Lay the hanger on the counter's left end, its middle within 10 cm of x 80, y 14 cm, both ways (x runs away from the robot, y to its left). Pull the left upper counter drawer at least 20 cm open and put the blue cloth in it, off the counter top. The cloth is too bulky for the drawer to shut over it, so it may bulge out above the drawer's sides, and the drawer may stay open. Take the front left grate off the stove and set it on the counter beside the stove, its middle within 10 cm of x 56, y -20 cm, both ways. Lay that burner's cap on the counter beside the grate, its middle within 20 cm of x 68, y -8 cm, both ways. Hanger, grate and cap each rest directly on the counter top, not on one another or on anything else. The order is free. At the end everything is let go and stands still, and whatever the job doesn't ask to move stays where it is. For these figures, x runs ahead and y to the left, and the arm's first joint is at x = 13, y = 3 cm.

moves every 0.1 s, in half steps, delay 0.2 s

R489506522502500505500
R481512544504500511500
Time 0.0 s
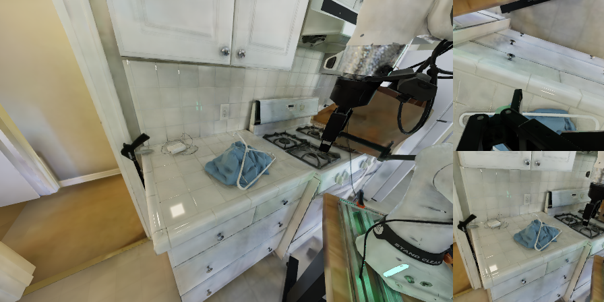C530 R571543337509599508433512426083e676475286

R462524586505498521491
R451534623508498529491
R441544652510496534487
R437548665512496535494
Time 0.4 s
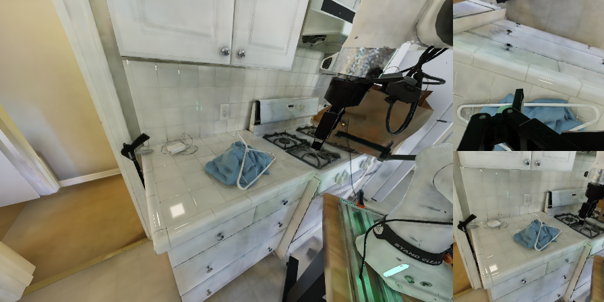C530 R566545346500599511432507427073e675474288

R433550668512496535488
R430550669512496535493
R429550670512494535488
R429550672514494536494
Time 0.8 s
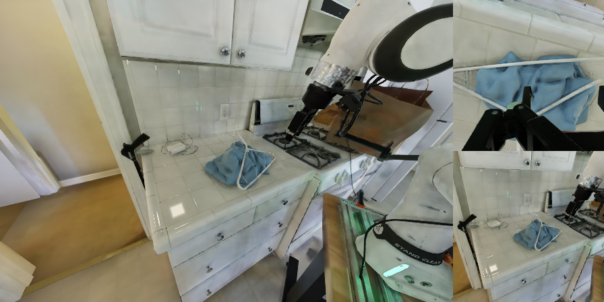C530 R555553373477596516432496427059e666469295

R429550668512494535489
R425548661511496537494
R428540643509496531490
R432534629509496527494
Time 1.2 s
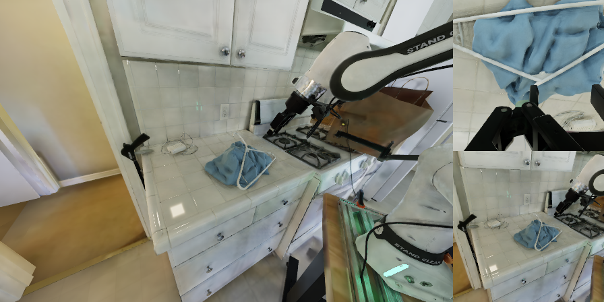C530 R547559394460589521435488425049e656464307

R443522601509496518495
R454512580509496513500
R467502553507498508500
R477496533506498505500
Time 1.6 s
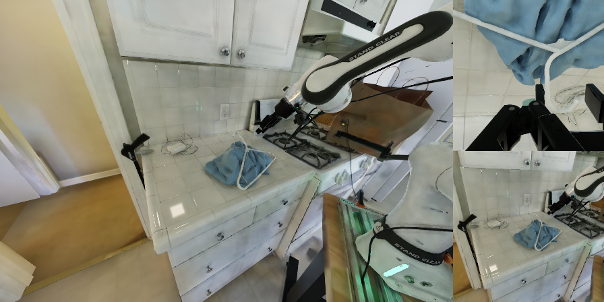C530 R540565410449583523437482424042e646463320

R486492520505498503500
R490490515
R492492512
R492492512
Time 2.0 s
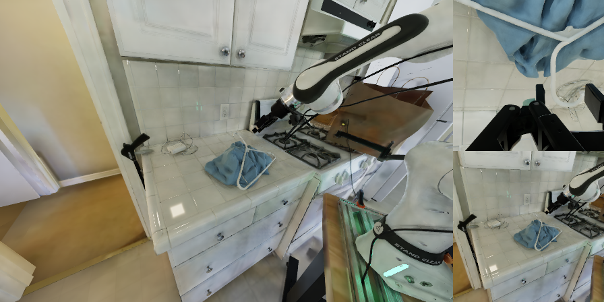C530 R538565411448582523437482424042e643463323

R493494510
R495498506
R498500504
hold
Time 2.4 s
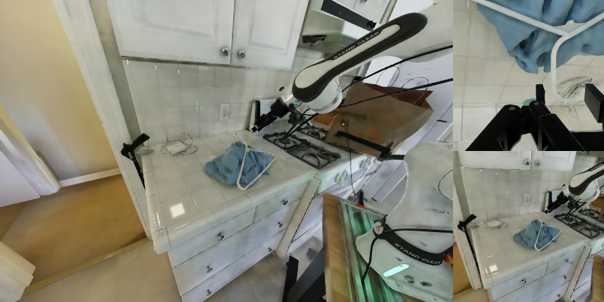C530 R537564413447582524438483423042e642463323

hold
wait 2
R488518505
R475536510
R458560517
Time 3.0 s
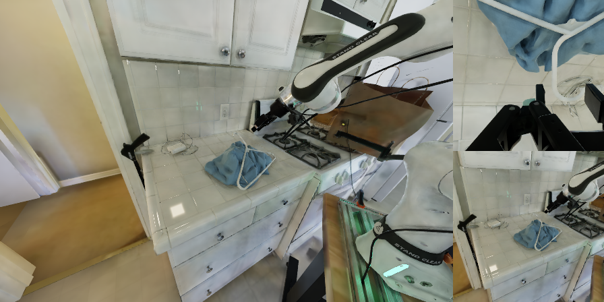C530 R537565413447581524438483423042e640463324

R445578526
R445578531505500494500
R449572535506500492500
R457558532506500492500
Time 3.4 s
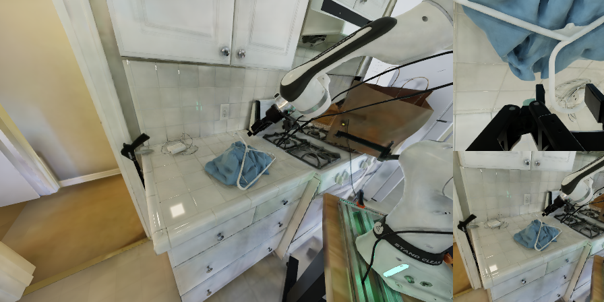C530 R531574414445581523438479424042e629464326

R464550529
R475532519
R483518512
R491508505497498501460
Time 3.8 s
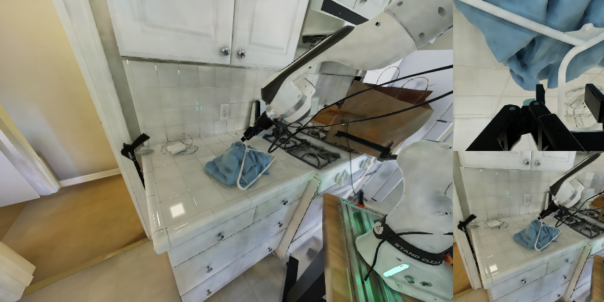C530 R526581418449582526437485424042e614466324

R494502499495498502460
R496500498494498504460
R497502496494498504469
R499502497495498502478
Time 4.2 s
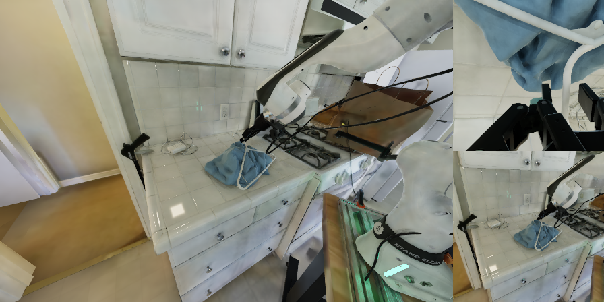C530 R525582418449582527437486424021e610468324

R499502497497498501487
R499500497499498502491
R499500497500498500491
R503476495497500496491
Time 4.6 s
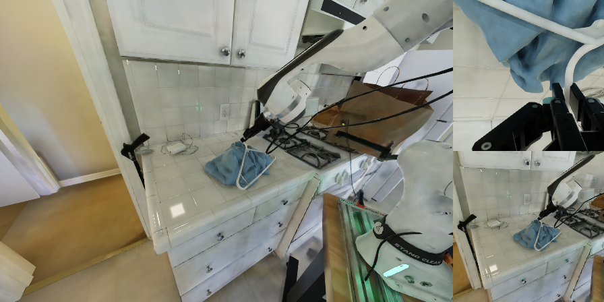C530 R525582419448582525438484423009e610468325

R506450492495500491491
R509434487491502487491
R514432476487504487491
R521430461482504482491
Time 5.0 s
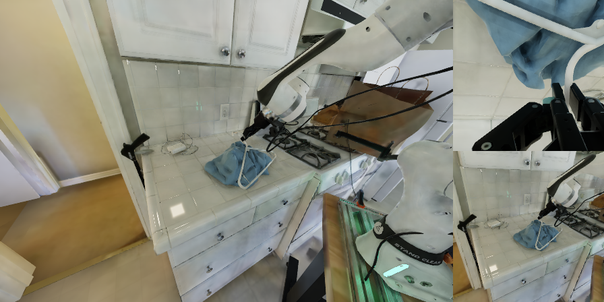C530 R525579420453585525438488422009e613467325

R526446461483504485491
R525452463485506486491
R520456468485506486491
R513468478489506490491
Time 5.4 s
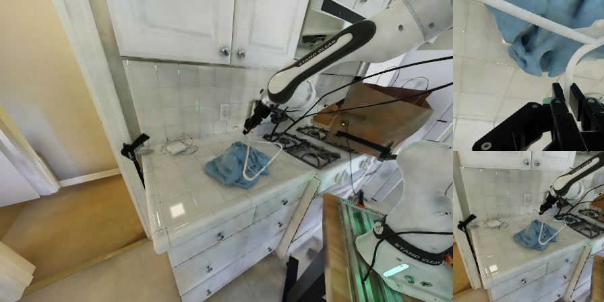C530 R528569417463591519437490423009e624464327

R507478486494506495491
R504488491496504498491
R503496490
R502496492
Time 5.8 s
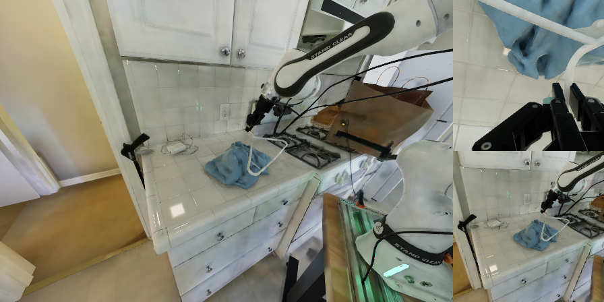C530 R529566416465592516436490424009e628464327

R500496491
R500496491
R499496493
R500496496
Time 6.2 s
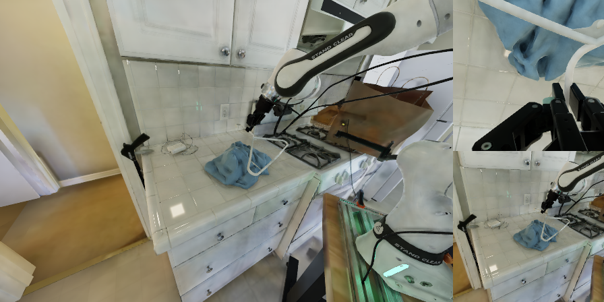C530 R529566415466593516436490424009e629464327

R500498496
hold
hold
R499504497
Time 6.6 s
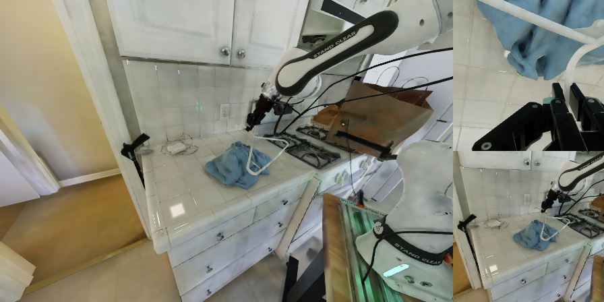C530 R529566415466593516435489425009e630464327

R499504497
R499504497
hold
hold
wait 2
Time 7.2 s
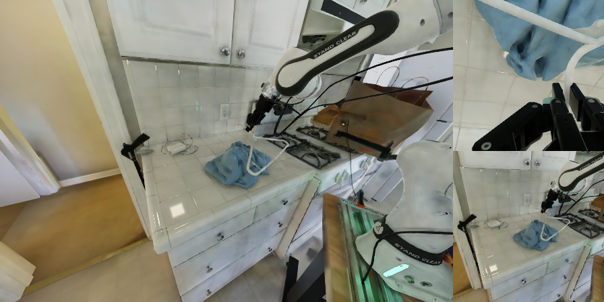C530 R529566414466593516435489425009e629464327

hold
R481510488499506497491
R464518473496510494491
R429536445491518487491
R401552425490524479491
R377564415488530474491
R362572414488534470491
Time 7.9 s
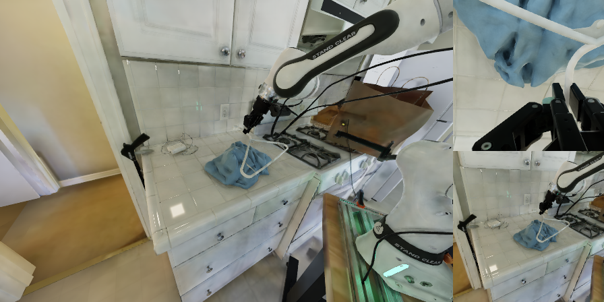C530 R523568406469594512430486430009e624464325

R355578415486538469491
R351582418486538469491
R349584417486538469491
R347586416486538469491
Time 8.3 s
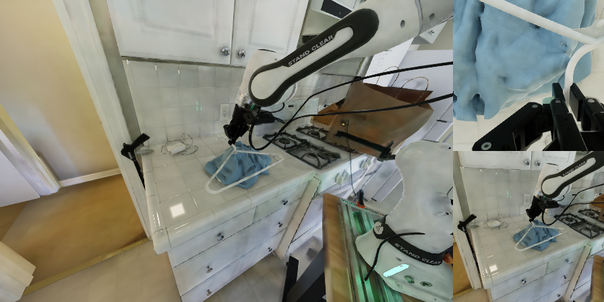C530 R504577389483598508418491443009e606469320

R361604429487534471491
R376622444489528477491
R413636477493518483491
R447640503495512488491
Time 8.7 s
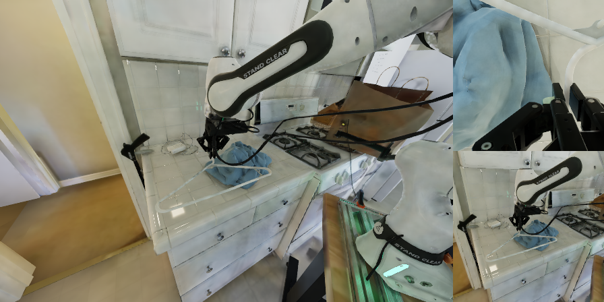C530 R485587374496600503409498458009e586480315

R471622517495508493491
R480600517495504497491
R480578513
R481568506
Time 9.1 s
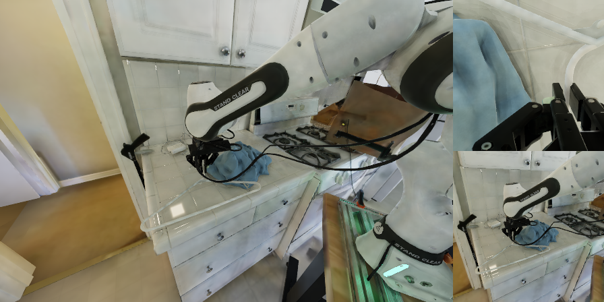C530 R481604374503600503408504462009e575491315

R481552502
R483540503
R483530503495500502526
R485526504495500502526
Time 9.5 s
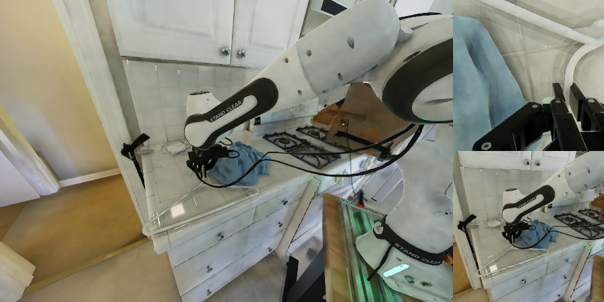C530 R480609374503600503407504462009e573494316

R487526503495500502525
R492526503495500502517
R495520502497498501509
R495512502
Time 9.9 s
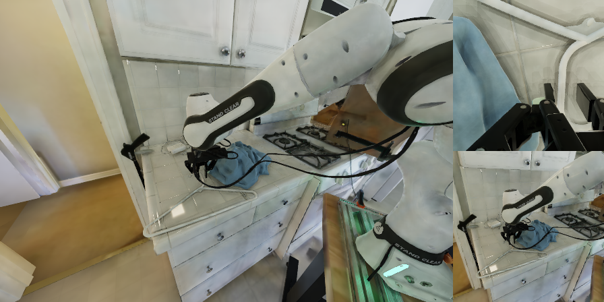C530 R479611374502600501407502464034e572495317

R496502500
hold
R501496498
R503496499
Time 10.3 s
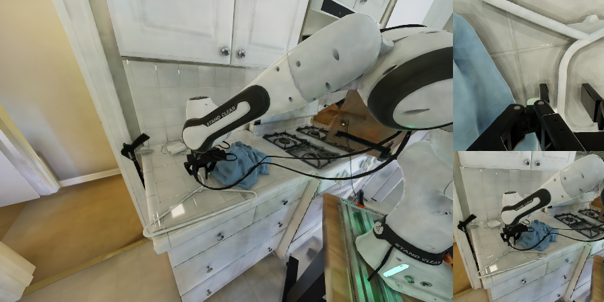C530 R478613374502600501407502463035e571497317

R503498499
R505498498
R505498498
R505498498
R505498498
R505498498
R505498498
R505474498
R505448498
R519416471506498501500
R536392444512496499500
R564412393521492497500
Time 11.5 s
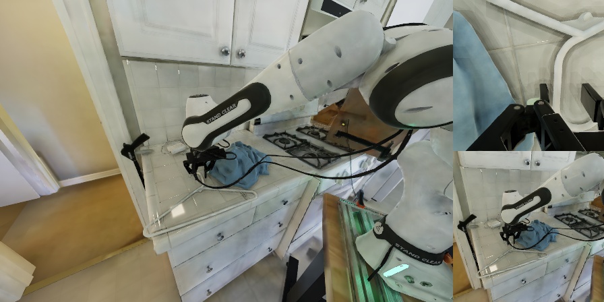C530 R477608375500600502408500462035e573494315

R585442355530490499500
R599476330536488500500
R609496324537488502500
R612502328536488504500
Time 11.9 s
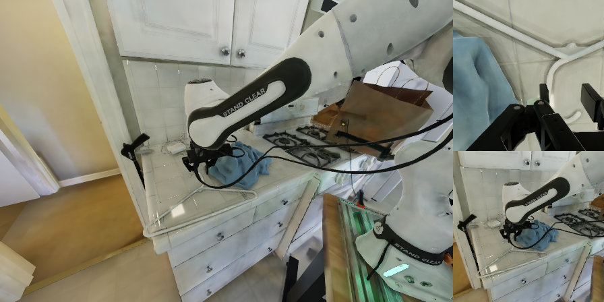C530 R483597358499599515411506455035e583483307

R610498336533490505500
R606504345535488506500
R598508350537488507500
R579550376542484510508
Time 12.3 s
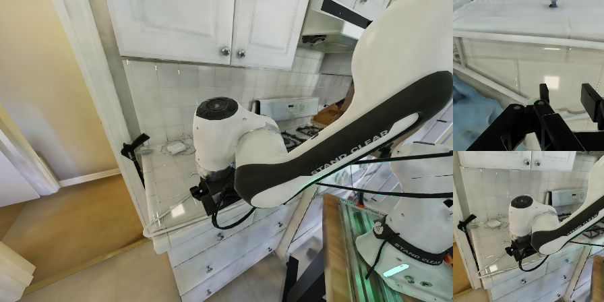C530 R499599328497593537416517449035e598474294

R561588403548482510508
R527626458548484510515
R496648503548486510509
R472644535544488510512
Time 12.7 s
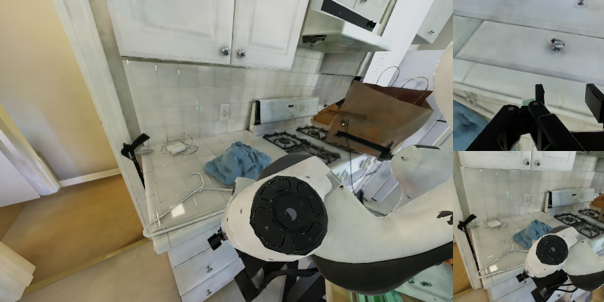C530 R511612311490584553421526444049e601477282

R459632547539490510505
R452598539533492510506
R449572526526492511500
R452540516518494509500
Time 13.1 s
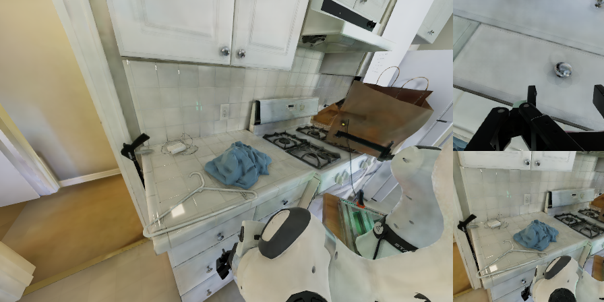C530 R512632315486575565424534445058e594490267

R459516511512498508500
R463502506507498508500
R470496503505500507500
R473494505505500507500
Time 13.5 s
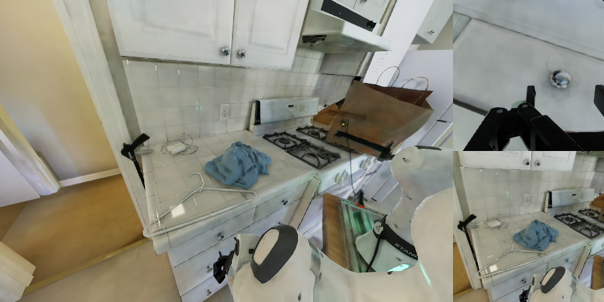C530 R510636316485572568424536445059e591497262

R475496506505500507500
R479496507504500506500
R485498508
R493498505
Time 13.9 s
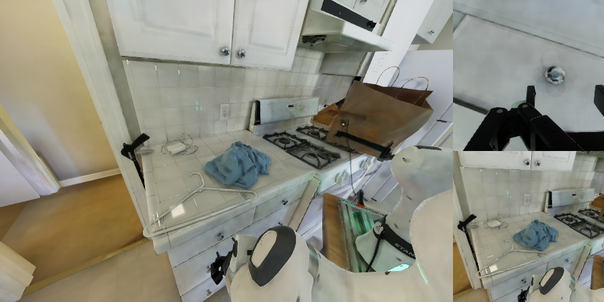C530 R507635316482571568424534445059e590498261

R498500504
hold
hold
hold
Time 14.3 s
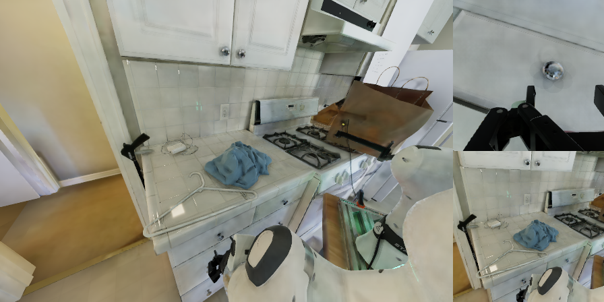C530 R506635317482570569423534445059e589499261

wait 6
R497512514
R494528530
R489550550
R482568565
R477570565
R474568557
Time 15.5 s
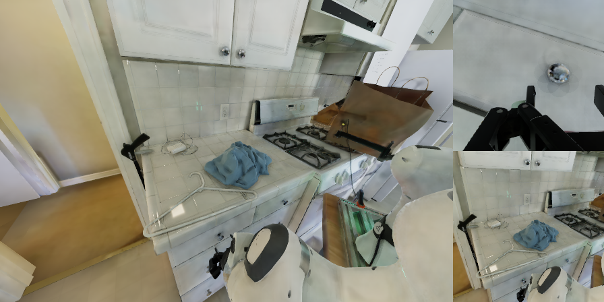C530 R506639322483570570423535446059e587502261

R475558541
R477552529
R482538514
R487528505
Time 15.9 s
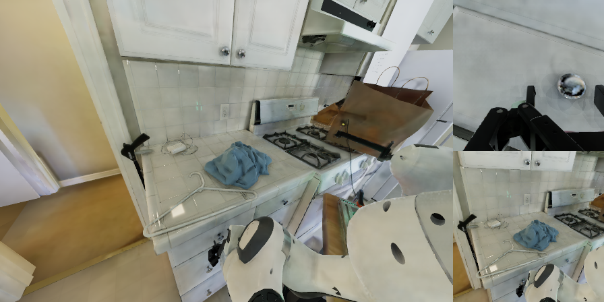C530 R504646331483569570423535447059e581510261

R489520499497500501460
R491514496496500500460
R493514496496500500460
R496512500496500500460
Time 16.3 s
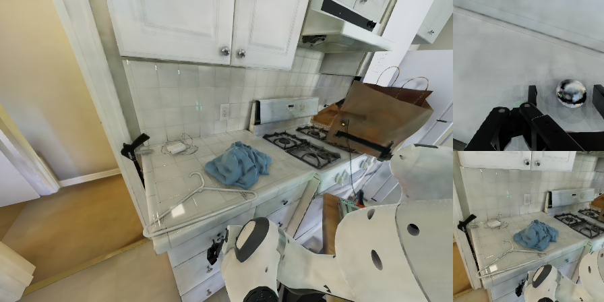C530 R503648331482569570423535446043e580512261

R497508501497500501461
R502504501500500500469
R503502499500500500469
R503502499500500500469
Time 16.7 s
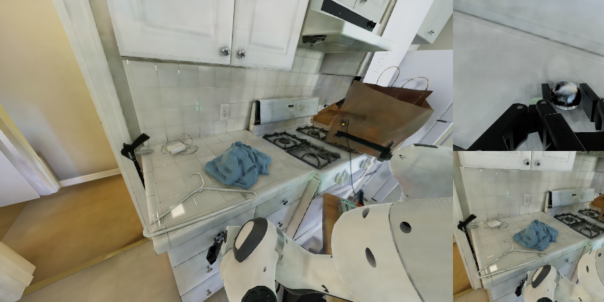C530 R503649331482570570423535446031e580512261

R512502486
R521502470
R535502446
R551502420
R570502385
R586502357
R597502340
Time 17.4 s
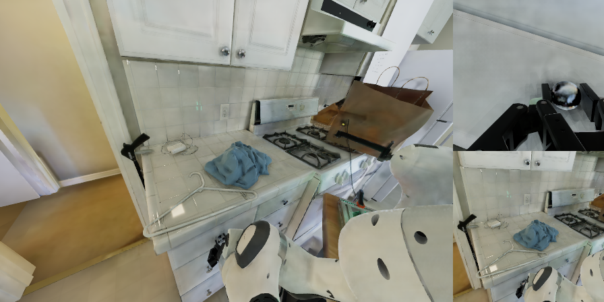C530 R506649325482568571423535447031e584511258

R600502333492502498490
R600502333492502498490
R598502337490502497490
R597502340490502497490
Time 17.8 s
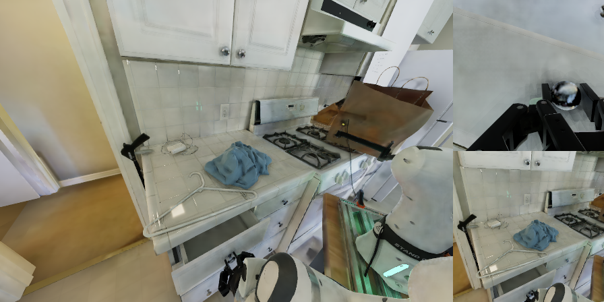C530 R516649308481567572423536447031e592508253

R595502344490502497490
R595502344490502497490
R594502346492502498490
R587502355492502498490
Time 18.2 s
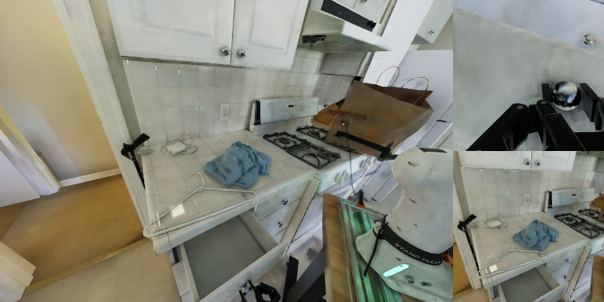C530 R528649288481567572423535447031e600504249

R582502364492502498490
R566502392492502498490
R553502415494502499490
R535502443495502497490
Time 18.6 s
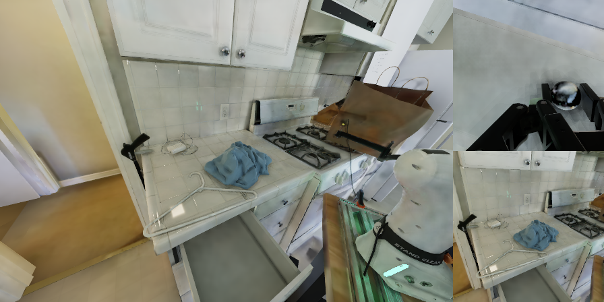C530 R539649269481568571423535446031e607502247

R524502465
R516502477
R514502480
R514502480
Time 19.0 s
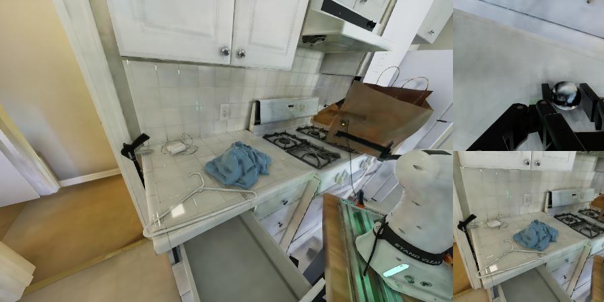C530 R541649265481568571423535446031e608501246

R514502480
R514502480
R513502482
R513502482
R513502482
R513502482
R513502482
R513502482
R513502482
R513502482
R513502482
R513502482
R513502482496502498524
R513502482496502498524
R513502482496502498524
R512500490496502498517
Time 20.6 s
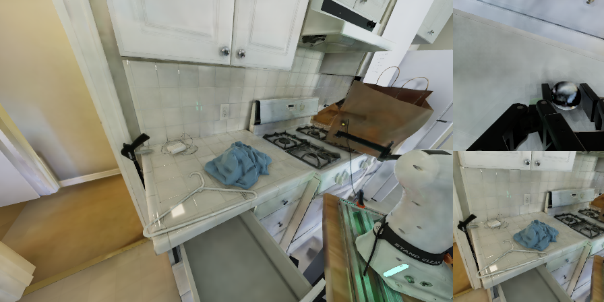C530 R541649264481569570423534445037e609501246

R514482489501502498509
R515462478
R517416470499492493500
R522374469495486488500
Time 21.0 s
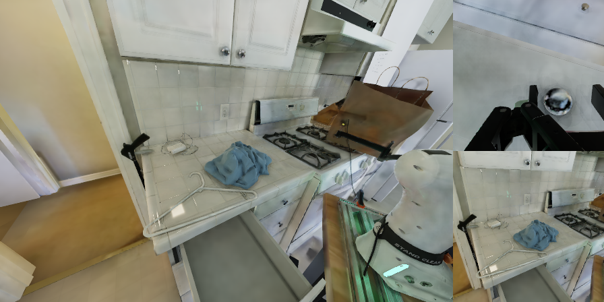C530 R542649260481570568423533445055e610499247

R520334492489474481500
R518308522486464475500
R505314576483458471500
R496332616480456468500
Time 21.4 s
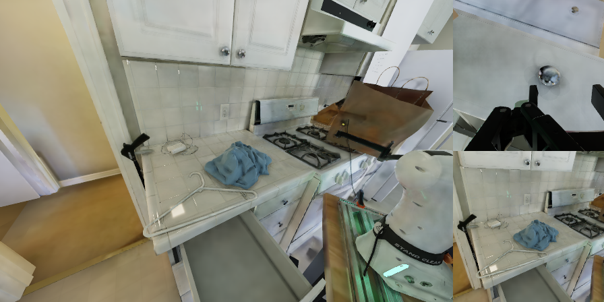C530 R541629254477575562432533435055e613485260

R485364649478456467500
R479394661474456467500
R474412661473454469500
R472420656473454469500
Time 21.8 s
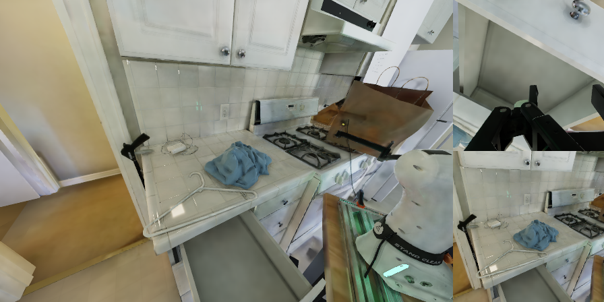C530 R534608273477583551450535421055e617469287

R474422648472452471500
R472424642474452472500
R476428644473450473500
R481432647472450475500
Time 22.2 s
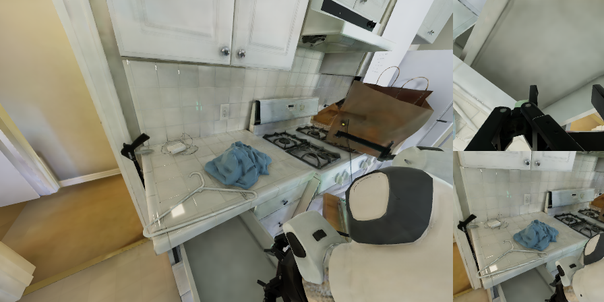C530 R527598295481590539469532410055e621464310

R492438648474454476500
R496442648477460480500
R504444651481468484500
R511448655487474485500
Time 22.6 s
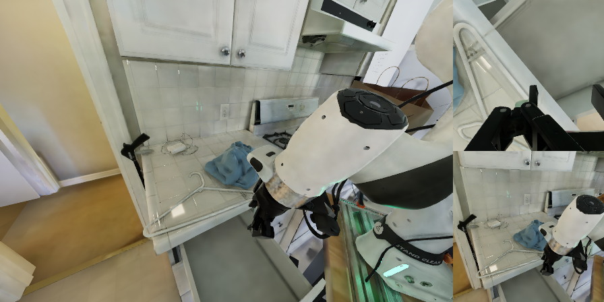C530 R522587319485596524491523403055e630464329

R521454657491478487495
R526458660490480488495
R534462662492482489494
R538466663492482489500
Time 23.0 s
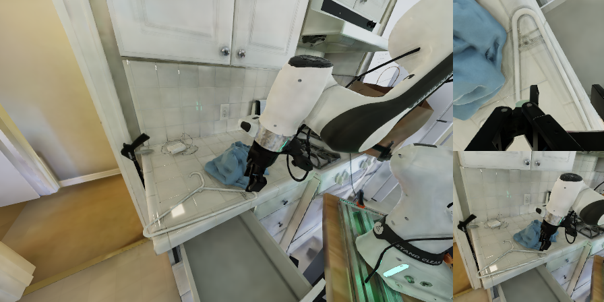C530 R523579348488598518502518402049e640467340

R540466663492482489500
R539468662490482488500
R537468656490482488500
R534470653492482489500
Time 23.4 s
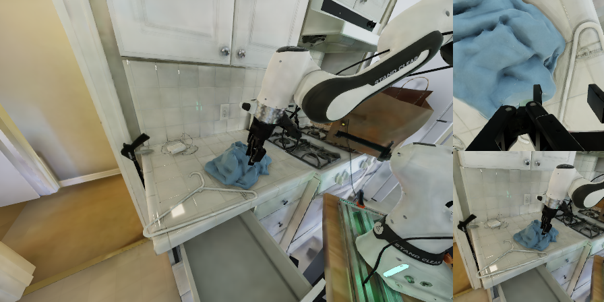C530 R528574374490599514509514401047e646470346

R529474632494484490495
R520478613494486490495
R512484580495488491500
R506488556495488493500
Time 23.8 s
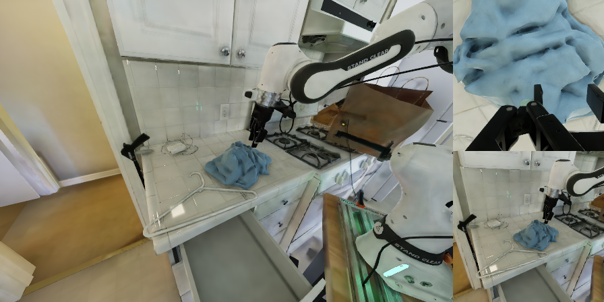C530 R533570394492599511514512402042e647472350

R501494530496490494500
R501498512496492494500
R499502502497494496500
R501504498497494496500
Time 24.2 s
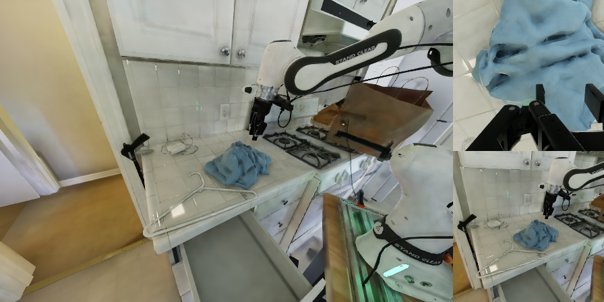C530 R533568401493599510516511402042e646473352

R500504500497494496500
R502504501497494496500
hold
hold
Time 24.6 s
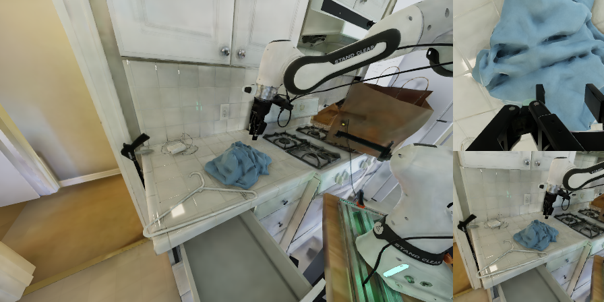C530 R533568401494599509518510402042e646474352

hold
hold
hold
hold
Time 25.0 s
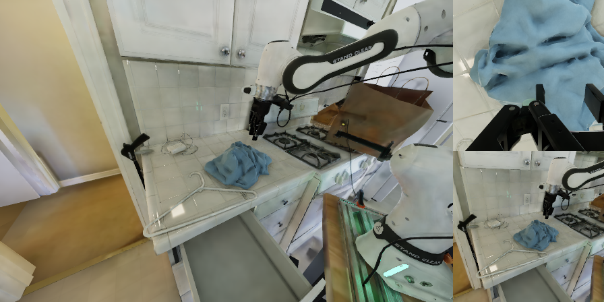C530 R533569401495600508519509402042e646474353

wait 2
R497522501
R496544504
R491572509
R485590513
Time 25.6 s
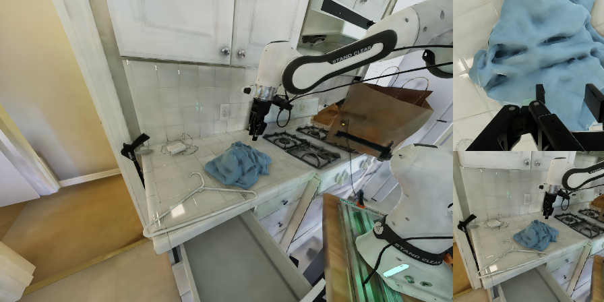C530 R534572401496600507519508402042e644475354

R487586513
R488574512505500503500
R488560510507500504500
R487550509506502505500
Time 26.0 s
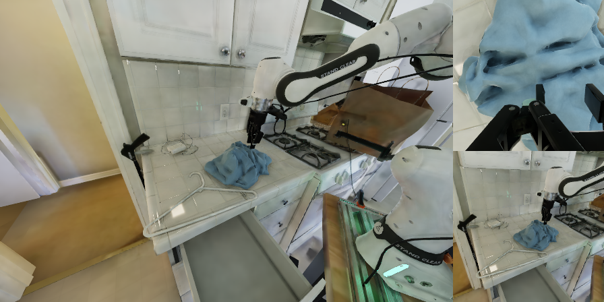C530 R533583402497600506520506402042e641477357

R488544507506504505500
R488542505505504507500
R488530505505506507500
R489518504505506507500
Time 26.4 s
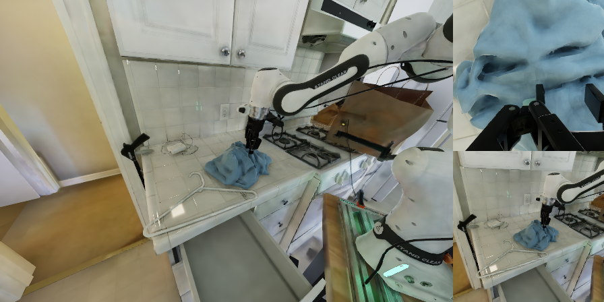C530 R533590403498600506522507403042e638479360

R489508504505506507460
R491504505505504507460
R491504505506504505460
R491504505506504505469
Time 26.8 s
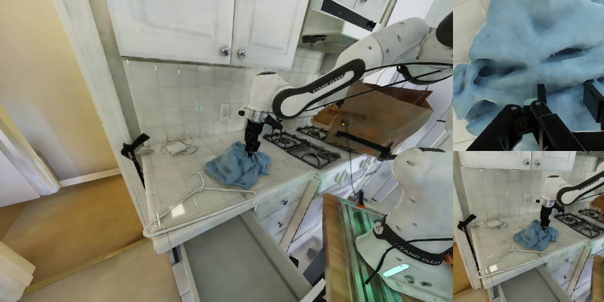C530 R532591403497600506521507403026e638479361

R496506500504504504478
R497506496501502503486
R502506496499502502490
R502504496499500502490
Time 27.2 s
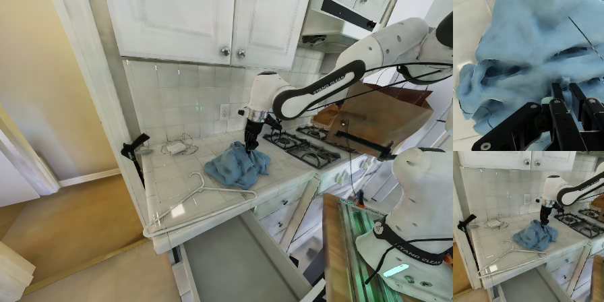C530 R531591404495600509519510402010e638479361

R504484497500500500490
R504464497
R506434492
R508410488
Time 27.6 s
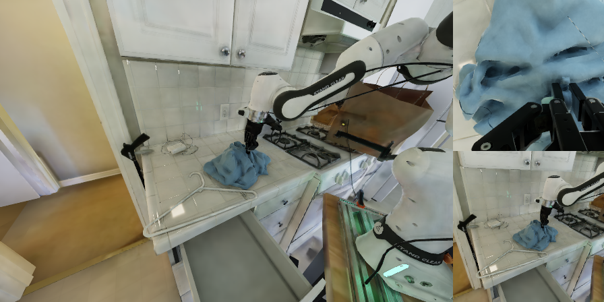C530 R531591403495599509519510402010e639479361

R514378480
R520356472
R524342469499498493490
R527336469500496491490
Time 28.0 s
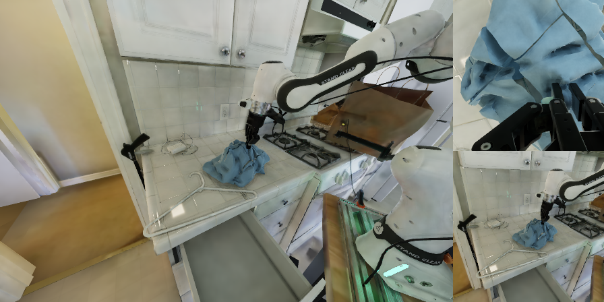C530 R530577400492599508517510402010e644477357

R525348472500494491490
R523364471500494491490
R520394474497494492490
R516416477496494494490
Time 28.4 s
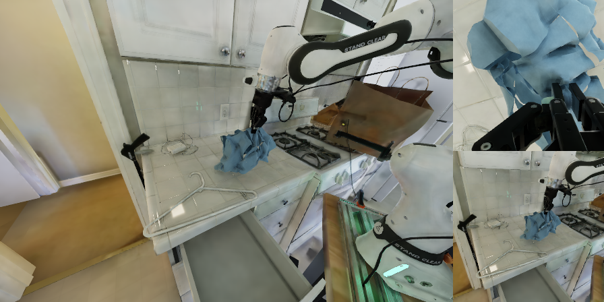C530 R532554396492599511516512402010e650474351

R513446482495494493490
R513464487495492493490
R512476488494492495490
R511480487494492495490
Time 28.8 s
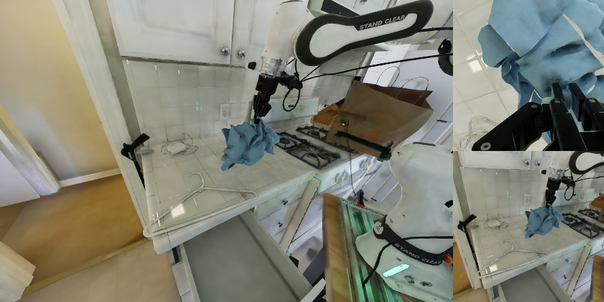C530 R533548395493599511516512402010e651473349

R511480487494492495490
R509480487494492495490
R508482488496494496490
R505486494
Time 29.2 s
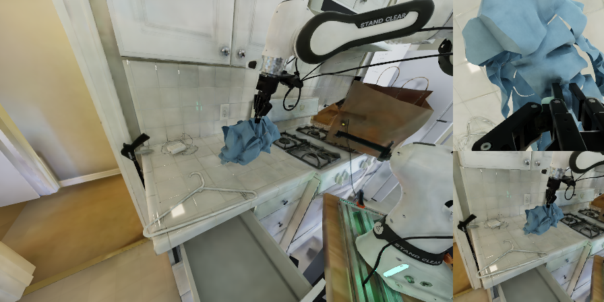C530 R533547394494599509517510402010e651473349

R504494497
hold
hold
hold
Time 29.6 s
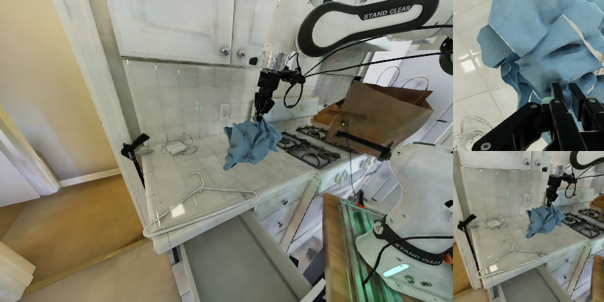C530 R534545393494600508519509402010e651473349

hold
hold
hold
hold
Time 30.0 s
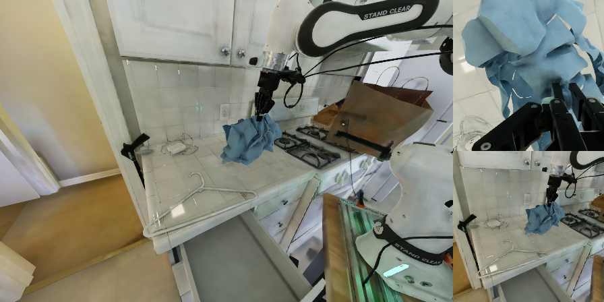C530 R534545393495600508519509402010e651472349

hold
hold
hold
hold
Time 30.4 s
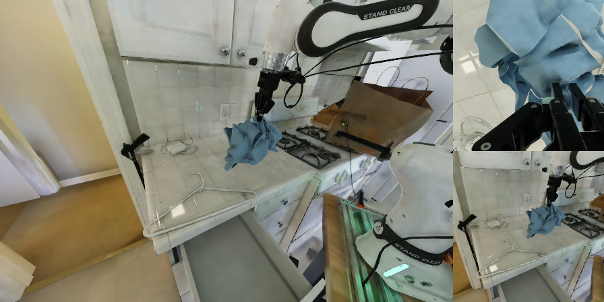C530 R534545393495600508519509402010e651472348

R498500477500506500490
R497500452499512502490
R496500404501522503490
R495500366501530503490
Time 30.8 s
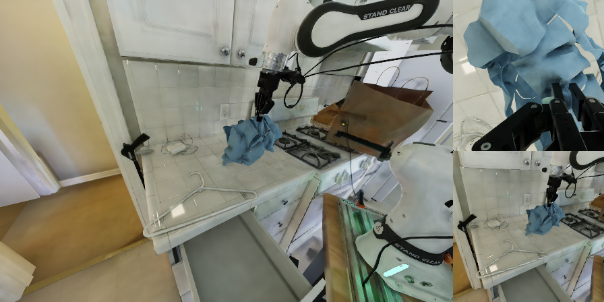C530 R534545392495600508518509402010e651472347

R495502337500536504490
R498502327497540505490
R501502326497542505490
R502500329498544508490
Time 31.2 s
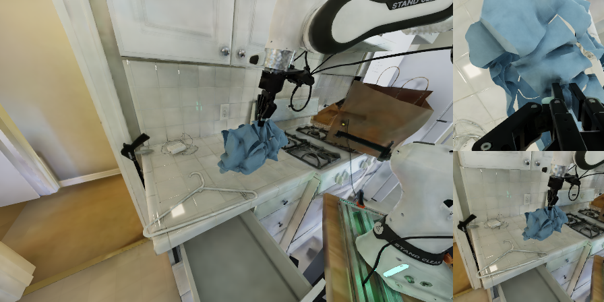C530 R532545370497600509504509400010e653470343

R503498332498544508490
R503498332498544508490
R503496332497544510490
R501496335497544510490
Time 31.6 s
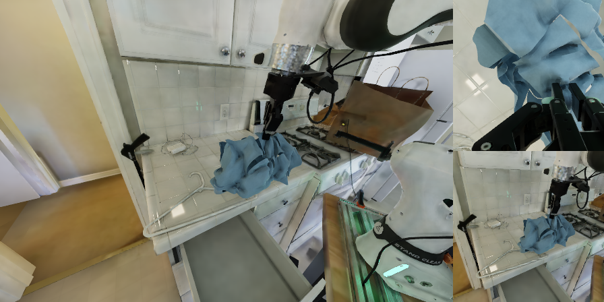C530 R531545340498600509482508402010e653468337

R499506339497546510490
R495516344500548509490
R493550374500538509490
R492578403501528507490
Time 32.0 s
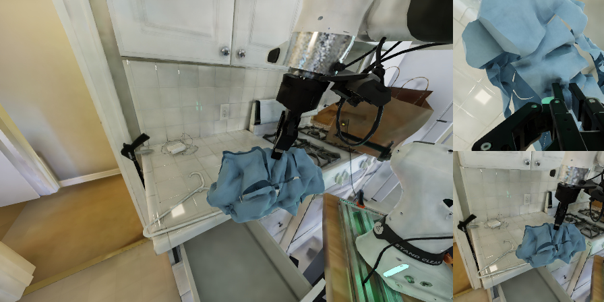C530 R532545318497600508464506407010e652466333

R494606444499518506490
R498620472500512504490
R499626488498508504490
R499626497497506505490
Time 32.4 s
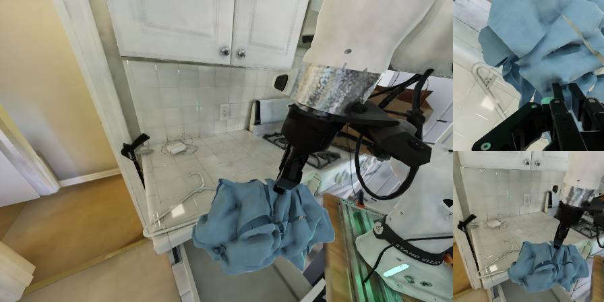C530 R531559306497600509455507411010e646464328

R500626500499506506490
R500626500499504506490
R499622493500504504490
R495620488
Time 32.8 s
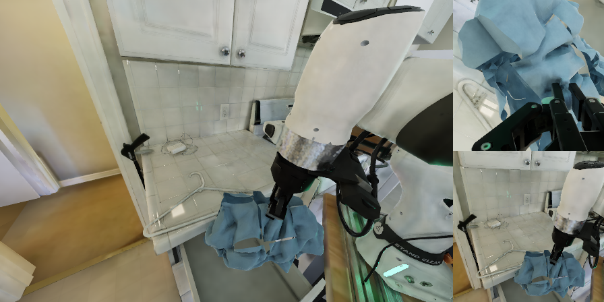C530 R531579306497600508454506411010e639463323

R490604475495502502490
R488590465489502499490
R489578454485500495490
R488570447482496491490
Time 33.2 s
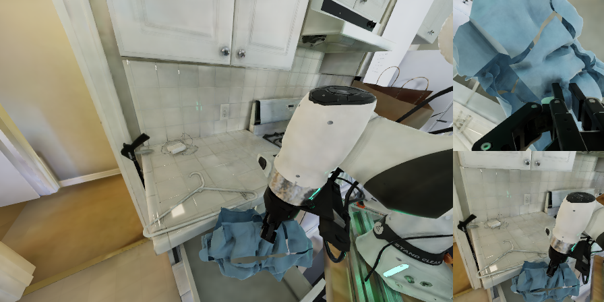C530 R530596304497600506453504412010e628463317

R484568447482492491490
R481570453482490491490
R477572460480484490490
R473572464479482492490
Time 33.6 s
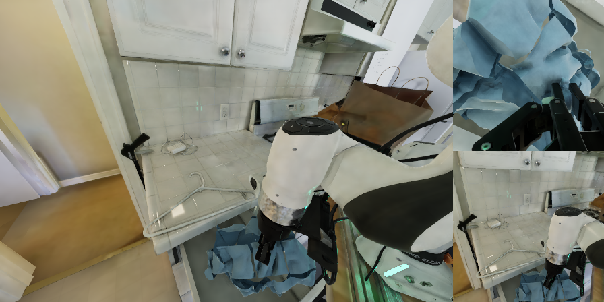C530 R530608295504600493454496411010e615465308

R469562472483480494490
R471554477485482495490
R479532483491486496490
R486514488495490497490
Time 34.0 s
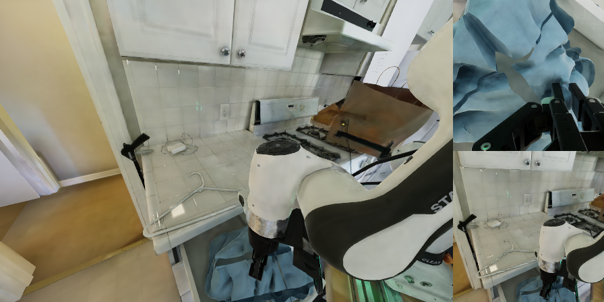C530 R528617292508599485459490409010e606468302

R492498489496494498535
R495490487496496500535
R497486487496496500534
R499488488496496500526
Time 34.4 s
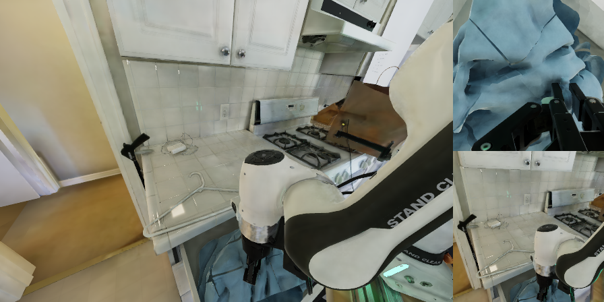C530 R526621292510598485462490408019e601471299

R500488491496498500518
R501490494497500501509
R502490496
R504492497
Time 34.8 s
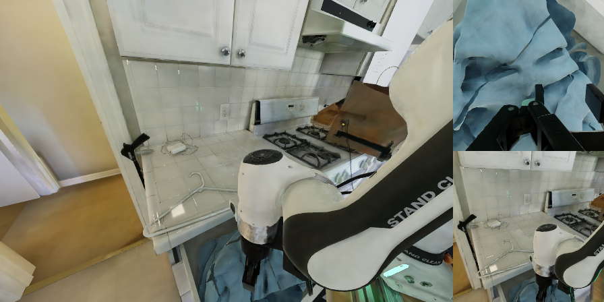C530 R526620291510598484463488408045e601471299

R504492497
R504494500
R504496500
R506500501
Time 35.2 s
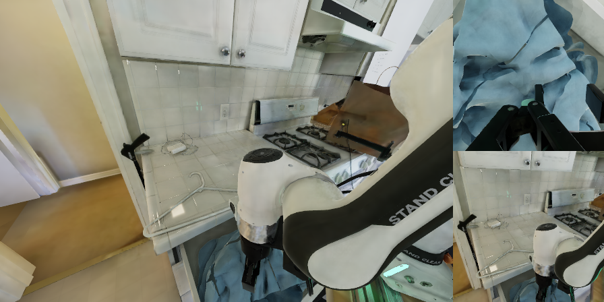C530 R525619290510598483463488408044e601471300

R506502501
R506502501
hold
hold
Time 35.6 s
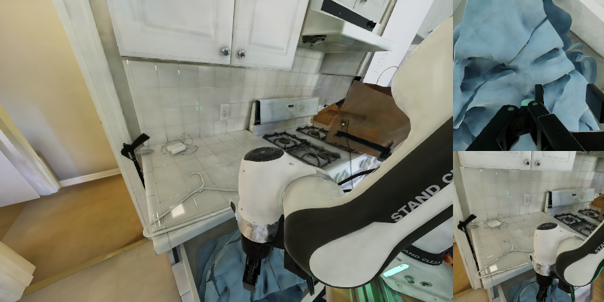C530 R526619290510598483463488408044e602470300

hold
hold
hold
hold
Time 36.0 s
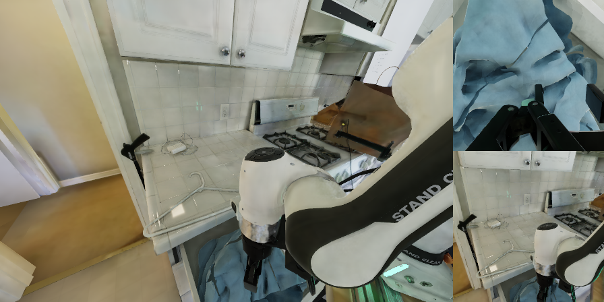C530 R526619290510598483463487408044e602470300

hold
hold
hold
hold
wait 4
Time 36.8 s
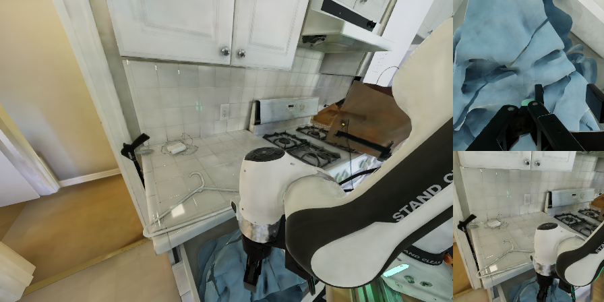C530 R526619290510598483463487408044e602470300

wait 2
R500478500
R500454500
R506408510
R518370518
R555364552497492487500
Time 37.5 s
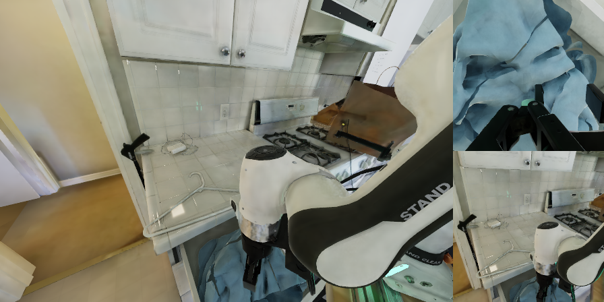C530 R525615291508598485463489408044e606469303

R587372581499484479500
R612400611500478473500
R622424627503478472500
R626444633503476472500
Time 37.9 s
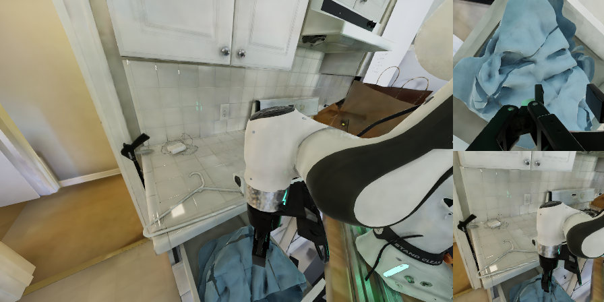C530 R532598301516598487469493405044e619464312

R625456635500472473500
R622468636500470473500
R622474638498470472500
R619484639498470472500
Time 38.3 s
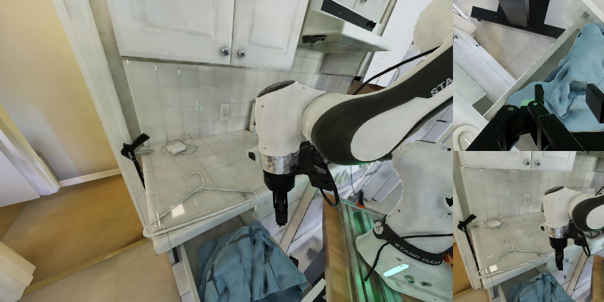C530 R550591322530595493478500402044e630462320

R616490640499470470500
R615496642501470471495
R614498641501470471495
R614500641499470470494
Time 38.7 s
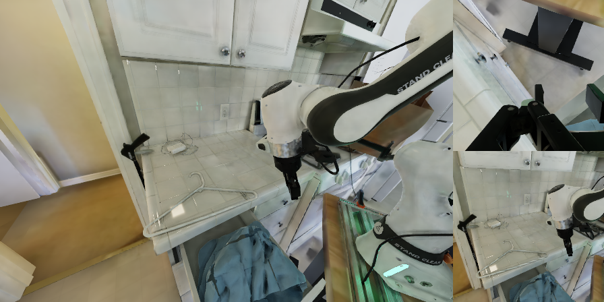C530 R567590344543590501492505400043e636463323

R613500642499470470500
R612500644499472470500
R613500647500472469500
R613502647498472468500
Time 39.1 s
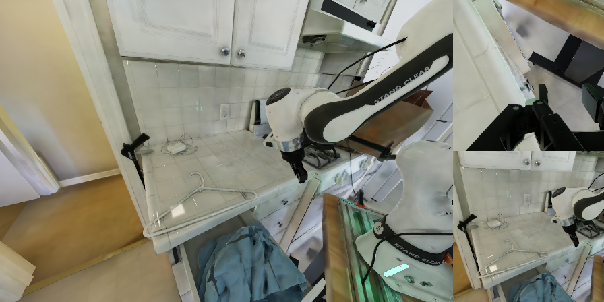C530 R583591365553584510506508401037e638463324

R612502649499472466500
R611504650501472467494
R607506653501472467494
R606508655500472469494
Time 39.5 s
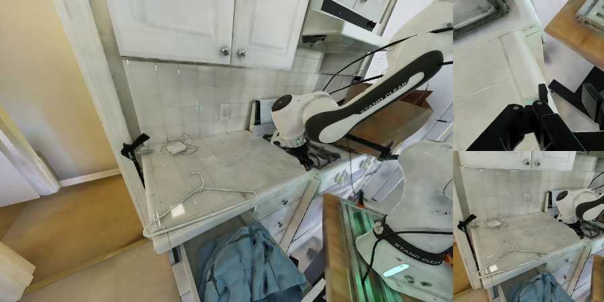C530 R600591387562576520521508403035e636463326

R606508657501474467500
R606506661501474467500
R605504668503474466500
R601502666503474466500
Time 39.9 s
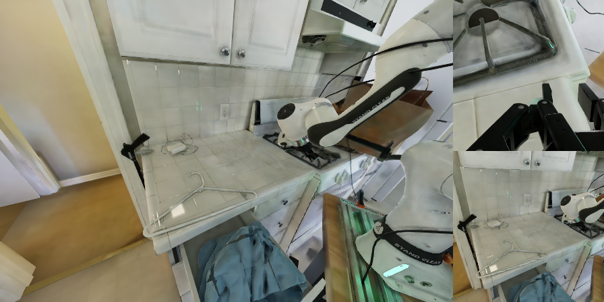C530 R616593407567568530534507406029e631464328

R600502663503474466500
R590500647502478468500
R580498633502480470500
R561496608502484474495
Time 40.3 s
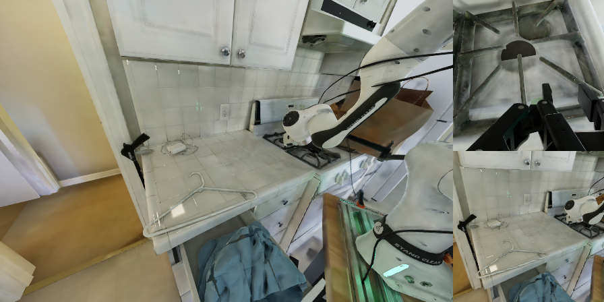C530 R630595428570559540546506411029e621466332

R543494588500486478495
R526492564499492484500
R516490548499494488500
R511486537498496490500
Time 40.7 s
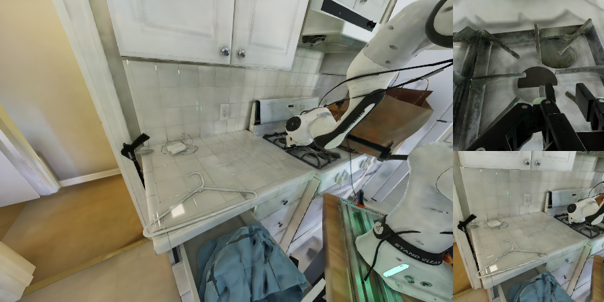C530 R637596438572553545552503414024e613470336

R509486531498496490500
R510486529497498492500
R511486528499498493500
R511488523499498493500
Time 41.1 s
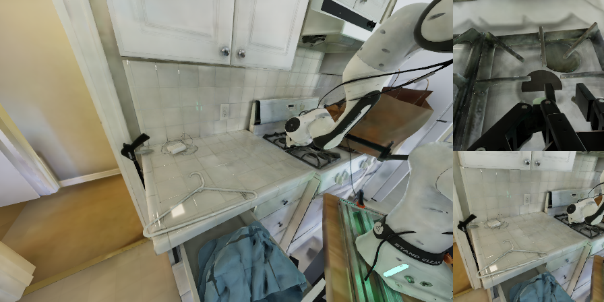C530 R638595440572552546553502415024e611471337

R508494515
R503498508
hold
hold
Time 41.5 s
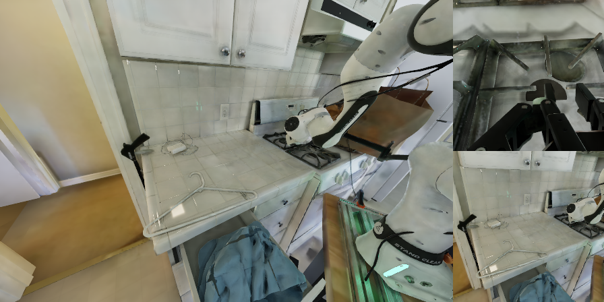C530 R639594443573550546553500415024e610472338

hold
R499500497
R499500497
R499500497
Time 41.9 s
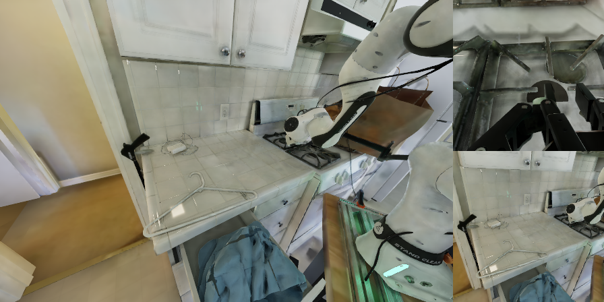C530 R639594443574549546554500416024e609472339

R499500497
R499500497
R500500496
R500500496
R506520501
R513540506
R520558510
R522568513
R518564518
R513556520506500496500
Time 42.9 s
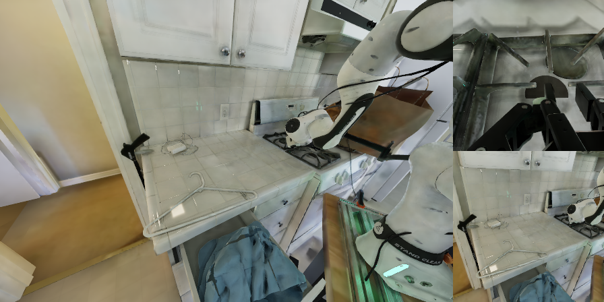C530 R641600443572552545554499416024e606474341

R508548520506500496500
R507544517505498498500
R508544515
R512546512
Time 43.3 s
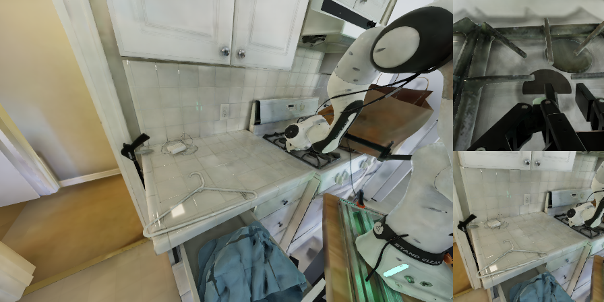C530 R642606445573551545554499416024e601479345

R508540506
R504532502
R504520502
R503514504
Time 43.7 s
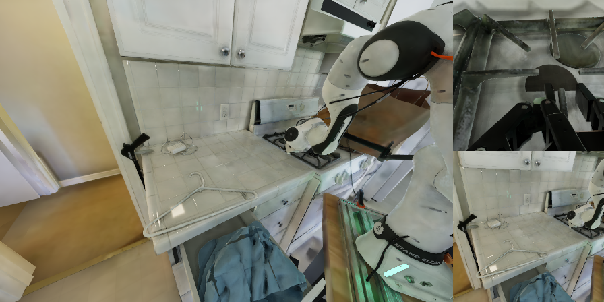C530 R643610446572551546554498416024e598482347

R503510504
R503510504
R501508503
R501506503
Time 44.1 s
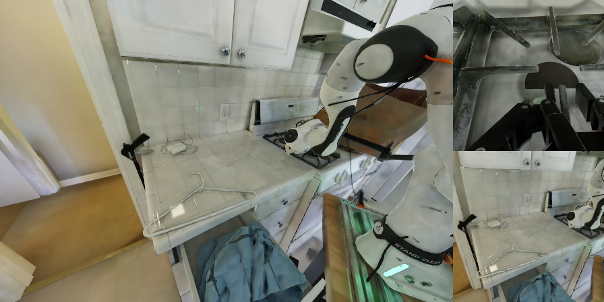C530 R644611446573551546554499416024e597483348

hold
hold
hold
hold
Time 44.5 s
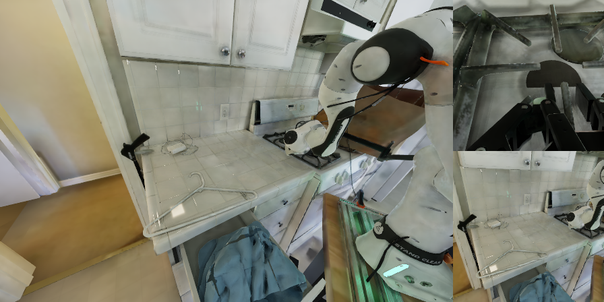C530 R643612446573550547554500416024e597484349

hold
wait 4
R503498499500502500475
R501498498500500500475
R501498498500500500478
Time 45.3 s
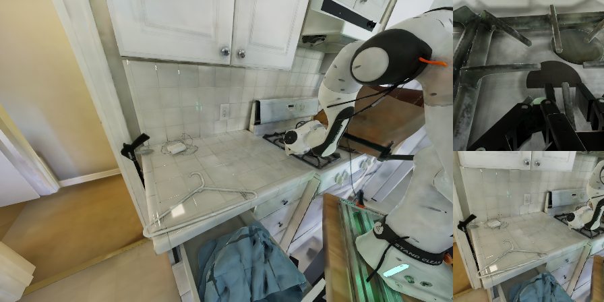C530 R644612447573550547554500416017e597484349

R496498498500500500487
R497500496500500500491
R497500496500500500491
R498480495500500500491
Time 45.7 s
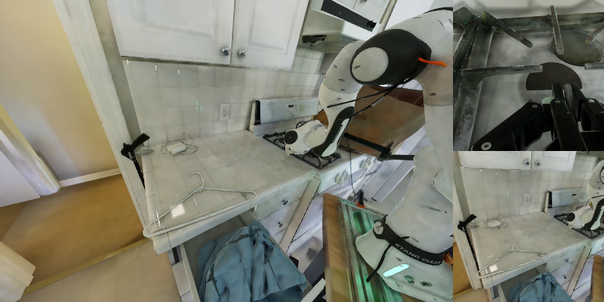C530 R644612447573550547554500416009e598483348

R499462493
R497440492
R498418490
R496388489
R498364490
R498366490
R499380488
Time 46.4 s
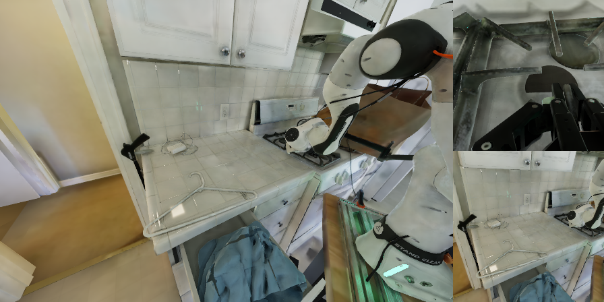C530 R643605446572551547554501416009e602479345

R504410488
R506432492
R508446497499500493491
R507452504500498491491
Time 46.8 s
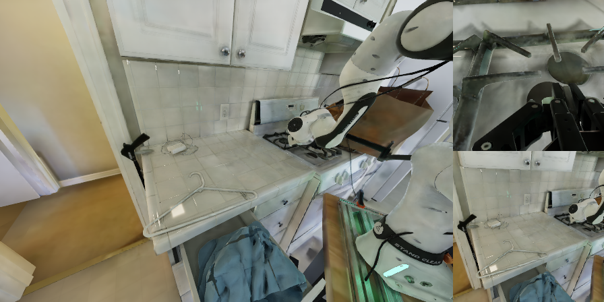C530 R642596444571553546553502415009e610472340

R505452507500498491491
R504452511500498491491
R502454510502498492491
R503464508
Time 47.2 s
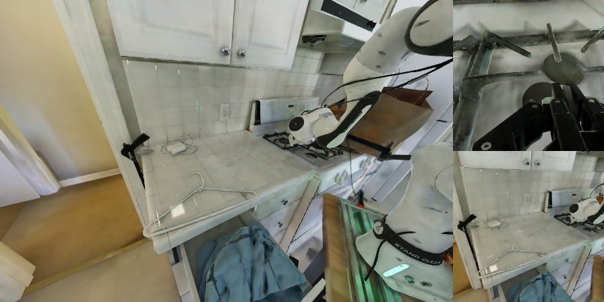C530 R643594444572551546554500416009e613471339

R504478506
R504492504
hold
R502504501
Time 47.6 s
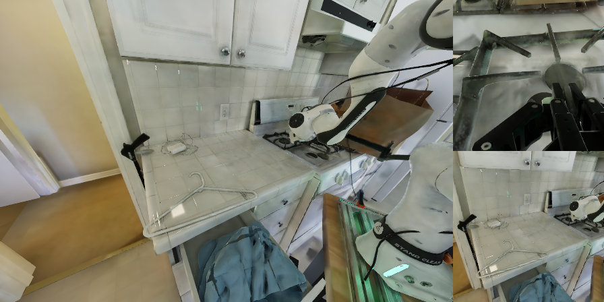C530 R643590445573550547554500416009e615469337

R500506500
R500506500
R500506500
R499504502
R499504502
R498504504
R498504504
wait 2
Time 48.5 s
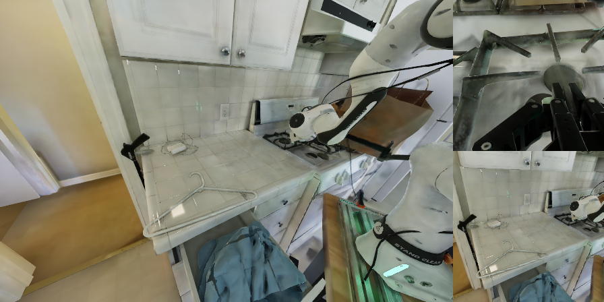C530 R643590444573550547554499416009e615469337

R500500504
R500498504
R500498504
hold
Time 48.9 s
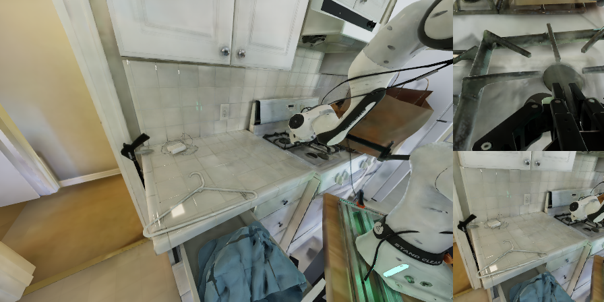C530 R643590444573549547554499416009e615470338

hold
R479500492
R459502484
R420500467
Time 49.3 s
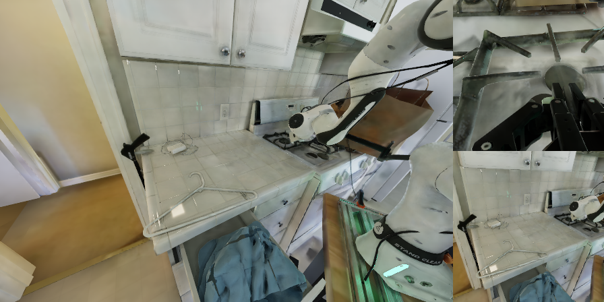C530 R643590445573549547554500416009e614470337

R390498452
R365494440
R354492435
R355490433
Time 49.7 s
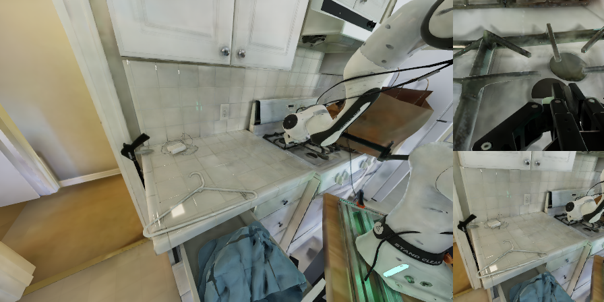C530 R626591440572550548555500417009e611470335

R361490434
R366490436
R369492440
R368494442498504495491
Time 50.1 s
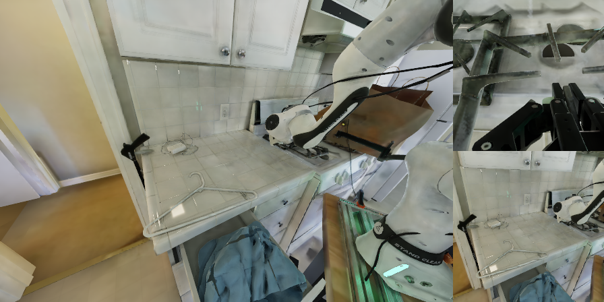C530 R606590431571551548555502417009e606471332

R366494441498504495491
R366494441498504495491
R365494443496502494491
R386504451497502492491
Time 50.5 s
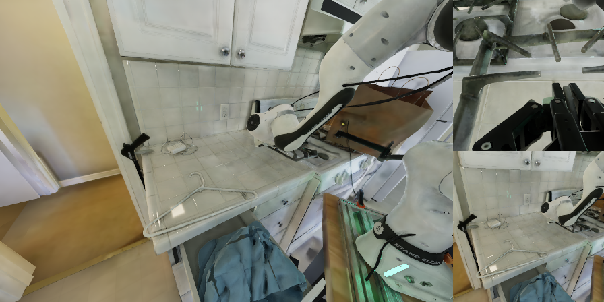C530 R582590422571552548555503416009e598474328

R404516459497502492491
R445536475495502491491
R478552487495504491491
R503558495495504491491
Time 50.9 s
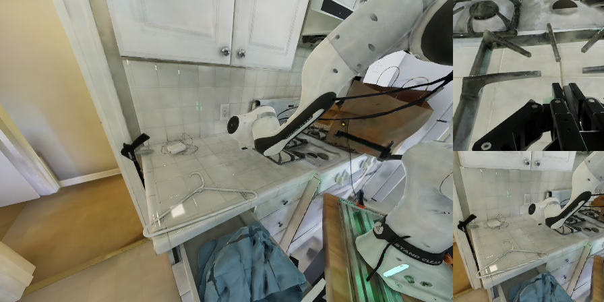C530 R567593416570552549555503417009e590479327

R510558498496504494491
R507558499
R505558498
R504552496
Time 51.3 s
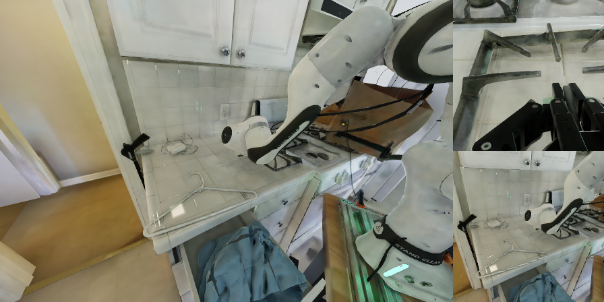C530 R566602416573549548555501416009e583485328

R504548496
R504538493
R505530494496502504491
R505522494496502504517
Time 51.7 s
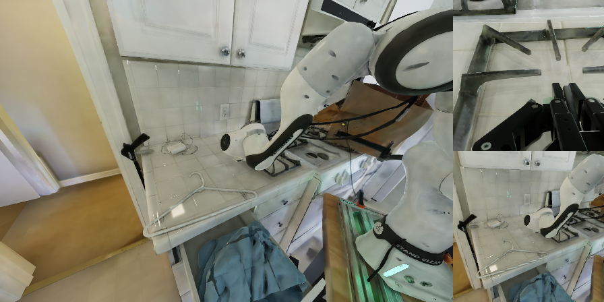C530 R566607416573547549555501416009e580488328

R506518492496504504517
R506516492494504504516
R510518489494504504509
R512520486492502503500
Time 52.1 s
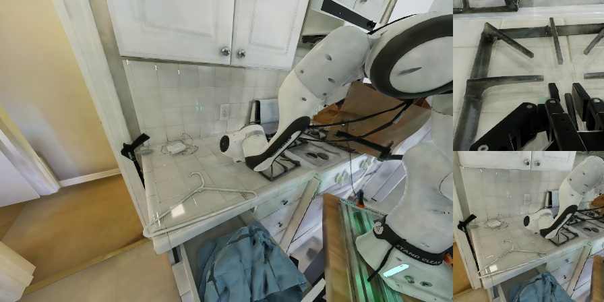C530 R565607417573548549555502416025e579489329

R510520485495502502500
R507518486495500502500
R503516490
R501510494
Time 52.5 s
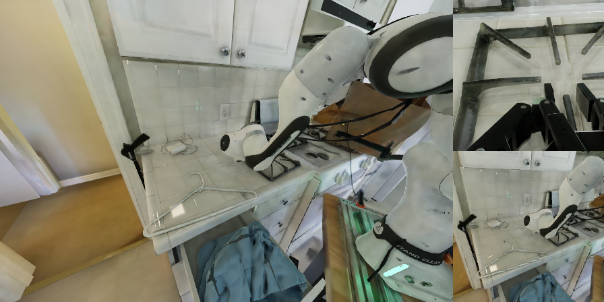C530 R567608416574549547553501415026e579489329

R501504498
hold
hold
hold
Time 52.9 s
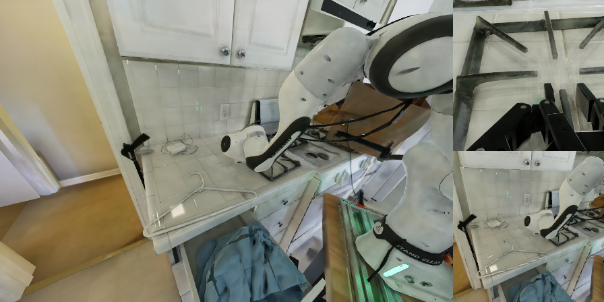C530 R567609415573550547554501416026e580489329

R497478496
R493456492
R491426491499504502500
R490396488499508502500
R519380498498520504500
R548376510496530507500
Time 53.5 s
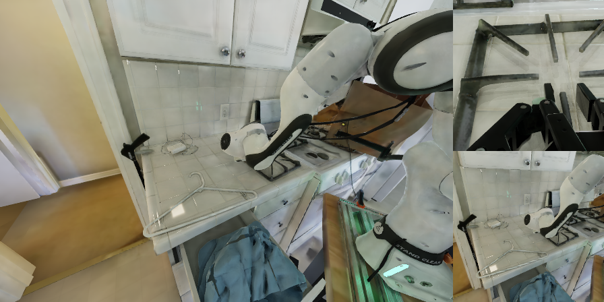C530 R566604415573551546553500415026e582486329

R596414532497536510512
R631452551497538510512
R659484558497540510518
R666504557497538510509
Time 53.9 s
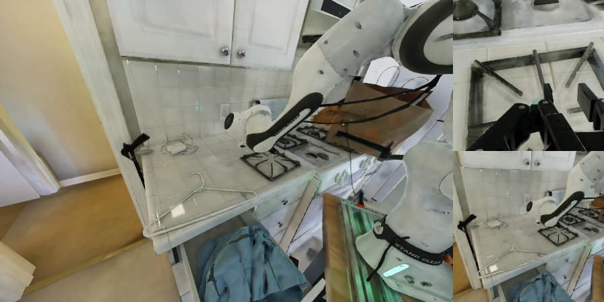C530 R576591419577555533539501408037e590480331

R660512554496536512516
R654512554498536513509
R651508555498534513516
R650508558498534513508
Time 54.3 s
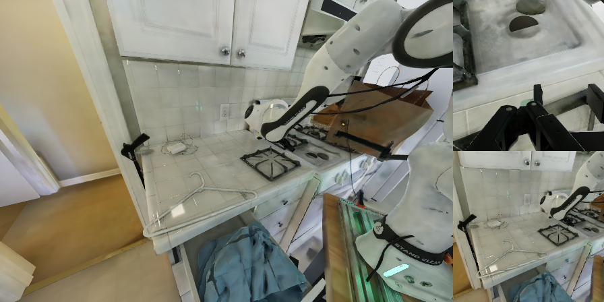C530 R602593428580558516519501402054e597478338

R649508560498534513515
R650510563499536511508
R649510569499534511514
R647512577498534508508
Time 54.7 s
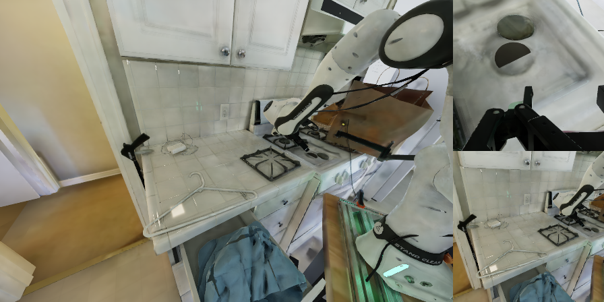C530 R627595435577564499500499400071e603478346

R636528581500528504511
R629542582499524502505
R602560575501514498500
R578570568500506496500
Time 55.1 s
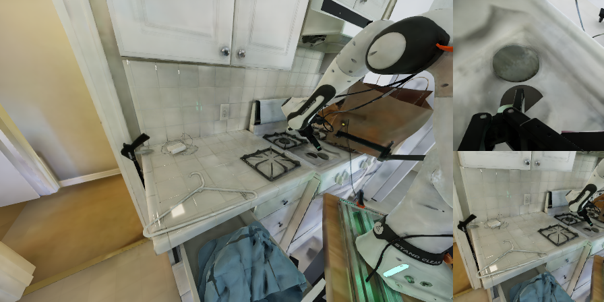C530 R650598443570569486482498402083e608482355

R549564555499500493500
R529552545499498493500
R511530537501498494500
R502512532
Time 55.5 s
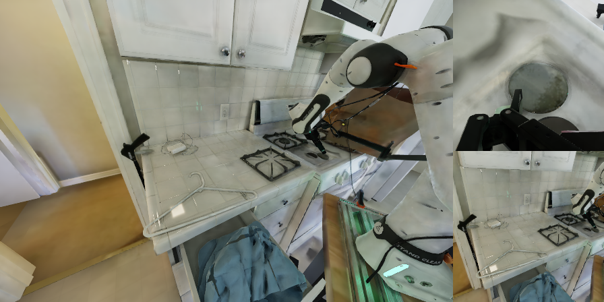C530 R662608448570569483479497402083e608489363

R497502528
R497498525
R498498521
R499498520
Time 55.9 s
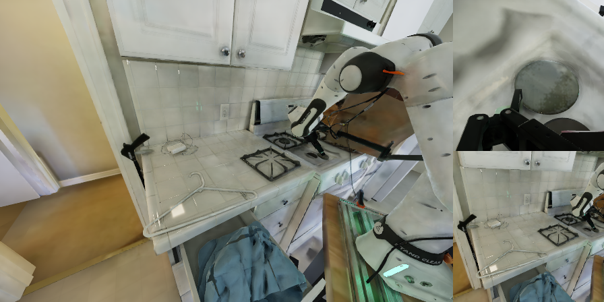C530 R662609450571569483479498402083e607492366

R499500515
R502502510
R500502504
hold
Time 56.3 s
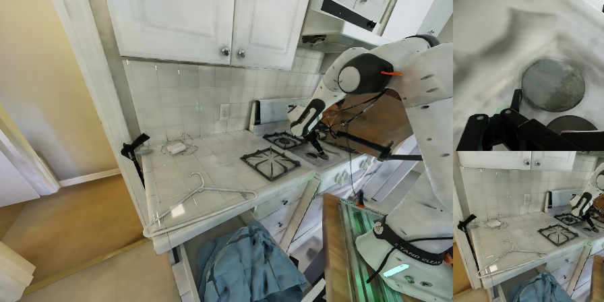C530 R662609452571568484480499402083e607492366

hold
R500496496
R500494496
R500494496
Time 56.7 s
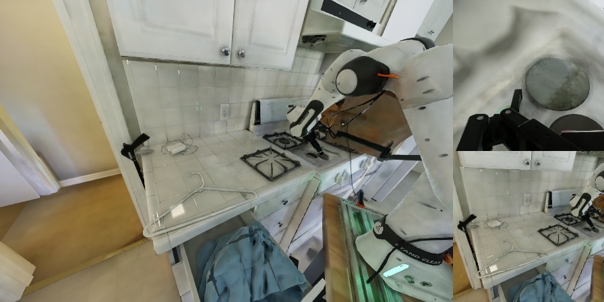C530 R662610453572568484480499402083e606493367

R500496496
R500496496
R499498497
hold
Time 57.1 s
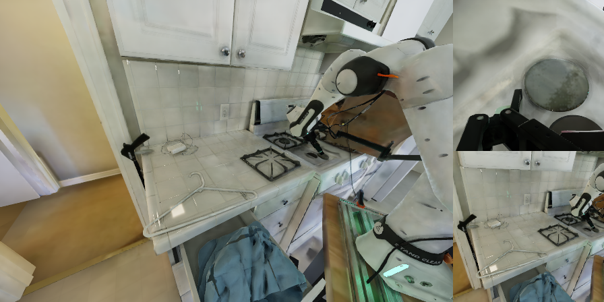C530 R662610452572568484479498402083e607494367

R509514495
R521530495
R528540494
R534546494
R532542498
R530536499
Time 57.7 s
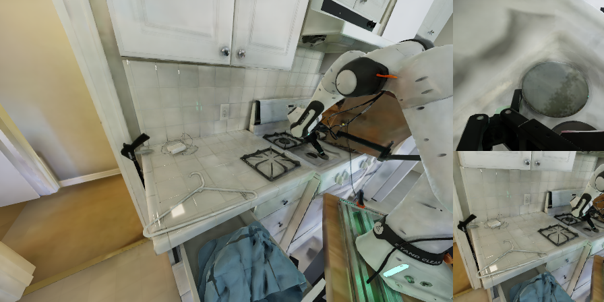C530 R666613451572567482478497403083e607495369

R525528499
R525524499
R517518502
R513514502
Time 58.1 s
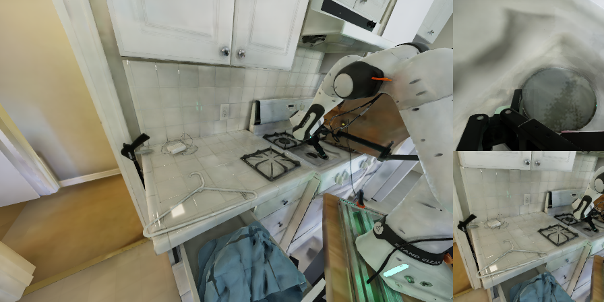C530 R669616450571568481477497403083e608496370

R509512504502494501500
R506512505503494499500
R506510505503494499500
R506510505503494499500
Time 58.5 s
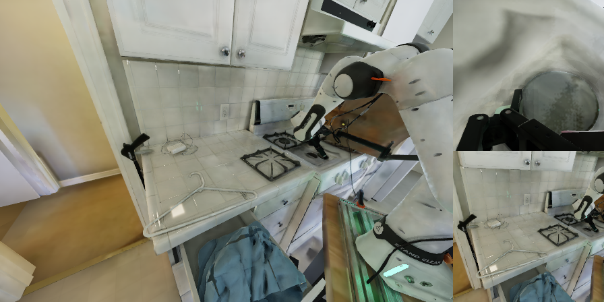C530 R670616450571568481477497403083e609496370

R507510504
R506508501
R505506498
R504500500
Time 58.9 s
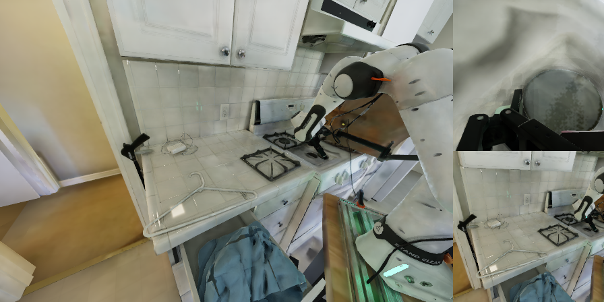C530 R670617451571568483479497402083e609496370

hold
hold
hold
hold
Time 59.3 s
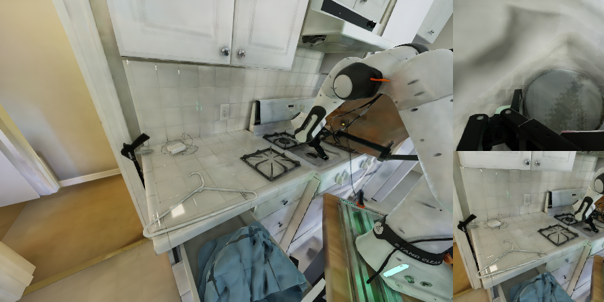C530 R671618450572568484480497402083e608496370

R497496501
R497498501
R497498501
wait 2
R500498500500502500460
R500498500500502500460
R500498500500502500460
R500500500500502500460
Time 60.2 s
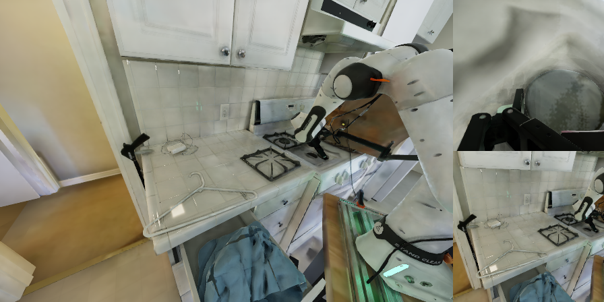C530 R670617451572568484480498402079e608496370

R500500500500500500460
R500500500500500500460
R496480500
R491460500
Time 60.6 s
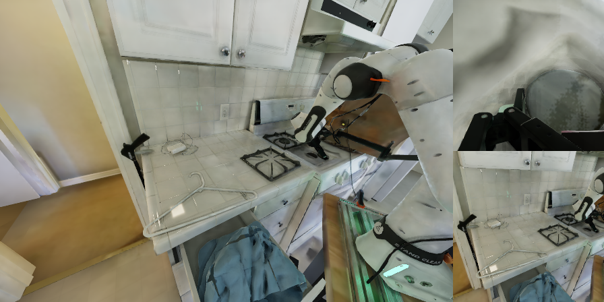C530 R670617451572568484480498402078e608496370

R476438495
R460418487
R438410476
R425410467
R433426465
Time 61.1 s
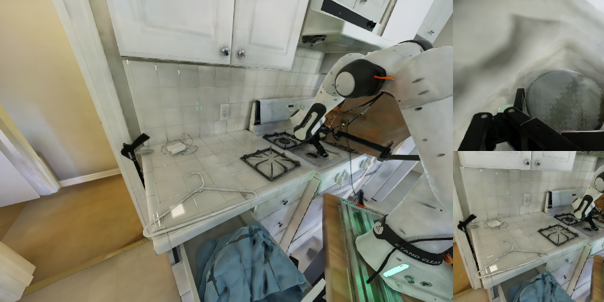C530 R667610451573567484480499402078e607493367

R447442463
R472464466
R491478473
R500486478
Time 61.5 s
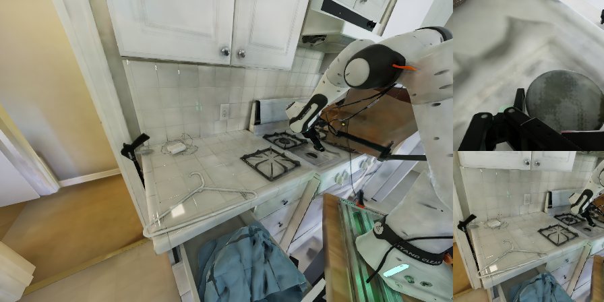C530 R657602449572567485480499402078e607488362

R503488481
R500488482
R499486484
R498488486
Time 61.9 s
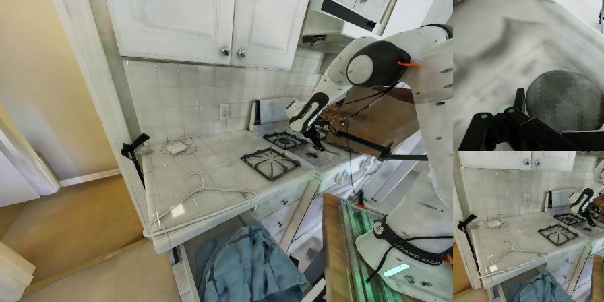C530 R657601448572567484480499402078e607487361

R496490489
R495494491
R496498496
R496502498
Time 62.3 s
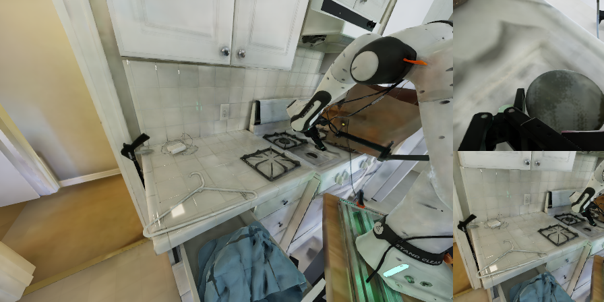C530 R657599447572568484480498402078e608485360

R499504502
R501504503
R501502503
R503502504
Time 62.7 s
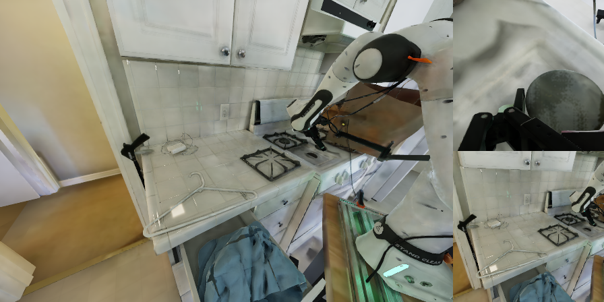C530 R656600446572568484480498402078e608484359

R503502504
R503502504
R503502504
R503502504
R478500494
R457500483
R414496462500498500490
R378492444500496500490
R348488428500494500490
R334486416501494503490
R332484411501494503490
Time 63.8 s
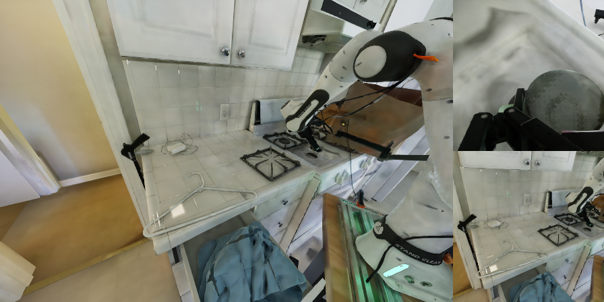C530 R642600441573566485481498402078e605483355

R336484408500494504490
R340486408499496506490
R340488408499498506490
R342490409499498506490
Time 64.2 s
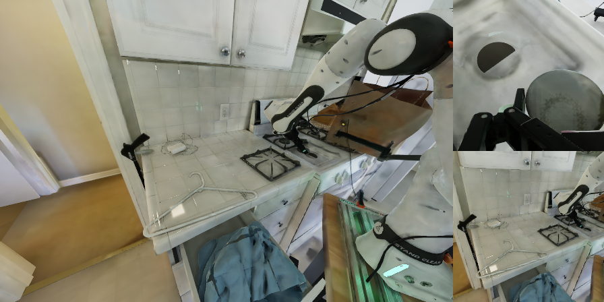C530 R616598429575566490487500401078e601481348

R340488412
R336488417498498504490
R334488421
R332492424497498501490
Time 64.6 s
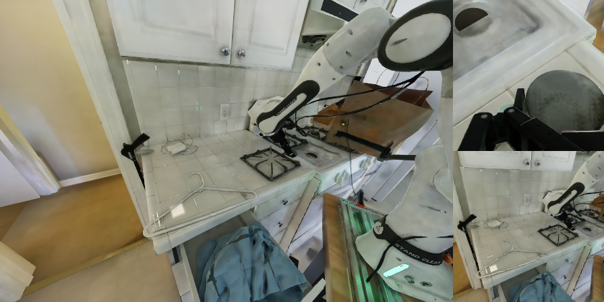C530 R591596416574566493490500400078e596480342

R331496426497498501490
R329502427498498499490
R328506429498498499490
R325508430496498498490
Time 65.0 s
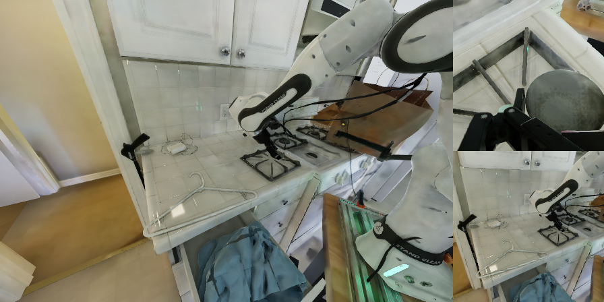C530 R567593404574567496494501400078e590483338

R323510429496498498490
R335526437
R348542443496498498490
R393574463
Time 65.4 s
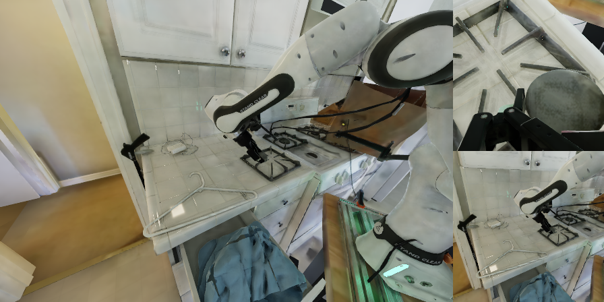C530 R543592392574567499497501400078e581491336

R432600480
R465602494495504497490
R480592499496506500490
R481576502496504503490
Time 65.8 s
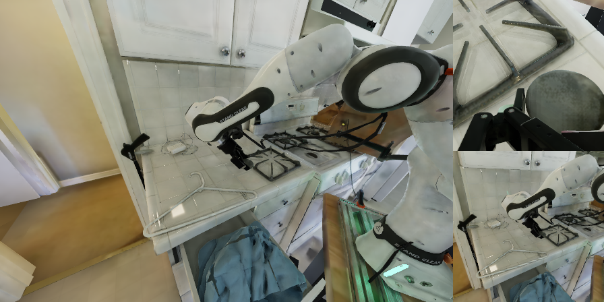C530 R532601387576566500499502400078e572501336

R479564501496504504490
R479546498496504507490
R479534497496504507490
R480526495496504507514
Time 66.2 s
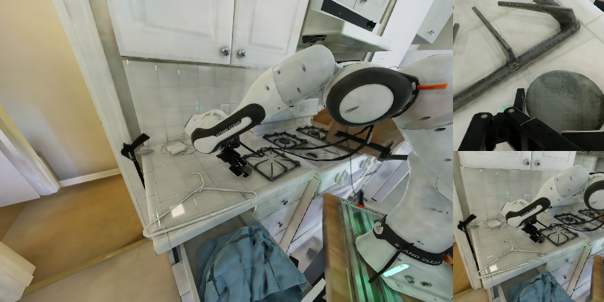C530 R532609388577564500498502400078e570506337

R480522495496504507505
R481522493495504506505
R483522494495504506500
R487522496496502504500
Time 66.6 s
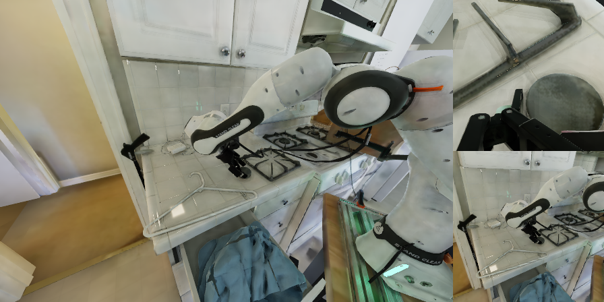C530 R531610387576565499497501400083e569508337

R491520500
R496514500
R497506501
hold
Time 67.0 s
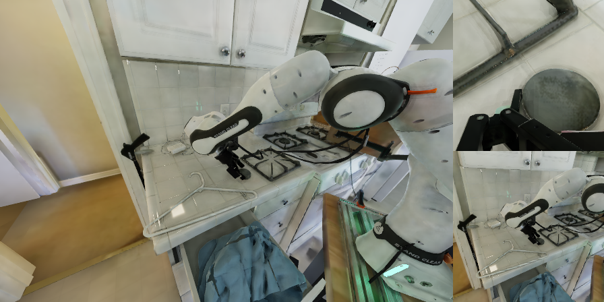C530 R530612387575566497496500400083e569509338

R500496500
R500496500
R503496499
R503496499
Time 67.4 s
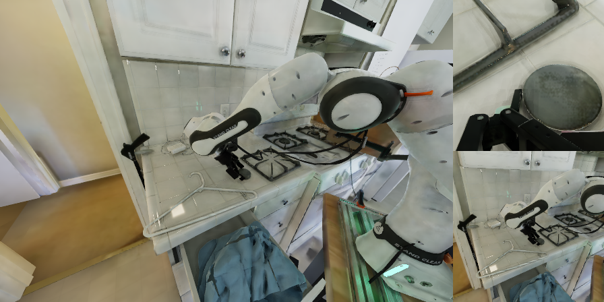C530 R529613387575566497496500400083e568510338

R503496499
R503496499
R503496499
R503496499
R494476499
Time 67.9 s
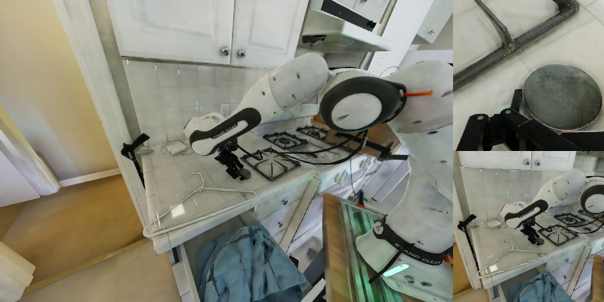C530 R529613387575566497497500400083e568510338

R485454499
R469416500
R456386498
R452378499
R452382499
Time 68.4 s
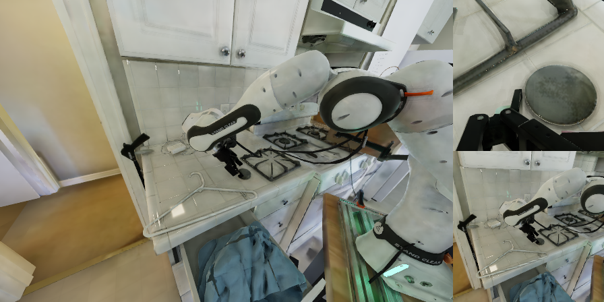C530 R526605388575567497497500400083e568510338

R462410499
R471436499
R484470501
R490494502
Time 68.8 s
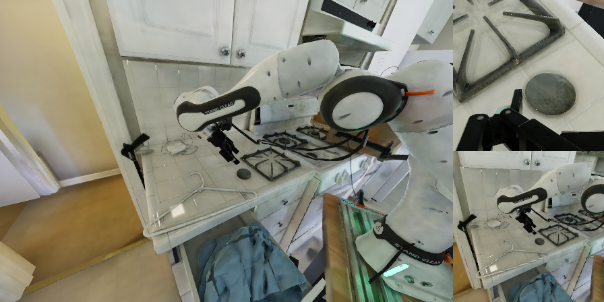C530 R519587387573568497497499400083e568510338

R496506503
R499508502
R499504502
hold
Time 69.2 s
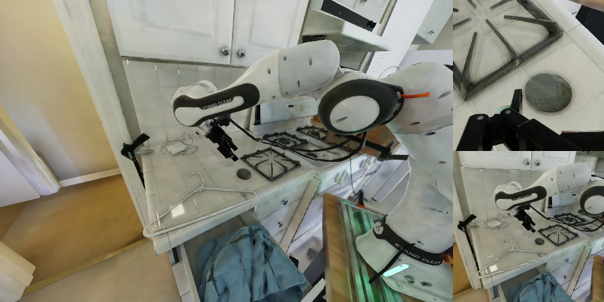C530 R518587387574568497497499400083e567511338

hold
R500500504
R500500504
R502498505
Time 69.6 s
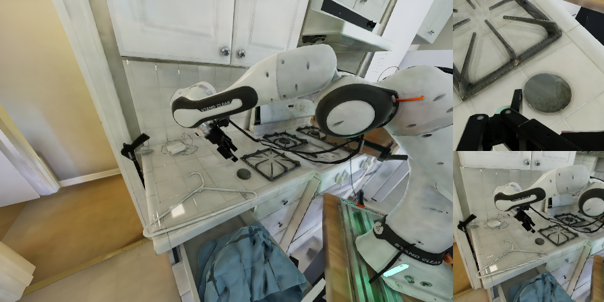C530 R518587387575567497496499400083e567513338

R502498505
R503498504
hold
hold
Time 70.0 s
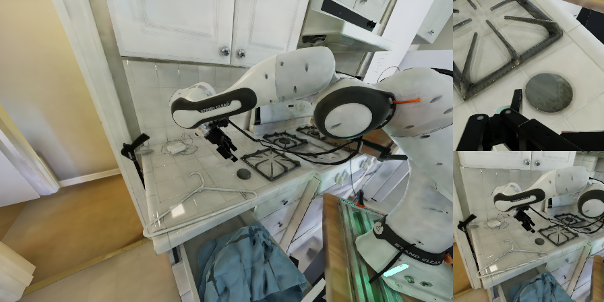C530 R518587388575566497497500400083e566514338

hold
hold
hold
hold
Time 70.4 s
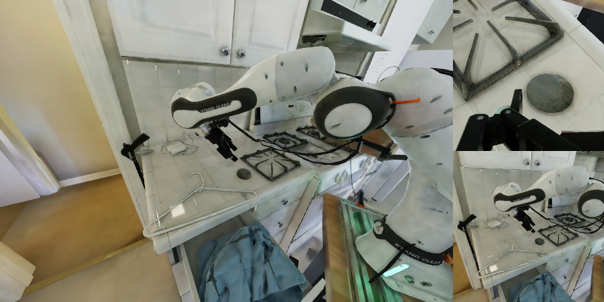C530 R518587388575566497497500400083e566514338

hold
hold
hold
hold
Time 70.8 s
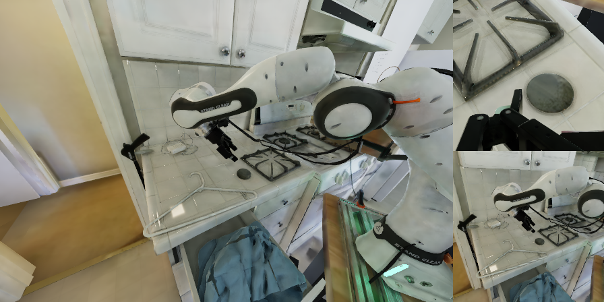C530 R518587388575566497497500400083e566514338

hold
hold
hold
hold
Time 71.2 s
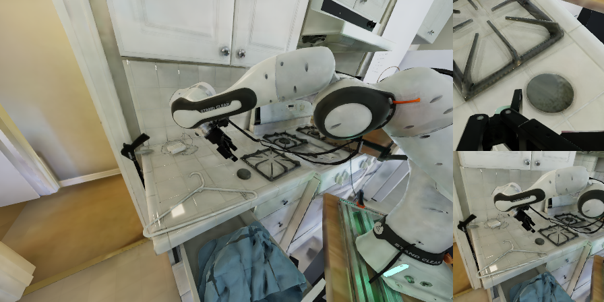C530 R518587388575566497497500400083e566514338

done
